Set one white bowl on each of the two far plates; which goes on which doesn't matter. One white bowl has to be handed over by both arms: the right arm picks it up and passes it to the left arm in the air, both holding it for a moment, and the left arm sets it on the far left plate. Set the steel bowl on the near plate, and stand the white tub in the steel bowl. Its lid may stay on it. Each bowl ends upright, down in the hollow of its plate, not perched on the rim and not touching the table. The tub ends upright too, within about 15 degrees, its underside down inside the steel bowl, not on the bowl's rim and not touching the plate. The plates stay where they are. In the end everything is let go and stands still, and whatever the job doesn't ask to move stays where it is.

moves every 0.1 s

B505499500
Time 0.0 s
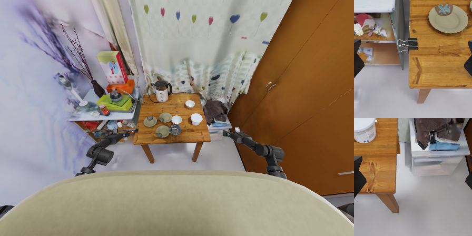C550 R604690376499566575600498503079e609637240 L396692372496565576600501504079e396637236 E500550

R498502499 L502502498 B510499501
R498502499 L502502498 B515498502
R498501499 B518497503
R498501499 B519497503
R499501499 B519497504
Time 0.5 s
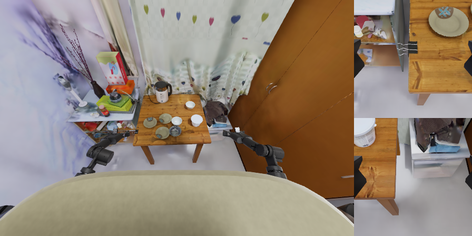C551 R602692375499566576600498503079e607639239 L394695373497565576600501504079e394640236 E500550

B519497504
B519497504
B519496503
B518496503
B518496504
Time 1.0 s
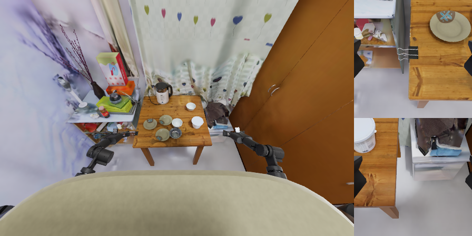C551 R605693376500566576600498502079e608640240 L397695375497565576600501503079e396640239 E500550

B518497504
B519497504
B519497504
B519497504
B519497503
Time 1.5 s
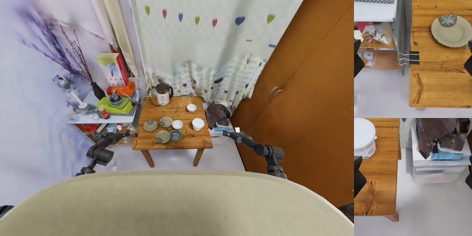C550 R600692376500566575600498502079e604639240 L392694375497565576600501503079e391639239 E500550

B519497503
B519496504
B519496504
B519496504
B519497504
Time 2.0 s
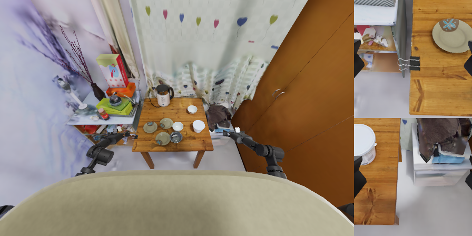C551 R602690377499566575600498503079e607637241 L394692374496565576600501504079e394638238 E500550

B519497504
B519497504
B519497504
B519497503
B518496503
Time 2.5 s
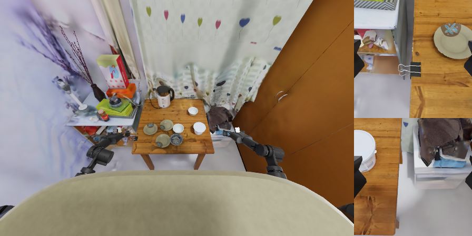C551 R601694376500566575600498502079e604641240 L393696376498565576600501503079e392641240 E500550

B518496504
B518496504
B519497504
B519497504
B519497504
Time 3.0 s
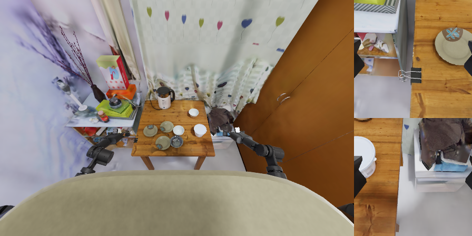C551 R602690375499566575600498503079e607637239 L394692372496565576600501504079e394637236 E500550

B519497503
B519497503
B519497504
B519496504
B519496504
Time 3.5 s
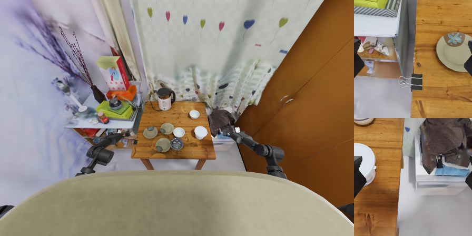C550 R604690376500566575600498501079e606637240 L396692377498565576600501502079e393637241 E500550

B519496504
B519497504
B519497504
B518497503
B518497503
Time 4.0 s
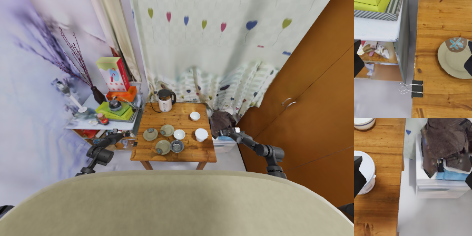C551 R603692373501566575600498501079e604639237 L395694375498565576600501502079e392639239 E500550

B518496504
B519496504
B519496504
B519497504
B519497503
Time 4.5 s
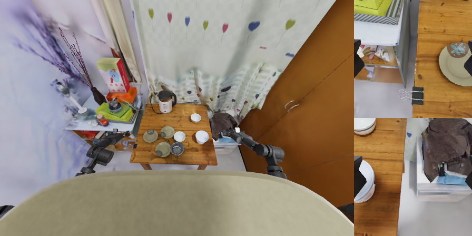C550 R606693380500566575600498502079e610640244 L398695378497565576600501503079e397640242 E500550

B519497504
B519497504
B519496504
B519496504
B518496503
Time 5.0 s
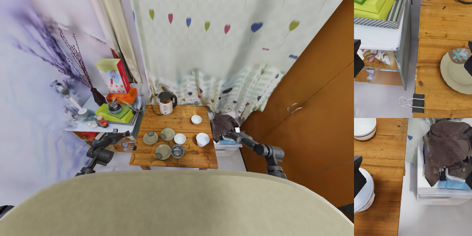C550 R602692379500566575600498502079e606639243 L394694378497565576600501503079e393639242 E500550

B518497503
B518497503
B519497504
B519497504
B519496504
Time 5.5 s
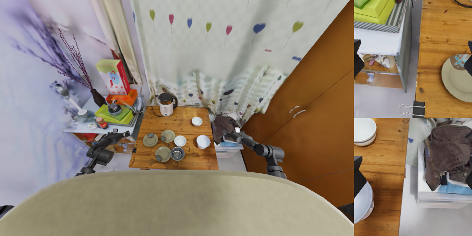C551 R600691376500566575600498501079e602638240 L392693376498565576600501502079e389638240 E500550

B519496504
B519496504
B519497504
B519497504
B519497503
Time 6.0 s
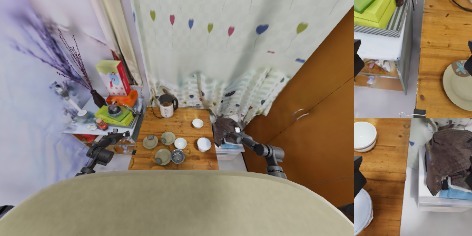C551 R602690376500566575600498502079e605637240 L394692375497565576600501503079e392637238 E500550

B519497504
B518497504
B518497504
B518496504
B519496503
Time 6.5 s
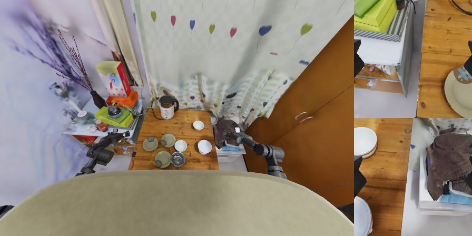C550 R601689375501566575600498501079e603636239 L393691377498565576600501502079e390636241 E500550

B519496503
B519497503
B519497504
B519497504
B519497504
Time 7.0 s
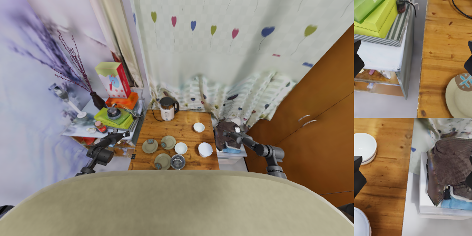C550 R603690376501566575600498501079e604637240 L395692378498565576600501501079e391637242 E500550

B519497504
B519496504
B518496504
B518496504
B518497504
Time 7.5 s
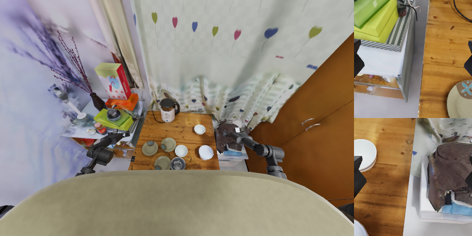C551 R602690377499566575600498503079e607637241 L394692374496565576600501504079e394637238 E500550

B519497503
B519497503
B519497504
B519497504
B519497504
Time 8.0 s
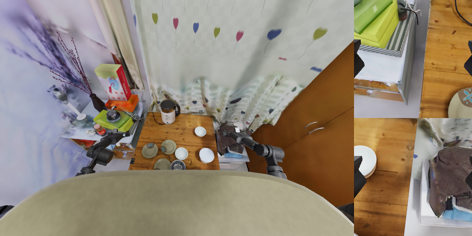C550 R601692375500566575600498502079e604639239 L393694375498565576600501503079e391639239 E500550

B519497504
B519497504
B519497504
B519497504
B519497504
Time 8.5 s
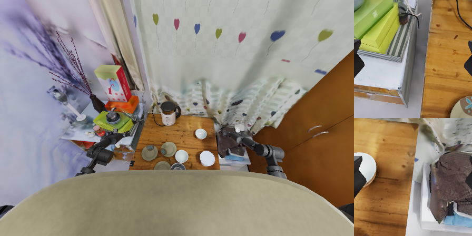C551 R603693371501566575600498501079e604640235 L395695373498565576600501502079e392640236 E500550

B518497503
B518497503
B518497503
B519497504
B519497504
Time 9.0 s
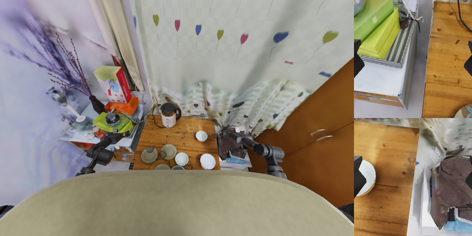C551 R603691375500566575600498502079e607638239 L395693374497565576600501503079e394638237 E500550

B519497504
B519497504
B519497504
B519497504
B519498503
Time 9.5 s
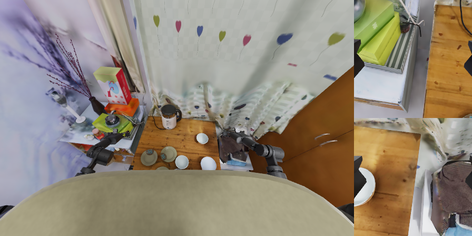C550 R602688377501566575600498501079e604635241 L394690379498565576600501502079e391635243 E500550

B519498503
B514498503
B509499502
hold
hold
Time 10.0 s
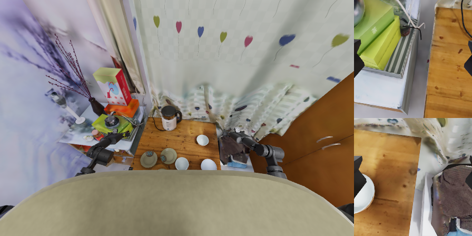C550 R603690376500566575600498502079e607637240 L395692375497565576600501503079e394637240 E500550

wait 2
L522508501498503497500e503500505
L580527498493512491500e511500516
L643542487487522486500e521500529
L674539470484528484500e528497537
L605519478491517490500e518497522
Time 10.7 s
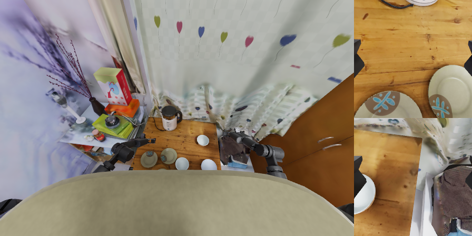C550 R603690376500566575600498502079e607637240 L448708368530575559595481476079e402637250 E500550

L594511471492517492500e517496521
L612513455489522493500e521493527
L584505463492516495500e517494521
L530501485497506498500e507497508
L505500497
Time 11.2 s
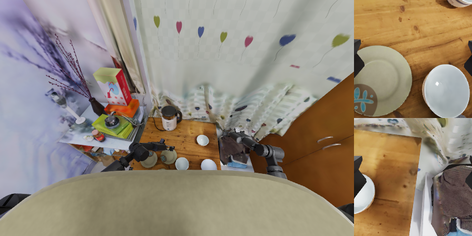C550 R603690376500566575600498502079e606637240 L488712353550577539584468456079e409635259 E500550

hold
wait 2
R495509496499501501500e494500499
R481532486495505505500e478501495
R458558472491508509500e459501492
R432574456487509512500e443498488
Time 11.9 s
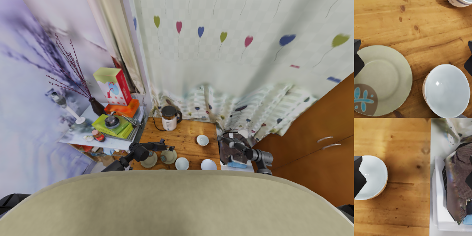C550 R595704370500571571600505495079e598638238 L488712353550577539584468456079e409635259 E500550

R406577444485508514500e434493487
R385566439486506515500e431486488
R377549438487503514500e435481490
R379528445489501513500e442478494
R400511458492500511500e455479496
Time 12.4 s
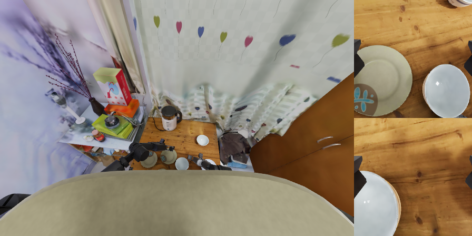C550 R532736337484585550594529481079e563630232 L487712353550577539584468456079e409635259 E500550

R437501475496499507500e473486498
R476499491e490494499
R496499499
hold
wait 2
R502506498500500499482
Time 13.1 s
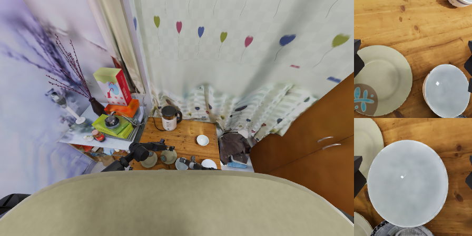C550 R521736333480585548593532481076e557627232 L487712353550577539584468456079e409635259 E500550

R503511496500500500482
R504512496500500500487e518509502
R503509497e518508503
R504509498500499499480
R504511497500500500478
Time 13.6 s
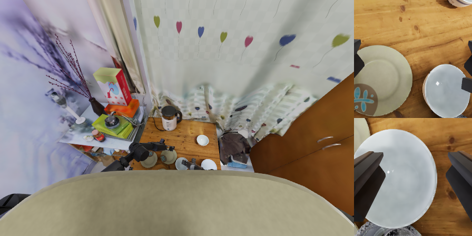C550 R523742330481586548593532481043e563630234 L487712353550577539584468456079e409635259 E500550

R504512496500500500485
R504512496
R503512497e515506507
R501513499e514505510
R500513501
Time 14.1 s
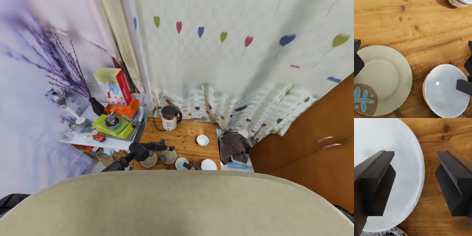C550 R523749329480586548593532480035e568632237 L487712353550577539584468456079e409635259 E500550

R500508501
R499508501
R498512500
R499507500500500500465
R500501501501500500465
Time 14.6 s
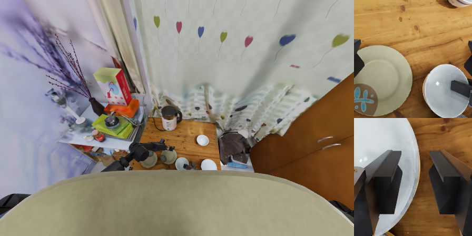C550 R523754328480586548593532481014e568632242 L487712353550577539584468456079e409635259 E500550

R500499501500500500477
R500499500500500500495
R500500500500500500495
R500500501500500500495
R500484500
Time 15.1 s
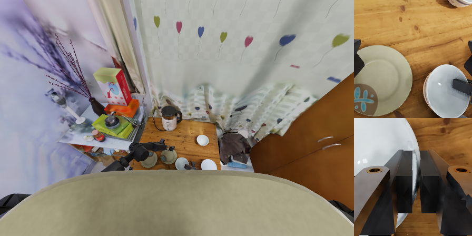C550 R523752329481586548593531481005e568632241 L487712353550577539584468456079e409635259 E500550

R500469500
R499466498e507502475
R499467498e509502480
R501482499
R500496499
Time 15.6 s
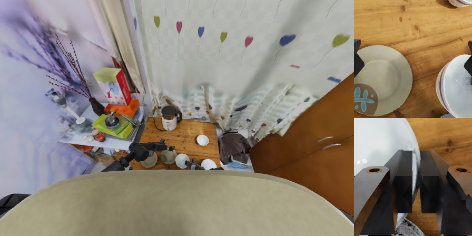C550 R523738330481585548593532481005e569632232 L487712353550577539584468456079e409635259 E500550

hold
hold
hold
R498500501e501500502
R495500505499496500495e501501509
R491501509499491499495e502501517
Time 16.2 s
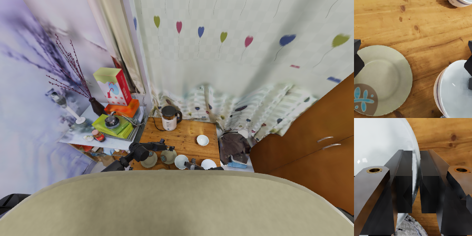C550 R521739330479586546594531486005e570632234 L487712353550577539584468456079e409635259 E500550

R486501514499490500495e503501525
R484500517498487499495e503500531
R483497519498484499495e504498536
R483494521499483500495e505496538
R483490524499483501495e505493541
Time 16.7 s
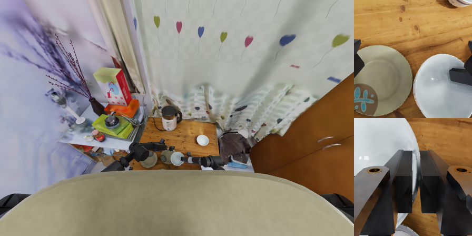C550 R512738339468588536595530512005e572631252 L487712353550577539584468456079e409635259 E500550

R485488524500483501495e505491541
R487485524500484501495e505489539
R488482524501485502495e504487537
R490483520501486502495e504488531
R493484517501489501495e503488526
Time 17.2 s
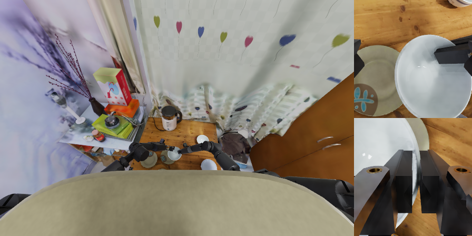C550 R506731349457586527587531539005e574626270 L487712353550577539584468456079e409635259 E500550

R495487513501493501495e503491518
R497492508501496501495e502495510
R499496503e501498503
hold
hold
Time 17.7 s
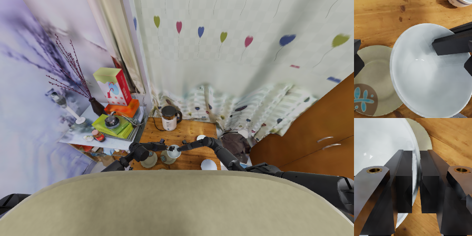C550 R504727353454586524583532545005e575624275 L487712353550577539584468456079e409635259 E500550

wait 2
R501490500
R502479499
R502476498
R501477498
R500479499
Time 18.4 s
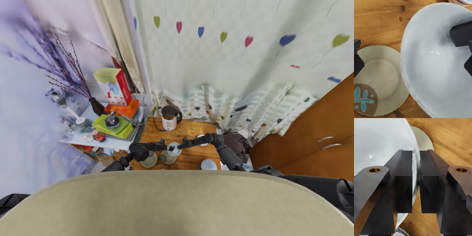C550 R505716353454585525584532545005e577626271 L487712353550577539584468456079e409635259 E500550

R500481499
R501490500e507500502
Re506499503
hold
hold
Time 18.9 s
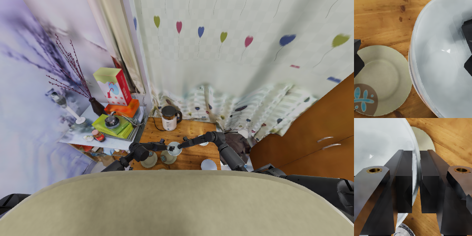C550 R506713352455586524584532545005e579627271 L487712353550577539584468456079e409635259 E500550

L500500500500500500460
L500500500500500500460
L500500500500500500460
L500500500500500500460
L500500500500500500470
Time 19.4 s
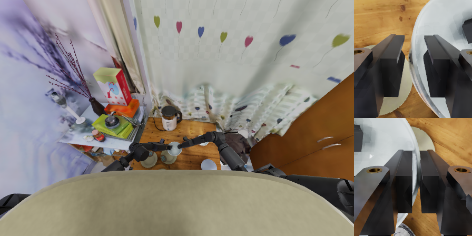C550 R505713352455586524584532545005e579627271 L487712353550577539584468456013e409635259 E500550

L500500500500500500484
L500500500500501500492
L500499500500501500492
L500499500500500500492
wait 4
R500500500500500500521
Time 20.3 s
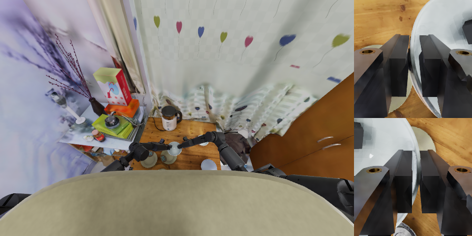C550 R505713352455586524584532544005e579627271 L487712353550577539584468456009e409635259 E500550

R500500500500500500521
R500499500500501500518
R500500500500501500505 L500500501500500500494
L500500500500500500494
L500499500500500500494
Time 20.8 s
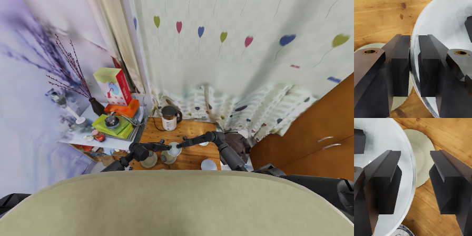C550 R505712353454585525584532545024e580627271 L487713353550578538584468455007e409635259 E500550

hold
R505484497500500500512
R510470494499500500512
R511467495500500500540
R511467495501500500540
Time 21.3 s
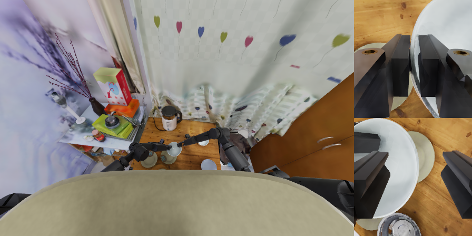C550 R509700351454585525584532544054e583629269 L487713353550578538584468455007e409635259 E500550

R507482496500499500533
R502497499500499500514
hold
hold
hold
L493506500500498500494e497501497
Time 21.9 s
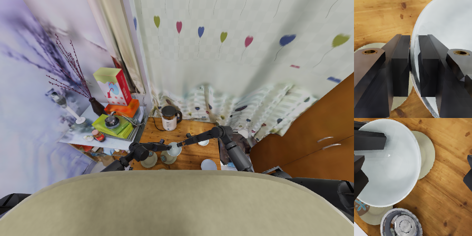C550 R510698350454585525583532545076e585629268 L487713353550578538584468456007e408635259 E500550

L473521500499493500494e488503491
L448539498499488500494e476504485
L426550495499485500494e466504480
L411553491499484501494e461502478
L405547488500484501494e461500477
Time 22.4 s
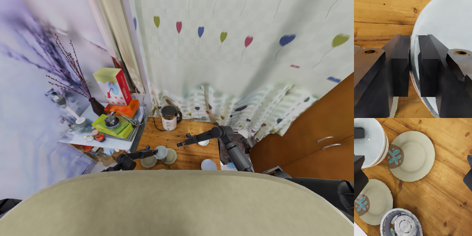C550 R510698350454585525583532545076e585629268 L452735351539578549592467479007e394637251 E500550

L409537487501486501494e464498478
L427525488501489501494e472497483
L455513492501493501494e482497490
L482505497e493499496
L497501499
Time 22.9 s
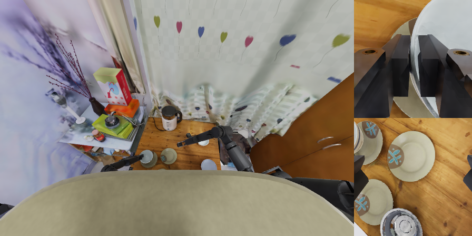C550 R510698350454585525583532545076e585629268 L425745347530578555595469492007e383636244 E500550

hold
hold
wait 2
L502505502
L504510503
L503508503
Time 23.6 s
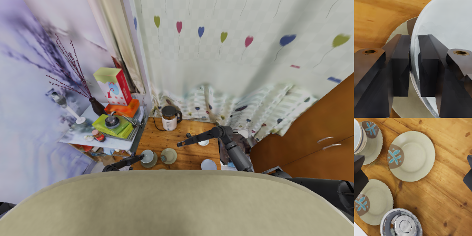C550 R510698350454585525583532545076e585629268 L426748347530578555595469492007e385636246 E500550

L502508502
L503511502
L502508501
L501505500
L500502501500500500520
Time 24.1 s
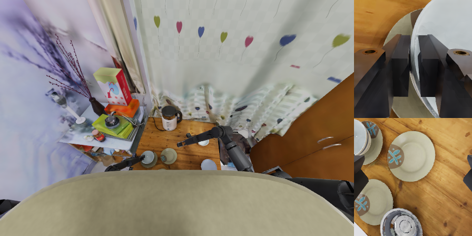C550 R510698350454585525583532545076e585629268 L426752348530578555595469492007e388636250 E500550

L500500501500500500520
L500500500500500500518
L500500499500500500505
hold
hold
hold
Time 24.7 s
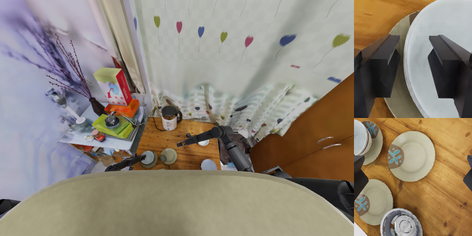C550 R510698350454585525583532545076e585629268 L426752348530578555595469492025e388636250 E500550

L497486496500500500515
L495471492500500500515
L504465484498498499540
L512465476496496498540
L518472476495496497531
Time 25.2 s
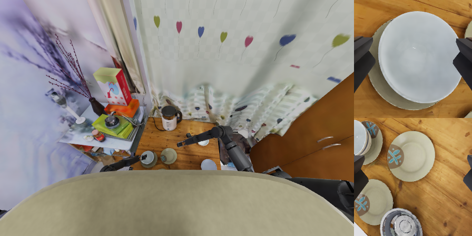C550 R510698350454585525583532545076e585629268 L430736342531578554594466496070e385636235 E500550

L520482478495496498512
L512491488497497499500
L502499496
hold
hold
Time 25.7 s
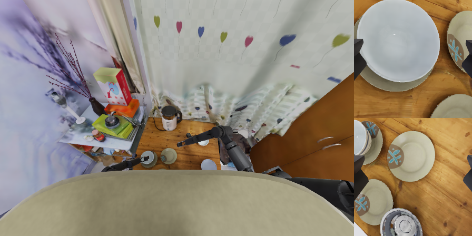C550 R510698350454585525583532545076e585629268 L435732337531580552593464501076e389637230 E500550

hold
B500500494
B500500489
B500500484
B500500482
B500500481
B500500480
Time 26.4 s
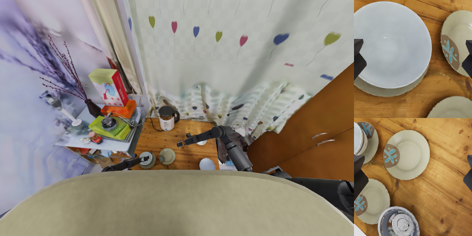C550 R510698350454585525584532544076e585629268 L436732338531580552593464500076e389637230 E500550

B500500480
B500500480
B500500480
B500500480
B500500480
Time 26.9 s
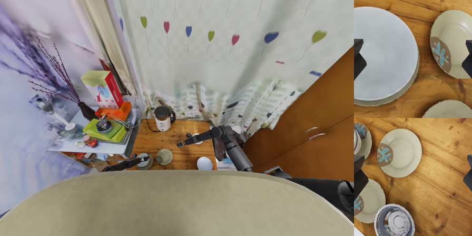C552 R508703344454585524583532545076e584634263 L434737331530580552593464502076e389642222 E500550

B500500480
B500500480
B500500480
B500500480
B500500480
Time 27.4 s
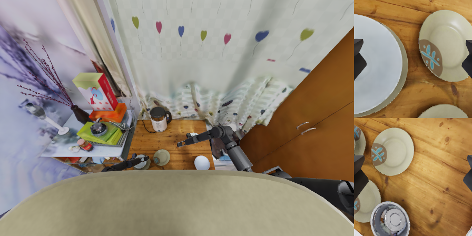C552 R508703344454585524583532545076e584634263 L434737331530580552593464502076e389642222 E500550

B500500480
B500500480
B500500480
B500500481
B500500480
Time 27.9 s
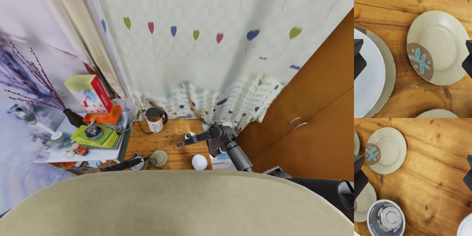C550 R508697349454585525584532544076e582629267 L433731337531580552593464500076e386636229 E500550

B500500486
B500500491
hold
hold
hold
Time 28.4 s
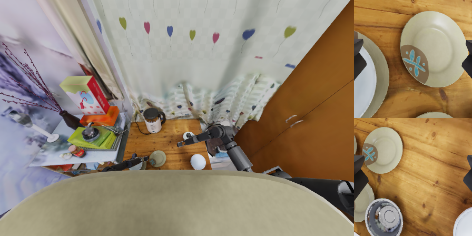C550 R508697349454585525584532544076e582629267 L433731337531580552593464500076e386636230 E500550

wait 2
L505500499500502500500e499500502
L520502496500507499500e498500507
L538505490499513498500e497500514
L550506484498518497500e496500521
L555507478498522496500e496500525
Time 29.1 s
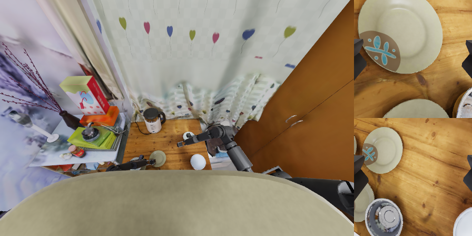C550 R507697349454585525584532544076e582629267 L447733333541580544591462484076e385636235 E500550

L555507472498524496500e495499528
L551506468498524497500e495497529
L541506467499522498500e495497527
L531505468499520498500e495496525
L522505471499518499500e497496521
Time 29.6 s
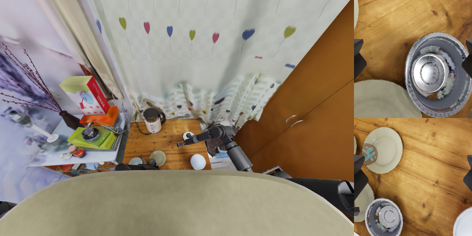C550 R507697349454585525584532544076e582629267 L472737314560578517572457445076e382635250 E500550

L514504479500513499500e498496516
L507502488500507499500e498497509
L502500496e499499504
hold
hold
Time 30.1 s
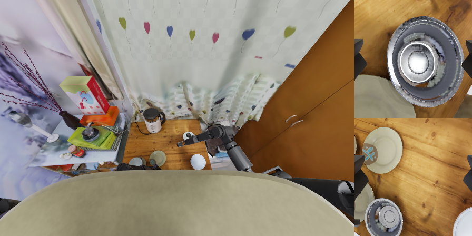C550 R507697349454585525584532544076e582629267 L475738309562577511566456438076e382634254 E500550

hold
hold
L500506501500500500479
L499512503500500500479
L498513503500499500484
L500507502
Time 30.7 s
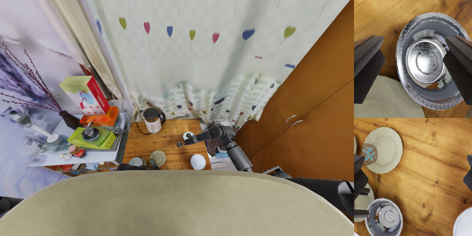C550 R507697349454585525584532544076e582629267 L474743310562578512566457439052e384634257 E500550

L500508501500500500480
L500512502500500500478
L501513502499500500484
L501512502
L501508502
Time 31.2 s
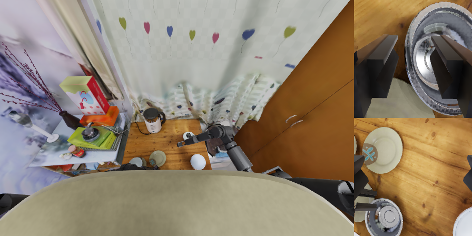C550 R507697349454585525584532544076e582629267 L474749310562578511565457438028e388633261 E500550

L502508499
L503511498
L502508498
L503507499
L503510498
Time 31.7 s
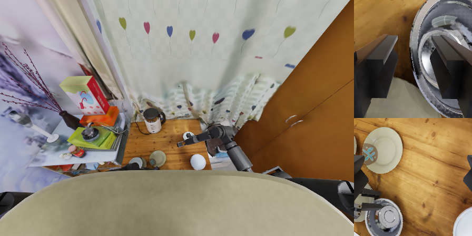C550 R507697349454585525584532544076e582629267 L475755309562578511565457438029e393633263 E500550

L503505499500499500471
L502500500500499499471
L500500500500500500482
L500500500500499500491
L500500500501501500492
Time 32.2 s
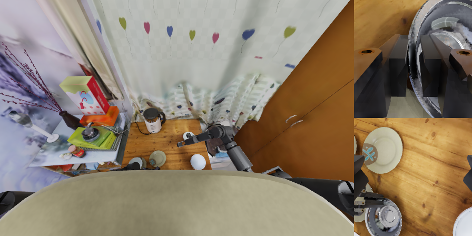C550 R507697349454585525584532544076e582629267 L476755310562577512566456439009e395633263 E500550

L500500500500500500492
L501490500
L500481500
L493474497501500501492
L488469496501498501492
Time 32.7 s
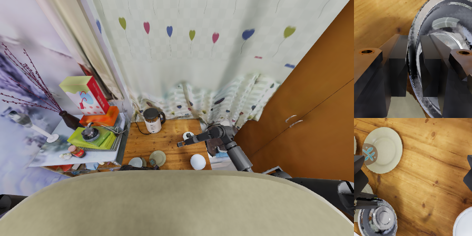C550 R507697349454585525584532544076e582629267 L475746310562578513568456441009e386634259 E500550

L485476494501497500492
L483486494500495500492
L491493497
L497500497
hold
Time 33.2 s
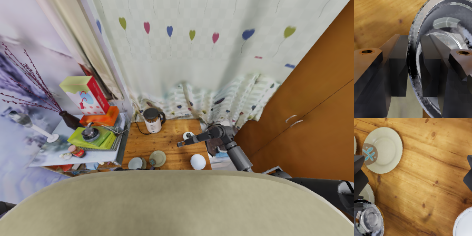C550 R507697349454585525584532544076e582629267 L469741307561578515571456444009e378634248 E500550

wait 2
L498501500500496500492e501501491
L489504500500487498492e504504468
L473508496500477497492e507505442
L452512488499469498492e509500426
L433515477499469501492e509492422
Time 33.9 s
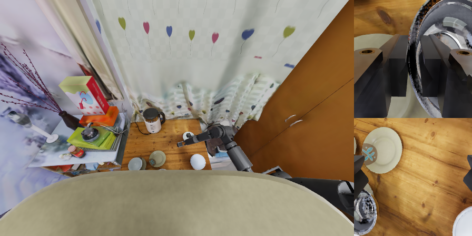C550 R507697349454585525584532544076e582629267 L454744306553576538585454475009e380635227 E500550

L432512471500475503492e509487433
L452509475499485504492e506489457
L482504487499495502492e503495484
L497500498
hold
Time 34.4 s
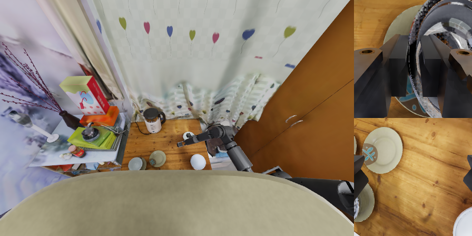C550 R507697349454585525584532544076e582629267 L438747298542578546590457491009e383632210 E500550

hold
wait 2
L501506500
L501512501
L501508502
L500508501
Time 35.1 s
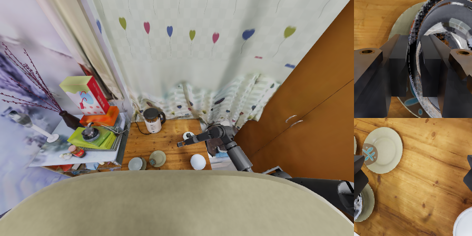C550 R507697349454585525584532544076e582629267 L438751299542578547590457492009e383632212 E500550

L501510501
L500508502
L500505501
L500502501500500500518
L500500500500500500518
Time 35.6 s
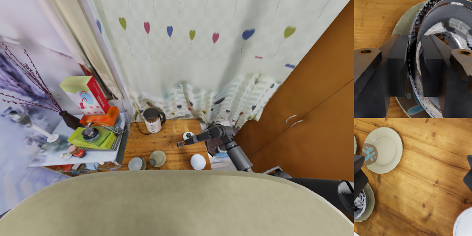C550 R507697349454585525584532544076e582629267 L438753300542578547590456492015e383633215 E500550

L500500500500500500516
L500500500500500500505
hold
hold
hold
L497486496500500500514
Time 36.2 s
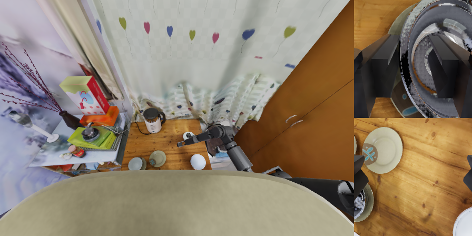C550 R508697349454585525584532544076e582629267 L439752300542577547589456492026e384633214 E500550

L494472493500500500514
L502464502503502503540
L509462510505504506540
L519467518507505507532
L526471529509506509513
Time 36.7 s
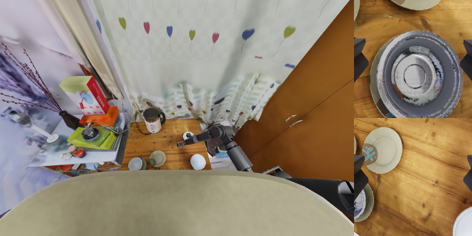C550 R507697349454585525584532544076e582629267 L442736303539577550592464484074e390630203 E500550

L528473531509505510500
L529472531509505510500
L530471532509506509500
L530472532509506509500e529500510
L525476527508505508500e519501510
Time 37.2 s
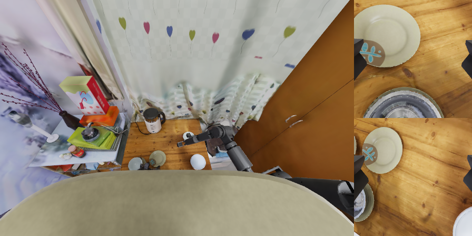C550 R508697349454585525584532544076e582629267 L459720321531574560594487468076e414631205 E500550

L519480522507505507500
L510489511504502503500
L502497503
Le496501502
Le495501502
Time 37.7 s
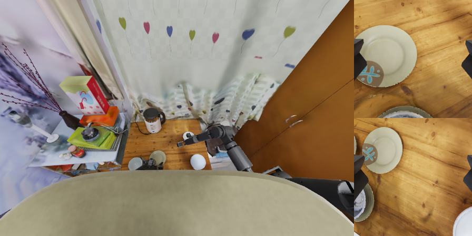C550 R508697349454585525584532544076e582629267 L462716325529572563593492465076e417631207 E500550

hold
hold
hold
R504503500500501500500e502501498
R515513501502503499500e509505490
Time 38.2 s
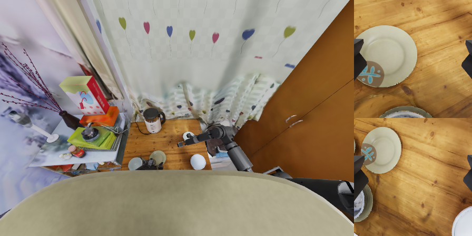C550 R509698350455585526584532544076e584629265 L462716325529572563593493465076e417631207 E500550

R530525501504505498500e519510480
R544534498506507498500e528513470
R555538493508508497500e536513460
R565539486510507495500e542510454
R569535480511506494500e545505450
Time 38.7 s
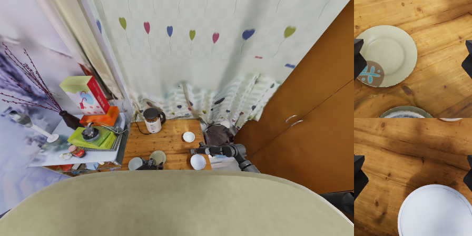C550 R537716347464582544591520537076e600634247 L462716325529572563593493465076e417631207 E500550

R570530472511504494500e547499447
R564520468511502495500e547493448
R559512465511501495500e546487451
R548503465510499496500e541483457
R537497465509497497500e536481463
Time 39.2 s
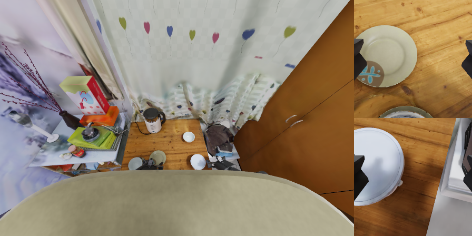C550 R566723330472574561593504538076e623630222 L462716325529572563593493465076e417631207 E500550

R527494470507497498500e529481471
R519494478505498498500e521485480
R510496487503499499500e512491489
R503498495e505496496
hold
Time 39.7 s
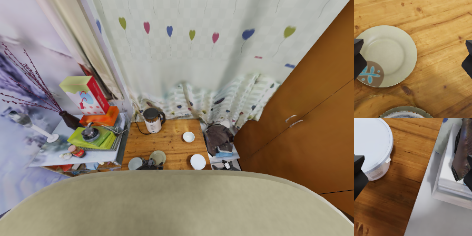C550 R573721322472570565592500540076e632624214 L462716325529572563593493465076e417631207 E500550

hold
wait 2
L502501500e499501502
L509503501499501500500e499502506
L517506502498503501500e501504512
L524508503498503502500e502505517
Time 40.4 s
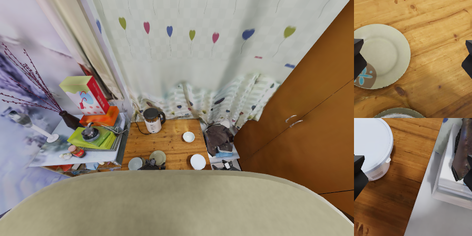C550 R573721322472570565592500540076e632624214 L466718325530573561593492463076e417632210 E500550

L529510505499503502500e502506522
L531511507499505503500e502506527
L532510509500505504500e503506531
L531509511501505506500e504505533
L528508514503506508500e504504536
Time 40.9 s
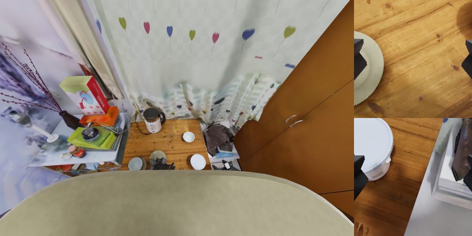C550 R573721322472570565592500540076e632624214 L484725329529577557590499456076e418635227 E500550

L524507516505505508500e504502537
L519504519507505508500e504500537
L515501523508506509500e504498538
L510497527510505509500e504496538
L507494530511505508500e504494537
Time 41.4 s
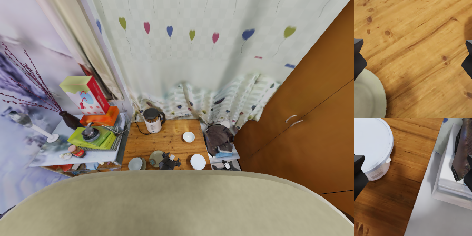C550 R573721322472570565592500540076e632624214 L493727340523572566585518450076e421634247 E500550

L504492531512505508500e504493533
L502490531512505507500e505492530
L500488529511505506500e503492526
L498489526510504505500e502492523
L499490521508503504500e502493518
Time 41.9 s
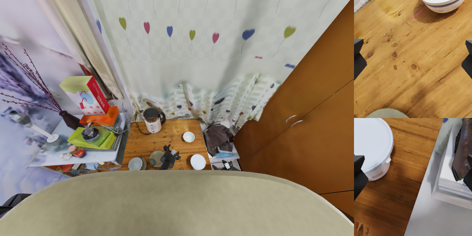C550 R573721322472570565592500540076e632624214 L493723355521560577578537449076e423631261 E500550

L499492516506503503500e502495513
L500494510503502501500e500497507
L499498504e500499503
L500499501
hold
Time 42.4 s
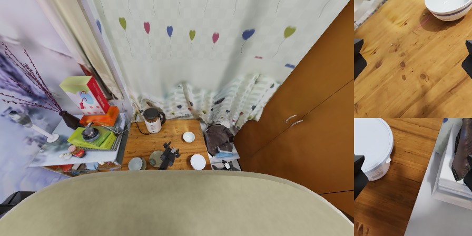C550 R573721322472570565592500540076e632625214 L493721358522558579576541449076e424629265 E500550

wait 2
L502502504
L505504509
L504502512506496502500
L504499509508495502500
R501502500 L502500508507497502500e509518503
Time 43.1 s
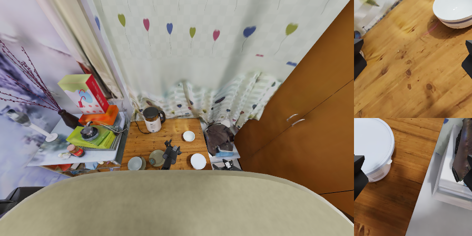C551 R571718322471570565591500541076e631625213 L492719362516552584578546457076e430626269 E500550

R501502499 L501503504505497501500
R500497500 L502504502504496502500
R499495500500498500500 L506505496501498500500
R497495501500496500500 L508505491
R497493502500495500500 L509503489498501500500
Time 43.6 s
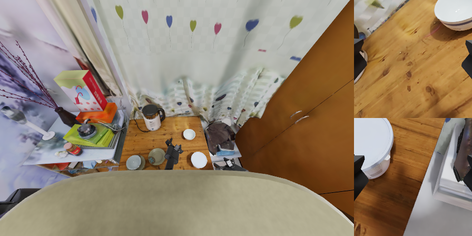C551 R572714319471570565591500541076e633625208 L495713360515549586578548459076e430628267 E500550

R496494501500495500500 L509505489497501499500e500501495
R496494502500495500500 L508504489498501498500e503496496
R494492502501495500500 L509502489498502499500
R494491502501495500500 L509502489
R495491500500497500500 L505501493
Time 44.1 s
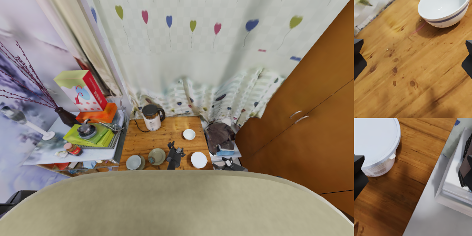C551 R570716320465570562587499550076e639623216 L500715354518552584577545455076e430629264 E500550

R494491500499497501500 L505501493499501499500
R493492501500495501500 L508501490498501499500
R492493500500495500500 L509502489498501499500
R492492501500495501500 L509502489498501499500
R491492501500495501500 L509502489498501499500
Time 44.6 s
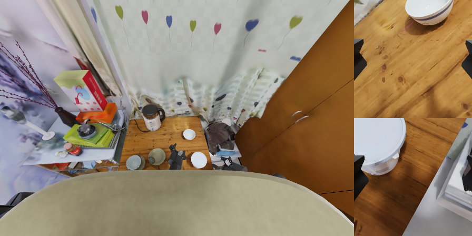C551 R569717321461570560583498556076e644620224 L504716348520554581577543452076e430630261 E500550

R490493499499495501500 L509502489498501499500
R489492500499494501500 L509502489498502500500
R491491498499496501500 L505502494
R490491499500497502500 L506501494499500499500
R488493498500495502500 L508501491498501499500
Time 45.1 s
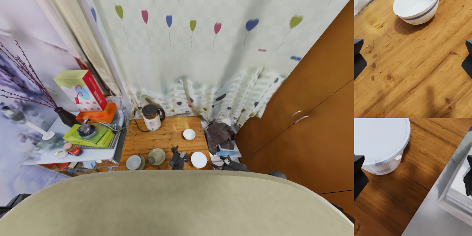C551 R572717324455570555576498564076e655617237 L512716344521557580578540451076e436630257 E500550

R488495498499494501500e507493518 L509504489e500503495
R488493500499495501500 L509503488498501499500
R486493499499495502500 L509503488498501499500
R485493498499494503500 L509503489498501499500
R485493497499494502500 L509503489498501499500
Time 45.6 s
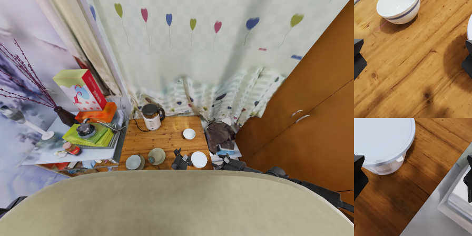C551 R571717326451570552570497571076e658611249 L517715338524559577577537448076e436632254 E500550

R486494496499496502500 L505504493e501500498
R485493495498496503500e501487523 L505503493498501499500e501496499
R483493495498495503500 L508502491
R482491496498496503500 L505501494
R484493493498498503500e497493510 L501502498e500494502
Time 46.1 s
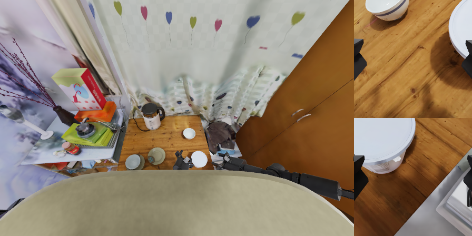C550 R566713329449570550568497573076e654603259 L515712337527561575576535445076e430629256 E500550

R484492491498499503500e496493505 Le500490503
R483491490498498502500e496495501 Le500490503
R486492492500497500500e497496500 Le500491503
R487494492e496496501 Le500491504
R492495497e496495502 Le500491504
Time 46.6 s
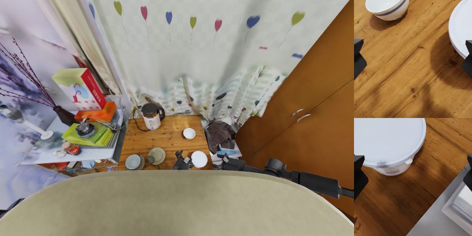C550 R563712327448570549567499574076e654602260 L515712337527561575576535445076e430629256 E500550

R496495500e496496502 Le500491504
R498497500e496496501 Le500491504
Re495496502 Le500491504
Re495496502 Le500491504
Re495496502 Le500491504
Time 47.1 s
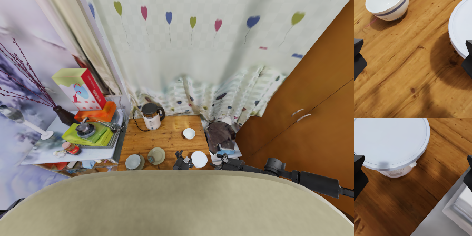C550 R562711326447570548567500574076e654602260 L515712337527561575576535445076e430629256 E500550

Re495496502 Le500491504
Re495497502 Le500491504
Re495497501 Le500491504
Re495497501 Le500491504
Re495496502 Le500491504
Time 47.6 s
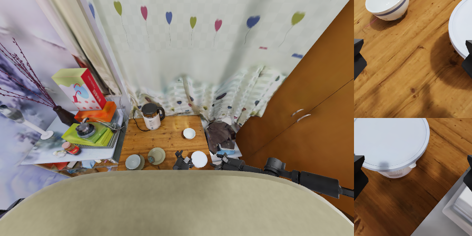C550 R562711327447570549568500574076e654602260 L515712337527561575576535445076e430629256 E500550

Re495496502 Le500491504
Re495497501 Le500491504
Re495497501 Le500491504
Re495497502 Le500491504
Re495496502 Le500491504
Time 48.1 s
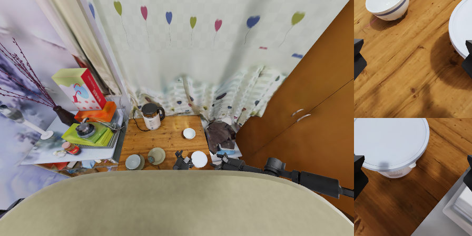C550 R562711327447570549568500574076e654602260 L515712337527561575576535445076e430629256 E500550

Re495497502 Le500491504
Re495497502 Le500491504
R498502501500498500500 L499506496496501501500
R498502501 L499505497496501501500
R499499502 L500502499
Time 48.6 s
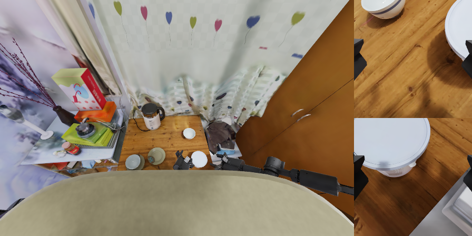C550 R562711327447570548566499575076e654601262 L515712337527563573575533443076e430629256 E500550

hold
hold
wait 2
R499502500500498500500 L498506502498500501500
R497502501500497500500 L496511504495500502500
R497503501500496500500 L496513504494501502500
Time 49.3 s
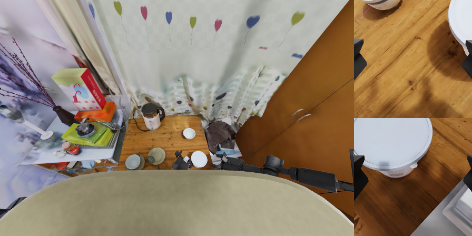C550 R561712327445570546564499577076e653600266 L514716337526567569574532441076e430629258 E500550

R498502502500497500500 L497510504496501501500
R498501502500497500500 L498510498495500502500
R497502501500497500500 L498511493494501504500
R497501503501497500500 L497511492494500504500
R499503502500497500500 L497513491493500503500
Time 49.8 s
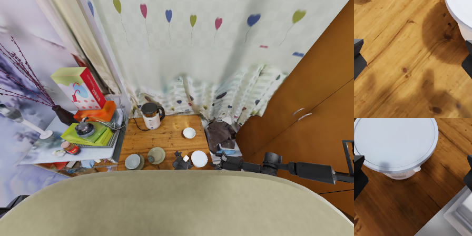C551 R561713324443570543560499580076e653598268 L513722332523576561571530436076e431631257 E500550

R498501501 L498511492494501503500
R498502501500498500500 L502511492495501501500
R498502501500497500500 L505509492496502501500
R498504501 L506512491496502500500
R498502501500498500500 L506510492496501500500
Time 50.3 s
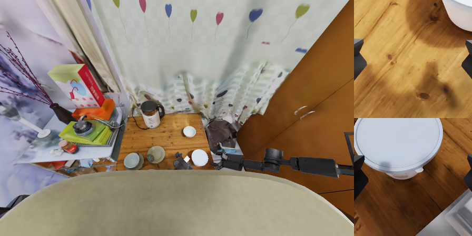C551 R564706327441570540556500583076e658591276 L519719330523581554569526432076e436629260 E500550

R499503501 L505510493496501500500
R500503502501498500500 L504510493496501500500e500507502
R499501500 L503506495497501500500
R499502501500499500500e500500506 L504506496e500507501
L506504497499501499500
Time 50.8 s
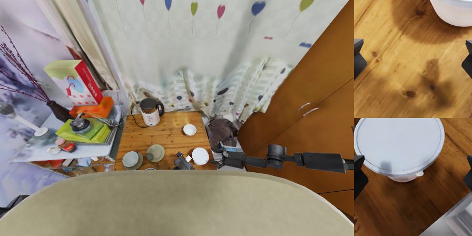C551 R561699327439570538553500585076e658585279 L519715327525583549568522430076e434629258 E500550

R500503501500499500500e499500506 L506506497e500507501
Re498497507 L505504498499501500500e500502501
R500502501500499500500e496497506 L504506498499501500500e500496503
R499501501e497498506 L504504498499501500500e500501501
Re497498504 L504503498e500499501
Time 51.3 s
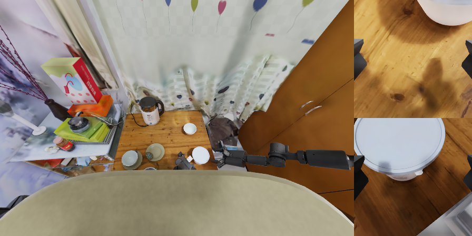C551 R562697328438570537551499586076e661583282 L523715325526584548567519428076e436631257 E500550

R500500500 L504503498499500499500
R500501500500499500500e495495506 L503504498e500494502
Re494492507 L503502499500501500500e500491502
R499497500 L503501499e500502500
R499499501500499500500 L502502499e500503500
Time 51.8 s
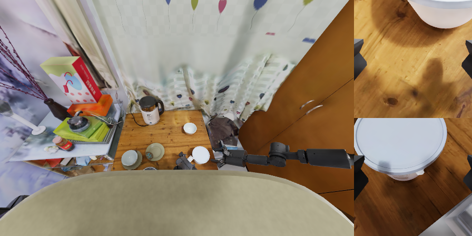C551 R564693329439570537551499586076e661578282 L526711326529584546565518427076e437628260 E500550

L503502498499500500500
L503503498e500498502
L503502499499501500500e500494502
R499501500500499500500 L503503499e500504501
L503502499e500504500
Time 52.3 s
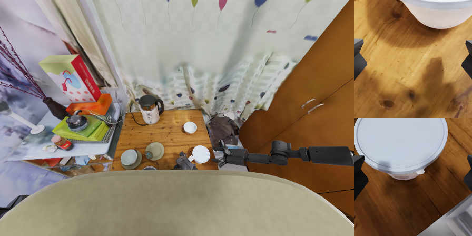C550 R556693326438570536550499586076e653578282 L519711324530584545565517426076e429630258 E500550

L503503499
R500499500500499500500 L502503498499500500500e500503500
Re498495504 L501503499e500499501
R500496500
R499496500
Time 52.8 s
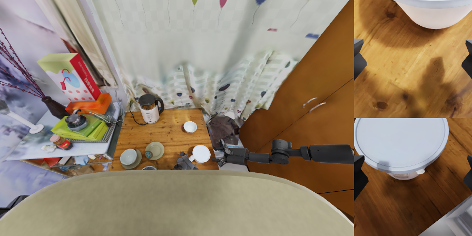C550 R559686328438570536549500587076e657571285 L523705325531584544565515425076e432625260 E500550

R500498500
hold
hold
hold
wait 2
R499505500500494500500 L504497500500503495500
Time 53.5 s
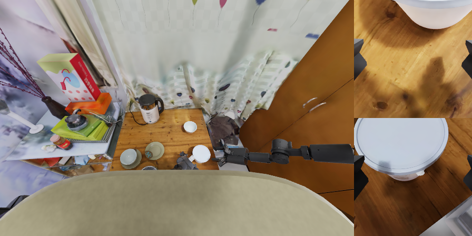C550 R559686328437570534548500588076e655570287 L524705325533584544564514425076e431626259 E500550

R497510501500488500500 L509494499501505489500
R497511502501485500500 L509494499501506488500e480511484
R495512499500485500500 L509494500501506488500e484510482
R496512501501489500500 L506496498500503491500
R497513500501493499500 L503498499500502495500
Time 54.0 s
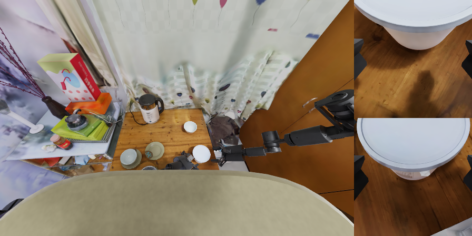C550 R557693329431570520528500596076e638565304 L528702325552575541559504419076e422630255 E500550

R497512501500495500500 L503499500500502496500
R499511501500496500500 L503498500500502497500e501502489
R498510500500497500500 L502498500500502497500e502502487
R498508500500497500500 L501499499500501497500
R498507500500497500500 L502498500500501497500
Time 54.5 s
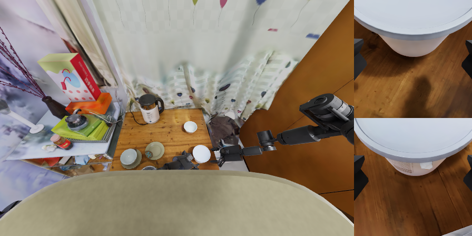C550 R556698329430570516522500598076e633569307 L530701324558572539556500417076e421631252 E500550

R498507500500497500500 L502498500
R499505500
R498503500 L501502501
R497503500 L503504502e505499496
R497504500 L503504502e506499496
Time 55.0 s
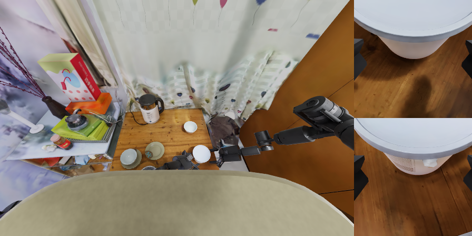C550 R555701329430570514520500598076e630571308 L531702325559571539556500417076e422631252 E500550

R497504501 L503502502
R497503500 L502502501
R498502500 L502502501
R498502501 L502502502
R498503501 L502502502
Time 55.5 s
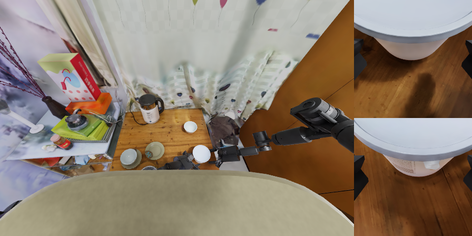C550 R554703329430570514520500598076e629573308 L532703325559571539556499417076e423630252 E500550

R498503500 L502502501
R498502500 L502502501
R498502501 L502502502
R498502501 L502502501
R498502500 L502502501
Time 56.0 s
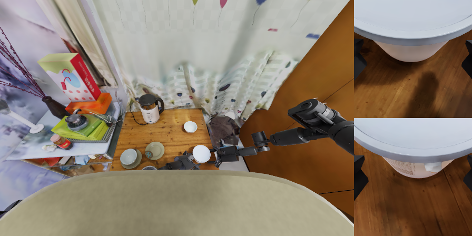C550 R553704330430570514520500598076e627575308 L533705326559571539556499417076e425630253 E500550

R498502500 L502502501
R498502500 L502501502
R498502501 L502501502
R499501500500500500478 L501501501500500499479
R500500500500500500478 L500500500500500499479
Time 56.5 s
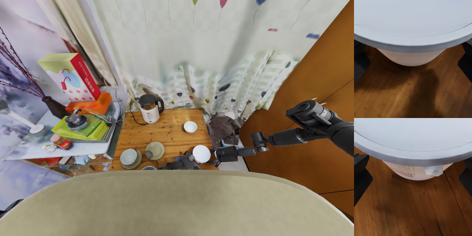C550 R553705330430570514520500598063e627576308 L534706327559571539556499417064e426629254 E500550

R500500500500500500485 L499500500500500500484
hold
R499499499
hold
hold
hold
R499499499
R498499499
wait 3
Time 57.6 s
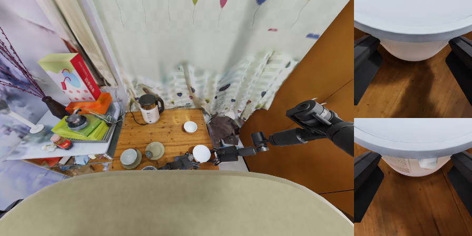C550 R553706331431570515521500598055e627575308 L533706327559571539556499417054e425630253 E500550

R498489499 L499488499
R496478498 L498478499
R484474494 L485476494
R472473491 L473474489
R467473488 L467477486
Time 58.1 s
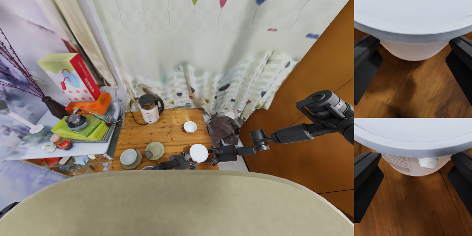C550 R545695327431571514520500598055e629567309 L524695324558571539556499417054e416632250 E500550

R467474488 L466478486
R466474487 L466475487e476506476
R465474487 L465476485e479505473
R466474487 L467477485
R466474487 L467477486
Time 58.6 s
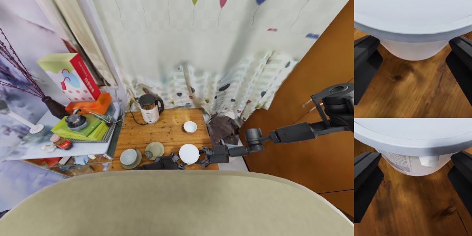C551 R526681320431571514520500598055e631565308 L506682317558571539556499417054e403635240 E500550

R472479490 L473482489
R480485492 L480487491e496500478
R489492495 L490492495e504499481
R497497498 L498498498
hold
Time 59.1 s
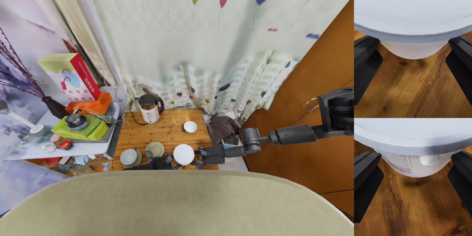C551 R519676317430570514521500598055e633568306 L499677314558571539556499417054e400635234 E500550

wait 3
R494501498 L495500498
R489502496 L490501496
R487502494 L488503495
R490501496 L491502496e501499484
R491501496 L492502496e503498482
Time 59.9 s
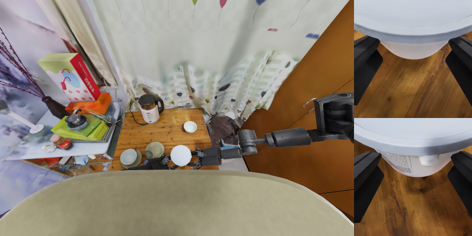C551 R515677315430570515521500598055e632574305 L494678312558571539556500417054e396635231 E500550

R489502495 L489502494
R487502494 L487502495
R486502494 L487503495
R487502494 L485504495
R487502494 L486503496
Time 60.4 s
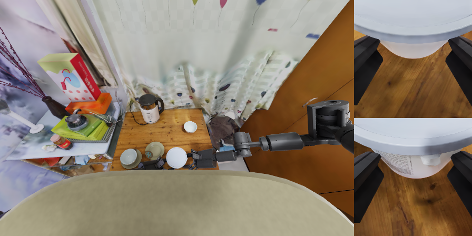C551 R508678313430570515521500598055e629580304 L488680309559571539557498418054e378632240 E500550

R491501496 L490501500
R491501496 L490502498
R488502495 L488501496
R487502494 L487501495
R487501494 L487502495
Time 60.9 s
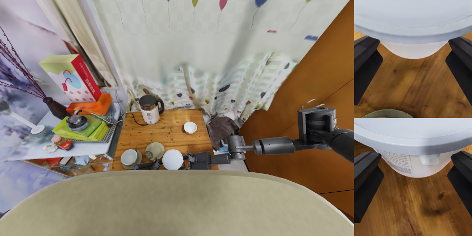C550 R499686308430570515521500598055e622592300 L479688305559571539556499417054e365634241 E500550

R487501495 L488502495
R487502495 L487502495e484489498
R489502495 L489501496
R489501495 L489502496
R488502495 L488502496
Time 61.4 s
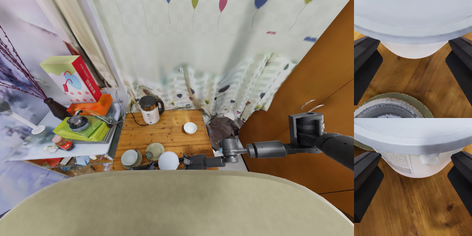C551 R501687308430570515521500598055e625595301 L480688305559571539556499417054e365628244 E500550

R487502494 L487502495
R487502494 L487502495
R487501494 L487501495
R487502494 L487502495
R489501495 L489501496
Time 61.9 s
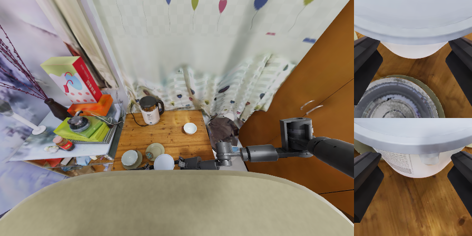C551 R494690305430570515521500598055e619600299 L474691302559571539556499417054e358623243 E500550

R489501495 L489502496
R488502495 L488502495
R487502495 L487502495
R487502494 L487502495
R487502494 L487502495
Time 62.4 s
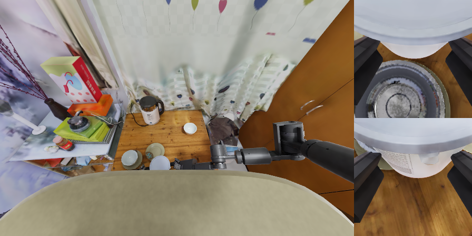C551 R487691303430570515521500598055e614604298 L467692300559571539556499417054e351619243 E500550

R487502495 L487502495
R489501496 L489502496
R489502495e492509494 L489502496
R488503495e491510493 L488502495
R487503494 L487503495
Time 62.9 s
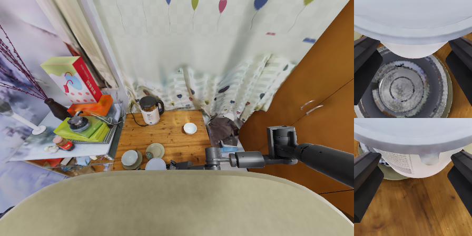C551 R481692301430570515521500598055e608608295 L461694297559571539556499417054e346614241 E500550

R487502494 L487503495
R488502495 L488503495
R489502495 L489503495
R490502495 L490503496
R494501497 L494501497e498498489
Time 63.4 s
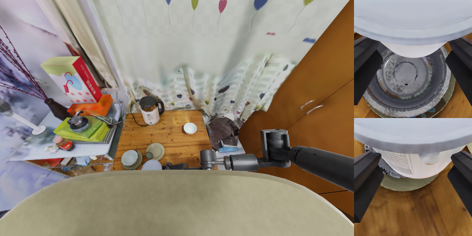C551 R476694298430570515521500598055e603611293 L456696295559571539556499417054e342611238 E500550

R495502498 L495502497e499499488
R493503498 L494503497
R493503497 L493503498
R494502497 L494502498
R494502497 L495502497
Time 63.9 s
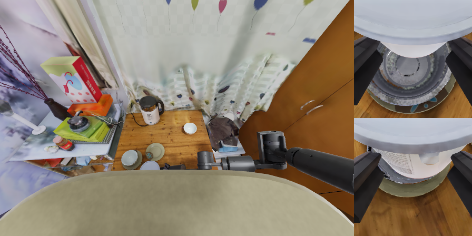C551 R472695297430570515521500598055e600612292 L452697294559571539556499417054e341609234 E500550

R495502498 L495502498
R495501498 L496501498
R496501498 L496501498
R496502498 L496501499
R496501499 L497501499
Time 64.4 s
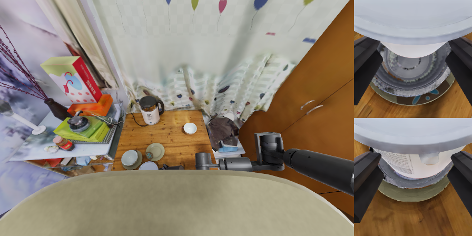C551 R470696296430570515521500598055e598613291 L450698293559571539556499417054e340608232 E500550

R497501499 L498501499e500500493
R497501498 L497501499e500500493
R497501498 L497501498
R497501499 L498501498
R497500499 L498500499
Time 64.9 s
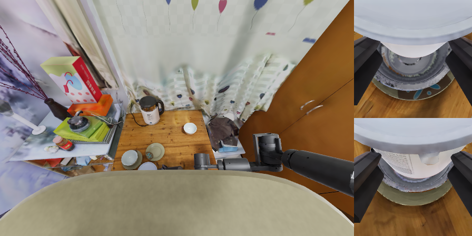C551 R468697296430570515521500598055e596614290 L448699292559571539556499417054e340608230 E500550

R497500499 L497500499
R497501499 L497501499
R497501498 L497501499
R497501498 L497501499
R498501499 L498501500
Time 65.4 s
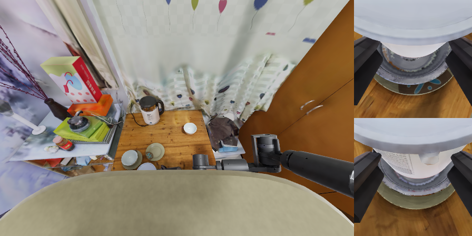C551 R467698295430570515521500598055e594614290 L447700292559571539556499417054e340607228 E500550

hold
hold
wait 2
R499505499 L499505499
R497511499 L498511498
R497513498 L498513498
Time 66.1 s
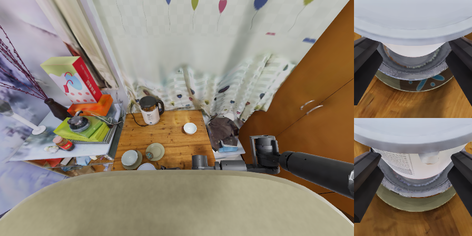C551 R466701295430570515521500598055e593615288 L446703292559571539556500417054e341608227 E500550

R498511498 L498511499
R499512499 L499511500
R499513500 L500513500
R499513499 L500513500
R500509499 L500509500
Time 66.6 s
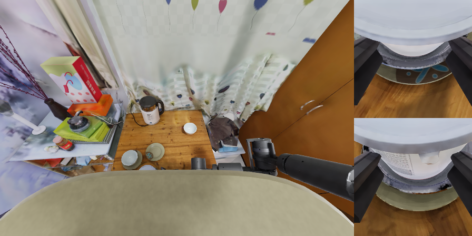C551 R466707295430570515521500598055e590617286 L445710291559571539556499417054e344611224 E500550

R501506500 L500505500
R500505500 L500505500
R500503500500500500522e500504494 L500503500501500500523
R500501500500500500522e501503495 L500500500500500500523
R501501499499501500516 L500499500500500500517e497498506
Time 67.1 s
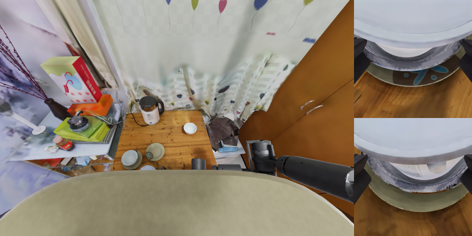C551 R465709294430570515520499598073e590618285 L446711291559570539555499417072e346612223 E500550

R501500500500500500505 L499500501500500500505
hold
hold
hold
R509490498 L492488495501500499500
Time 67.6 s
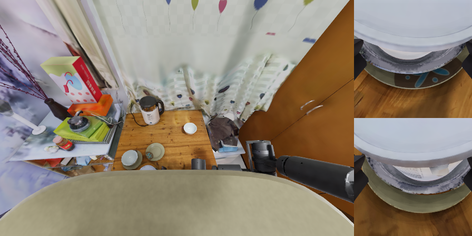C551 R465709294430569515520500598076e590618285 L447711291560570539556499417076e345612225 E500550

R517481496 L484476489
R516469499 L487469490505500493500
R512459499 L493464494509500487500
R509464500 L495467492508500487500
R506471500 L496470494507500488500
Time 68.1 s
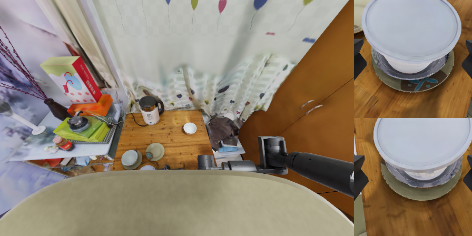C551 R472691292429569514520500598076e601616288 L441692288571553547555501416076e349604200 E500550

R504484501 L498483497503500493500
R501495501 L500496498
Re500503496
Re500503496
hold
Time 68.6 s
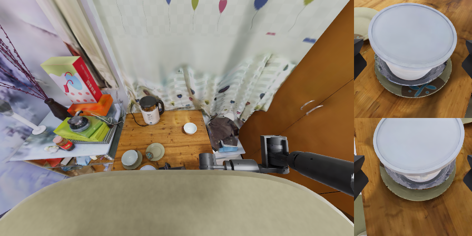C551 R472688293429569515520500598076e602615289 L440689288572549548556500417076e351603196 E500550

hold
hold
R500500511500503500500e499501499
R502500540498512500500e497501499
R507499576497523501500e495500499
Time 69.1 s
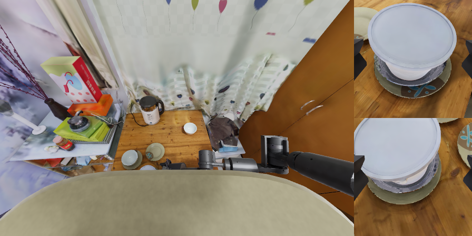C551 R473688304431569522533502594076e602615288 L441689287572549548555499417076e351603196 E500550

R517498605496533502500e493500500
R533498623494540503500e492500500
R552499627492544505500e492500500
R572502624491548506500e492499501
R586506608491549507500e492499502
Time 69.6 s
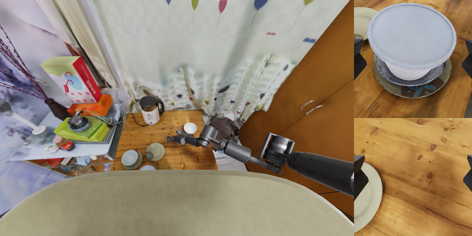C551 R500688370460571558590519538076e598615289 L441689287572550548555499417076e351603196 E500550

R593511587491546508500e493499502
R590514563492541508500e494498502
R579515542493535507500e495498503
R561514524494526505500e496498502
R536509511496515503500e497499501
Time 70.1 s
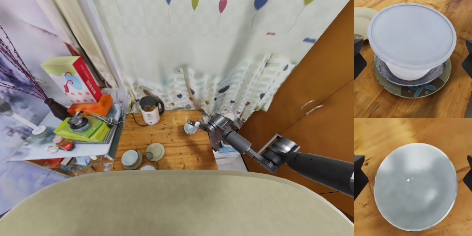C551 R540695397491576564591532474076e595614290 L441689287573550548555499417076e351603196 E500550

R513504503498506501500e498499500
R502501500
hold
hold
hold
R502506498500500500484
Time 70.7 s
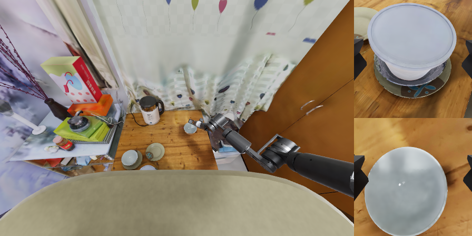C551 R542697397493577563590533470074e594614290 L441689287573550548555499417076e351603196 E500550

R504511497500500500484
R504513497500500500488
R502509498
R502509497500500500480
R503511497500500500478
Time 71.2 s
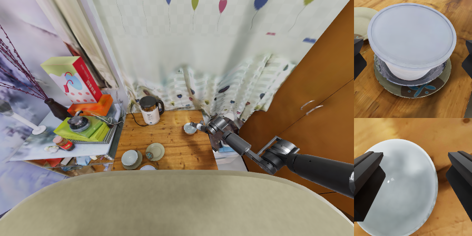C551 R544702396493577564590533471043e594616289 L441689287573550548555499417076e351603196 E500550

R504513497500500500485
R504513497
R503512497
R500511499
R498513500
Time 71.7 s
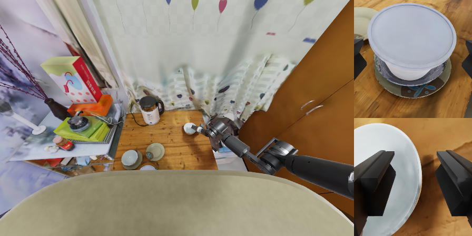C551 R545710394493577563590532470035e593616288 L441689287573550548555499417076e351603196 E500550

R499509500
R498508501
R498511501
R499507500500500500464
R499500500500500500464
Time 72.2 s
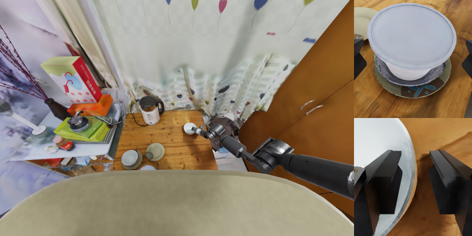C551 R544715394493577563590532470015e589615289 L441689287573550548555499417076e351603196 E500550

R500499500500500500477
R500500500500500500494
R499500500500500500494
R500500500500500500494
R500488500
R500477500
R501468500
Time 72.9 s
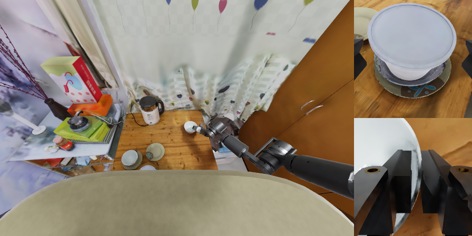C551 R544709395493577563590532470007e592616288 L441689287573550548555499417076e351603196 E500550

R501460500
R501466500
R501474500
R500486500
R500496501
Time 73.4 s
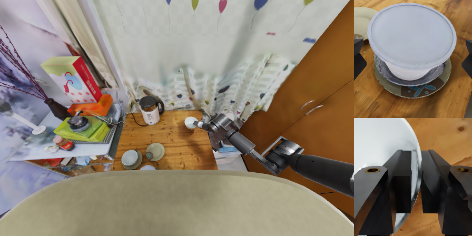C551 R545694395493577563590532470007e598616289 L441689287573550548555499417076e351603196 E500550

hold
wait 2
B501505500
B503509500
B504513500
B505515500
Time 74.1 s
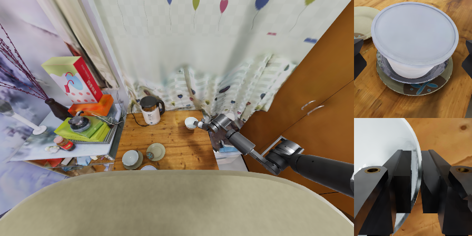C551 R545695395493577563590532470007e598616289 L441689287573550548555499417076e351603196 E500550

B505515500
B505515500
B504511500
B503507500
hold
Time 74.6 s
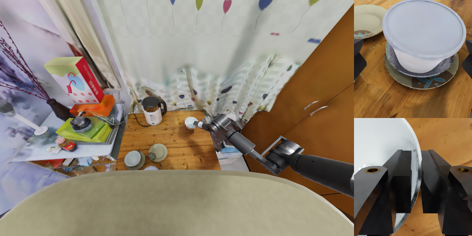C551 R539698397493577563590532470007e593620291 L435693290572550548556499417076e346607199 E500550

hold
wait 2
R490503495499497500494e497500499
R462510481498489499494e488502496
R430517463497480499494e478505492
R406519447497473500494e471506488
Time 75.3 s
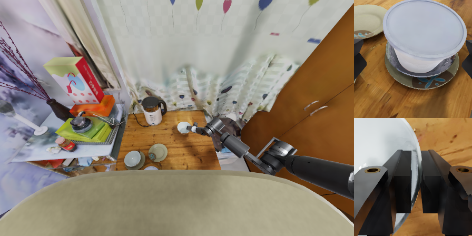C550 R521702382481579558595530490007e589619284 L438692285572550548556499417076e349606194 E500550

R396515437499470501494e467505486
R397509433500470502494e466504484
R407501437501473502494e468501485
R429497448502479502494e475500488
R456496468501488502494e485500492
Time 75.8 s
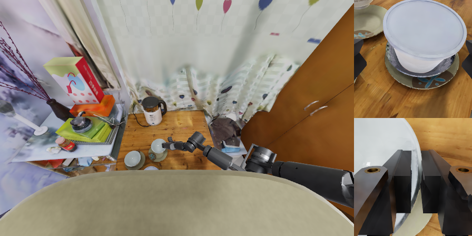C550 R476705351455578544588531535007e574621277 L438692285572550548556499417076e349606194 E500550

R484498487500496501494e494499497
R497499497
hold
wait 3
R500506500
R500512500
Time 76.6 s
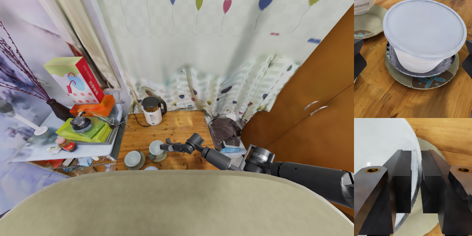C550 R472705349453577543587531538007e572621277 L438692285572550548556499417076e349606194 E500550

R500514500
R499512500
R499512500
R499512501
R499509500
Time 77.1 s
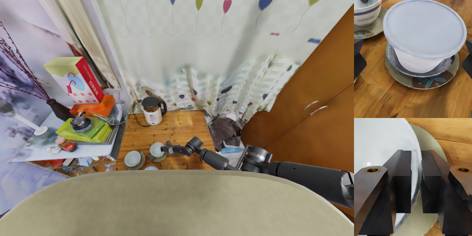C550 R473713349454578543587531538007e569619277 L438692285572550548556499417076e349606194 E500550

R500506500
R500502500500500500520
R500500500500500500520
R499500500500500500518
hold
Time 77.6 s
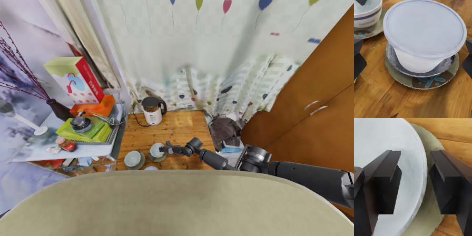C550 R472714349453577543587532538025e568619277 L438692285572550548556499417076e349606194 E500550

hold
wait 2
R502490498
R505482496501500501500
R508476494505502502531
R508470493509503503531
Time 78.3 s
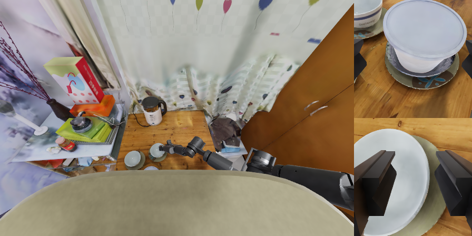C550 R473704348452573548587533537042e575624273 L438692285572550548556499417076e349606194 E500550

R509476494509502503540
R506480496508502503527
R504491498504502501517
R501499498501501500506
hold
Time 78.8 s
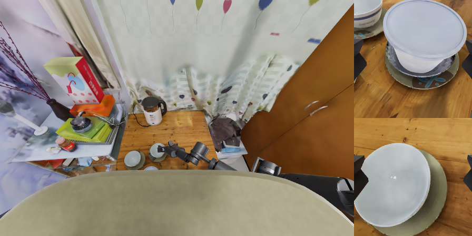C550 R476698346451567556587532538076e581629266 L438692285572550548556499417076e349606194 E500550

Re502498505
Re502498506
hold
hold
hold
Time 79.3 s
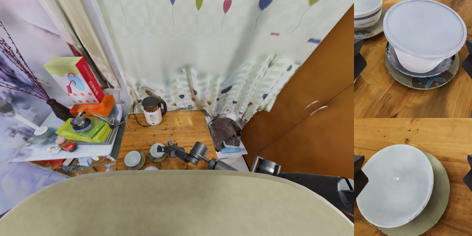C550 R475698346451567556587533538076e581628267 L438692285572550548556499417076e349606194 E500550

hold
hold
hold
hold
hold
hold
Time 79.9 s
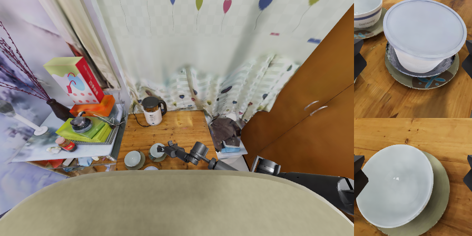C550 R475698346451567556587533538076e581628267 L438692285572550548556499417076e349606194 E500550

hold
hold
hold
hold
hold
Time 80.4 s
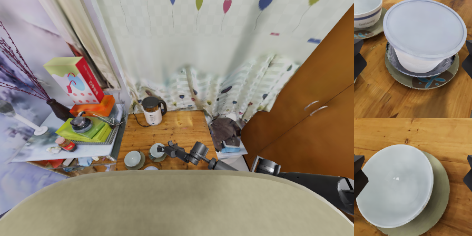C550 R475698346451567556587533538076e581628267 L438692285572550548556499417076e349606194 E500550

done
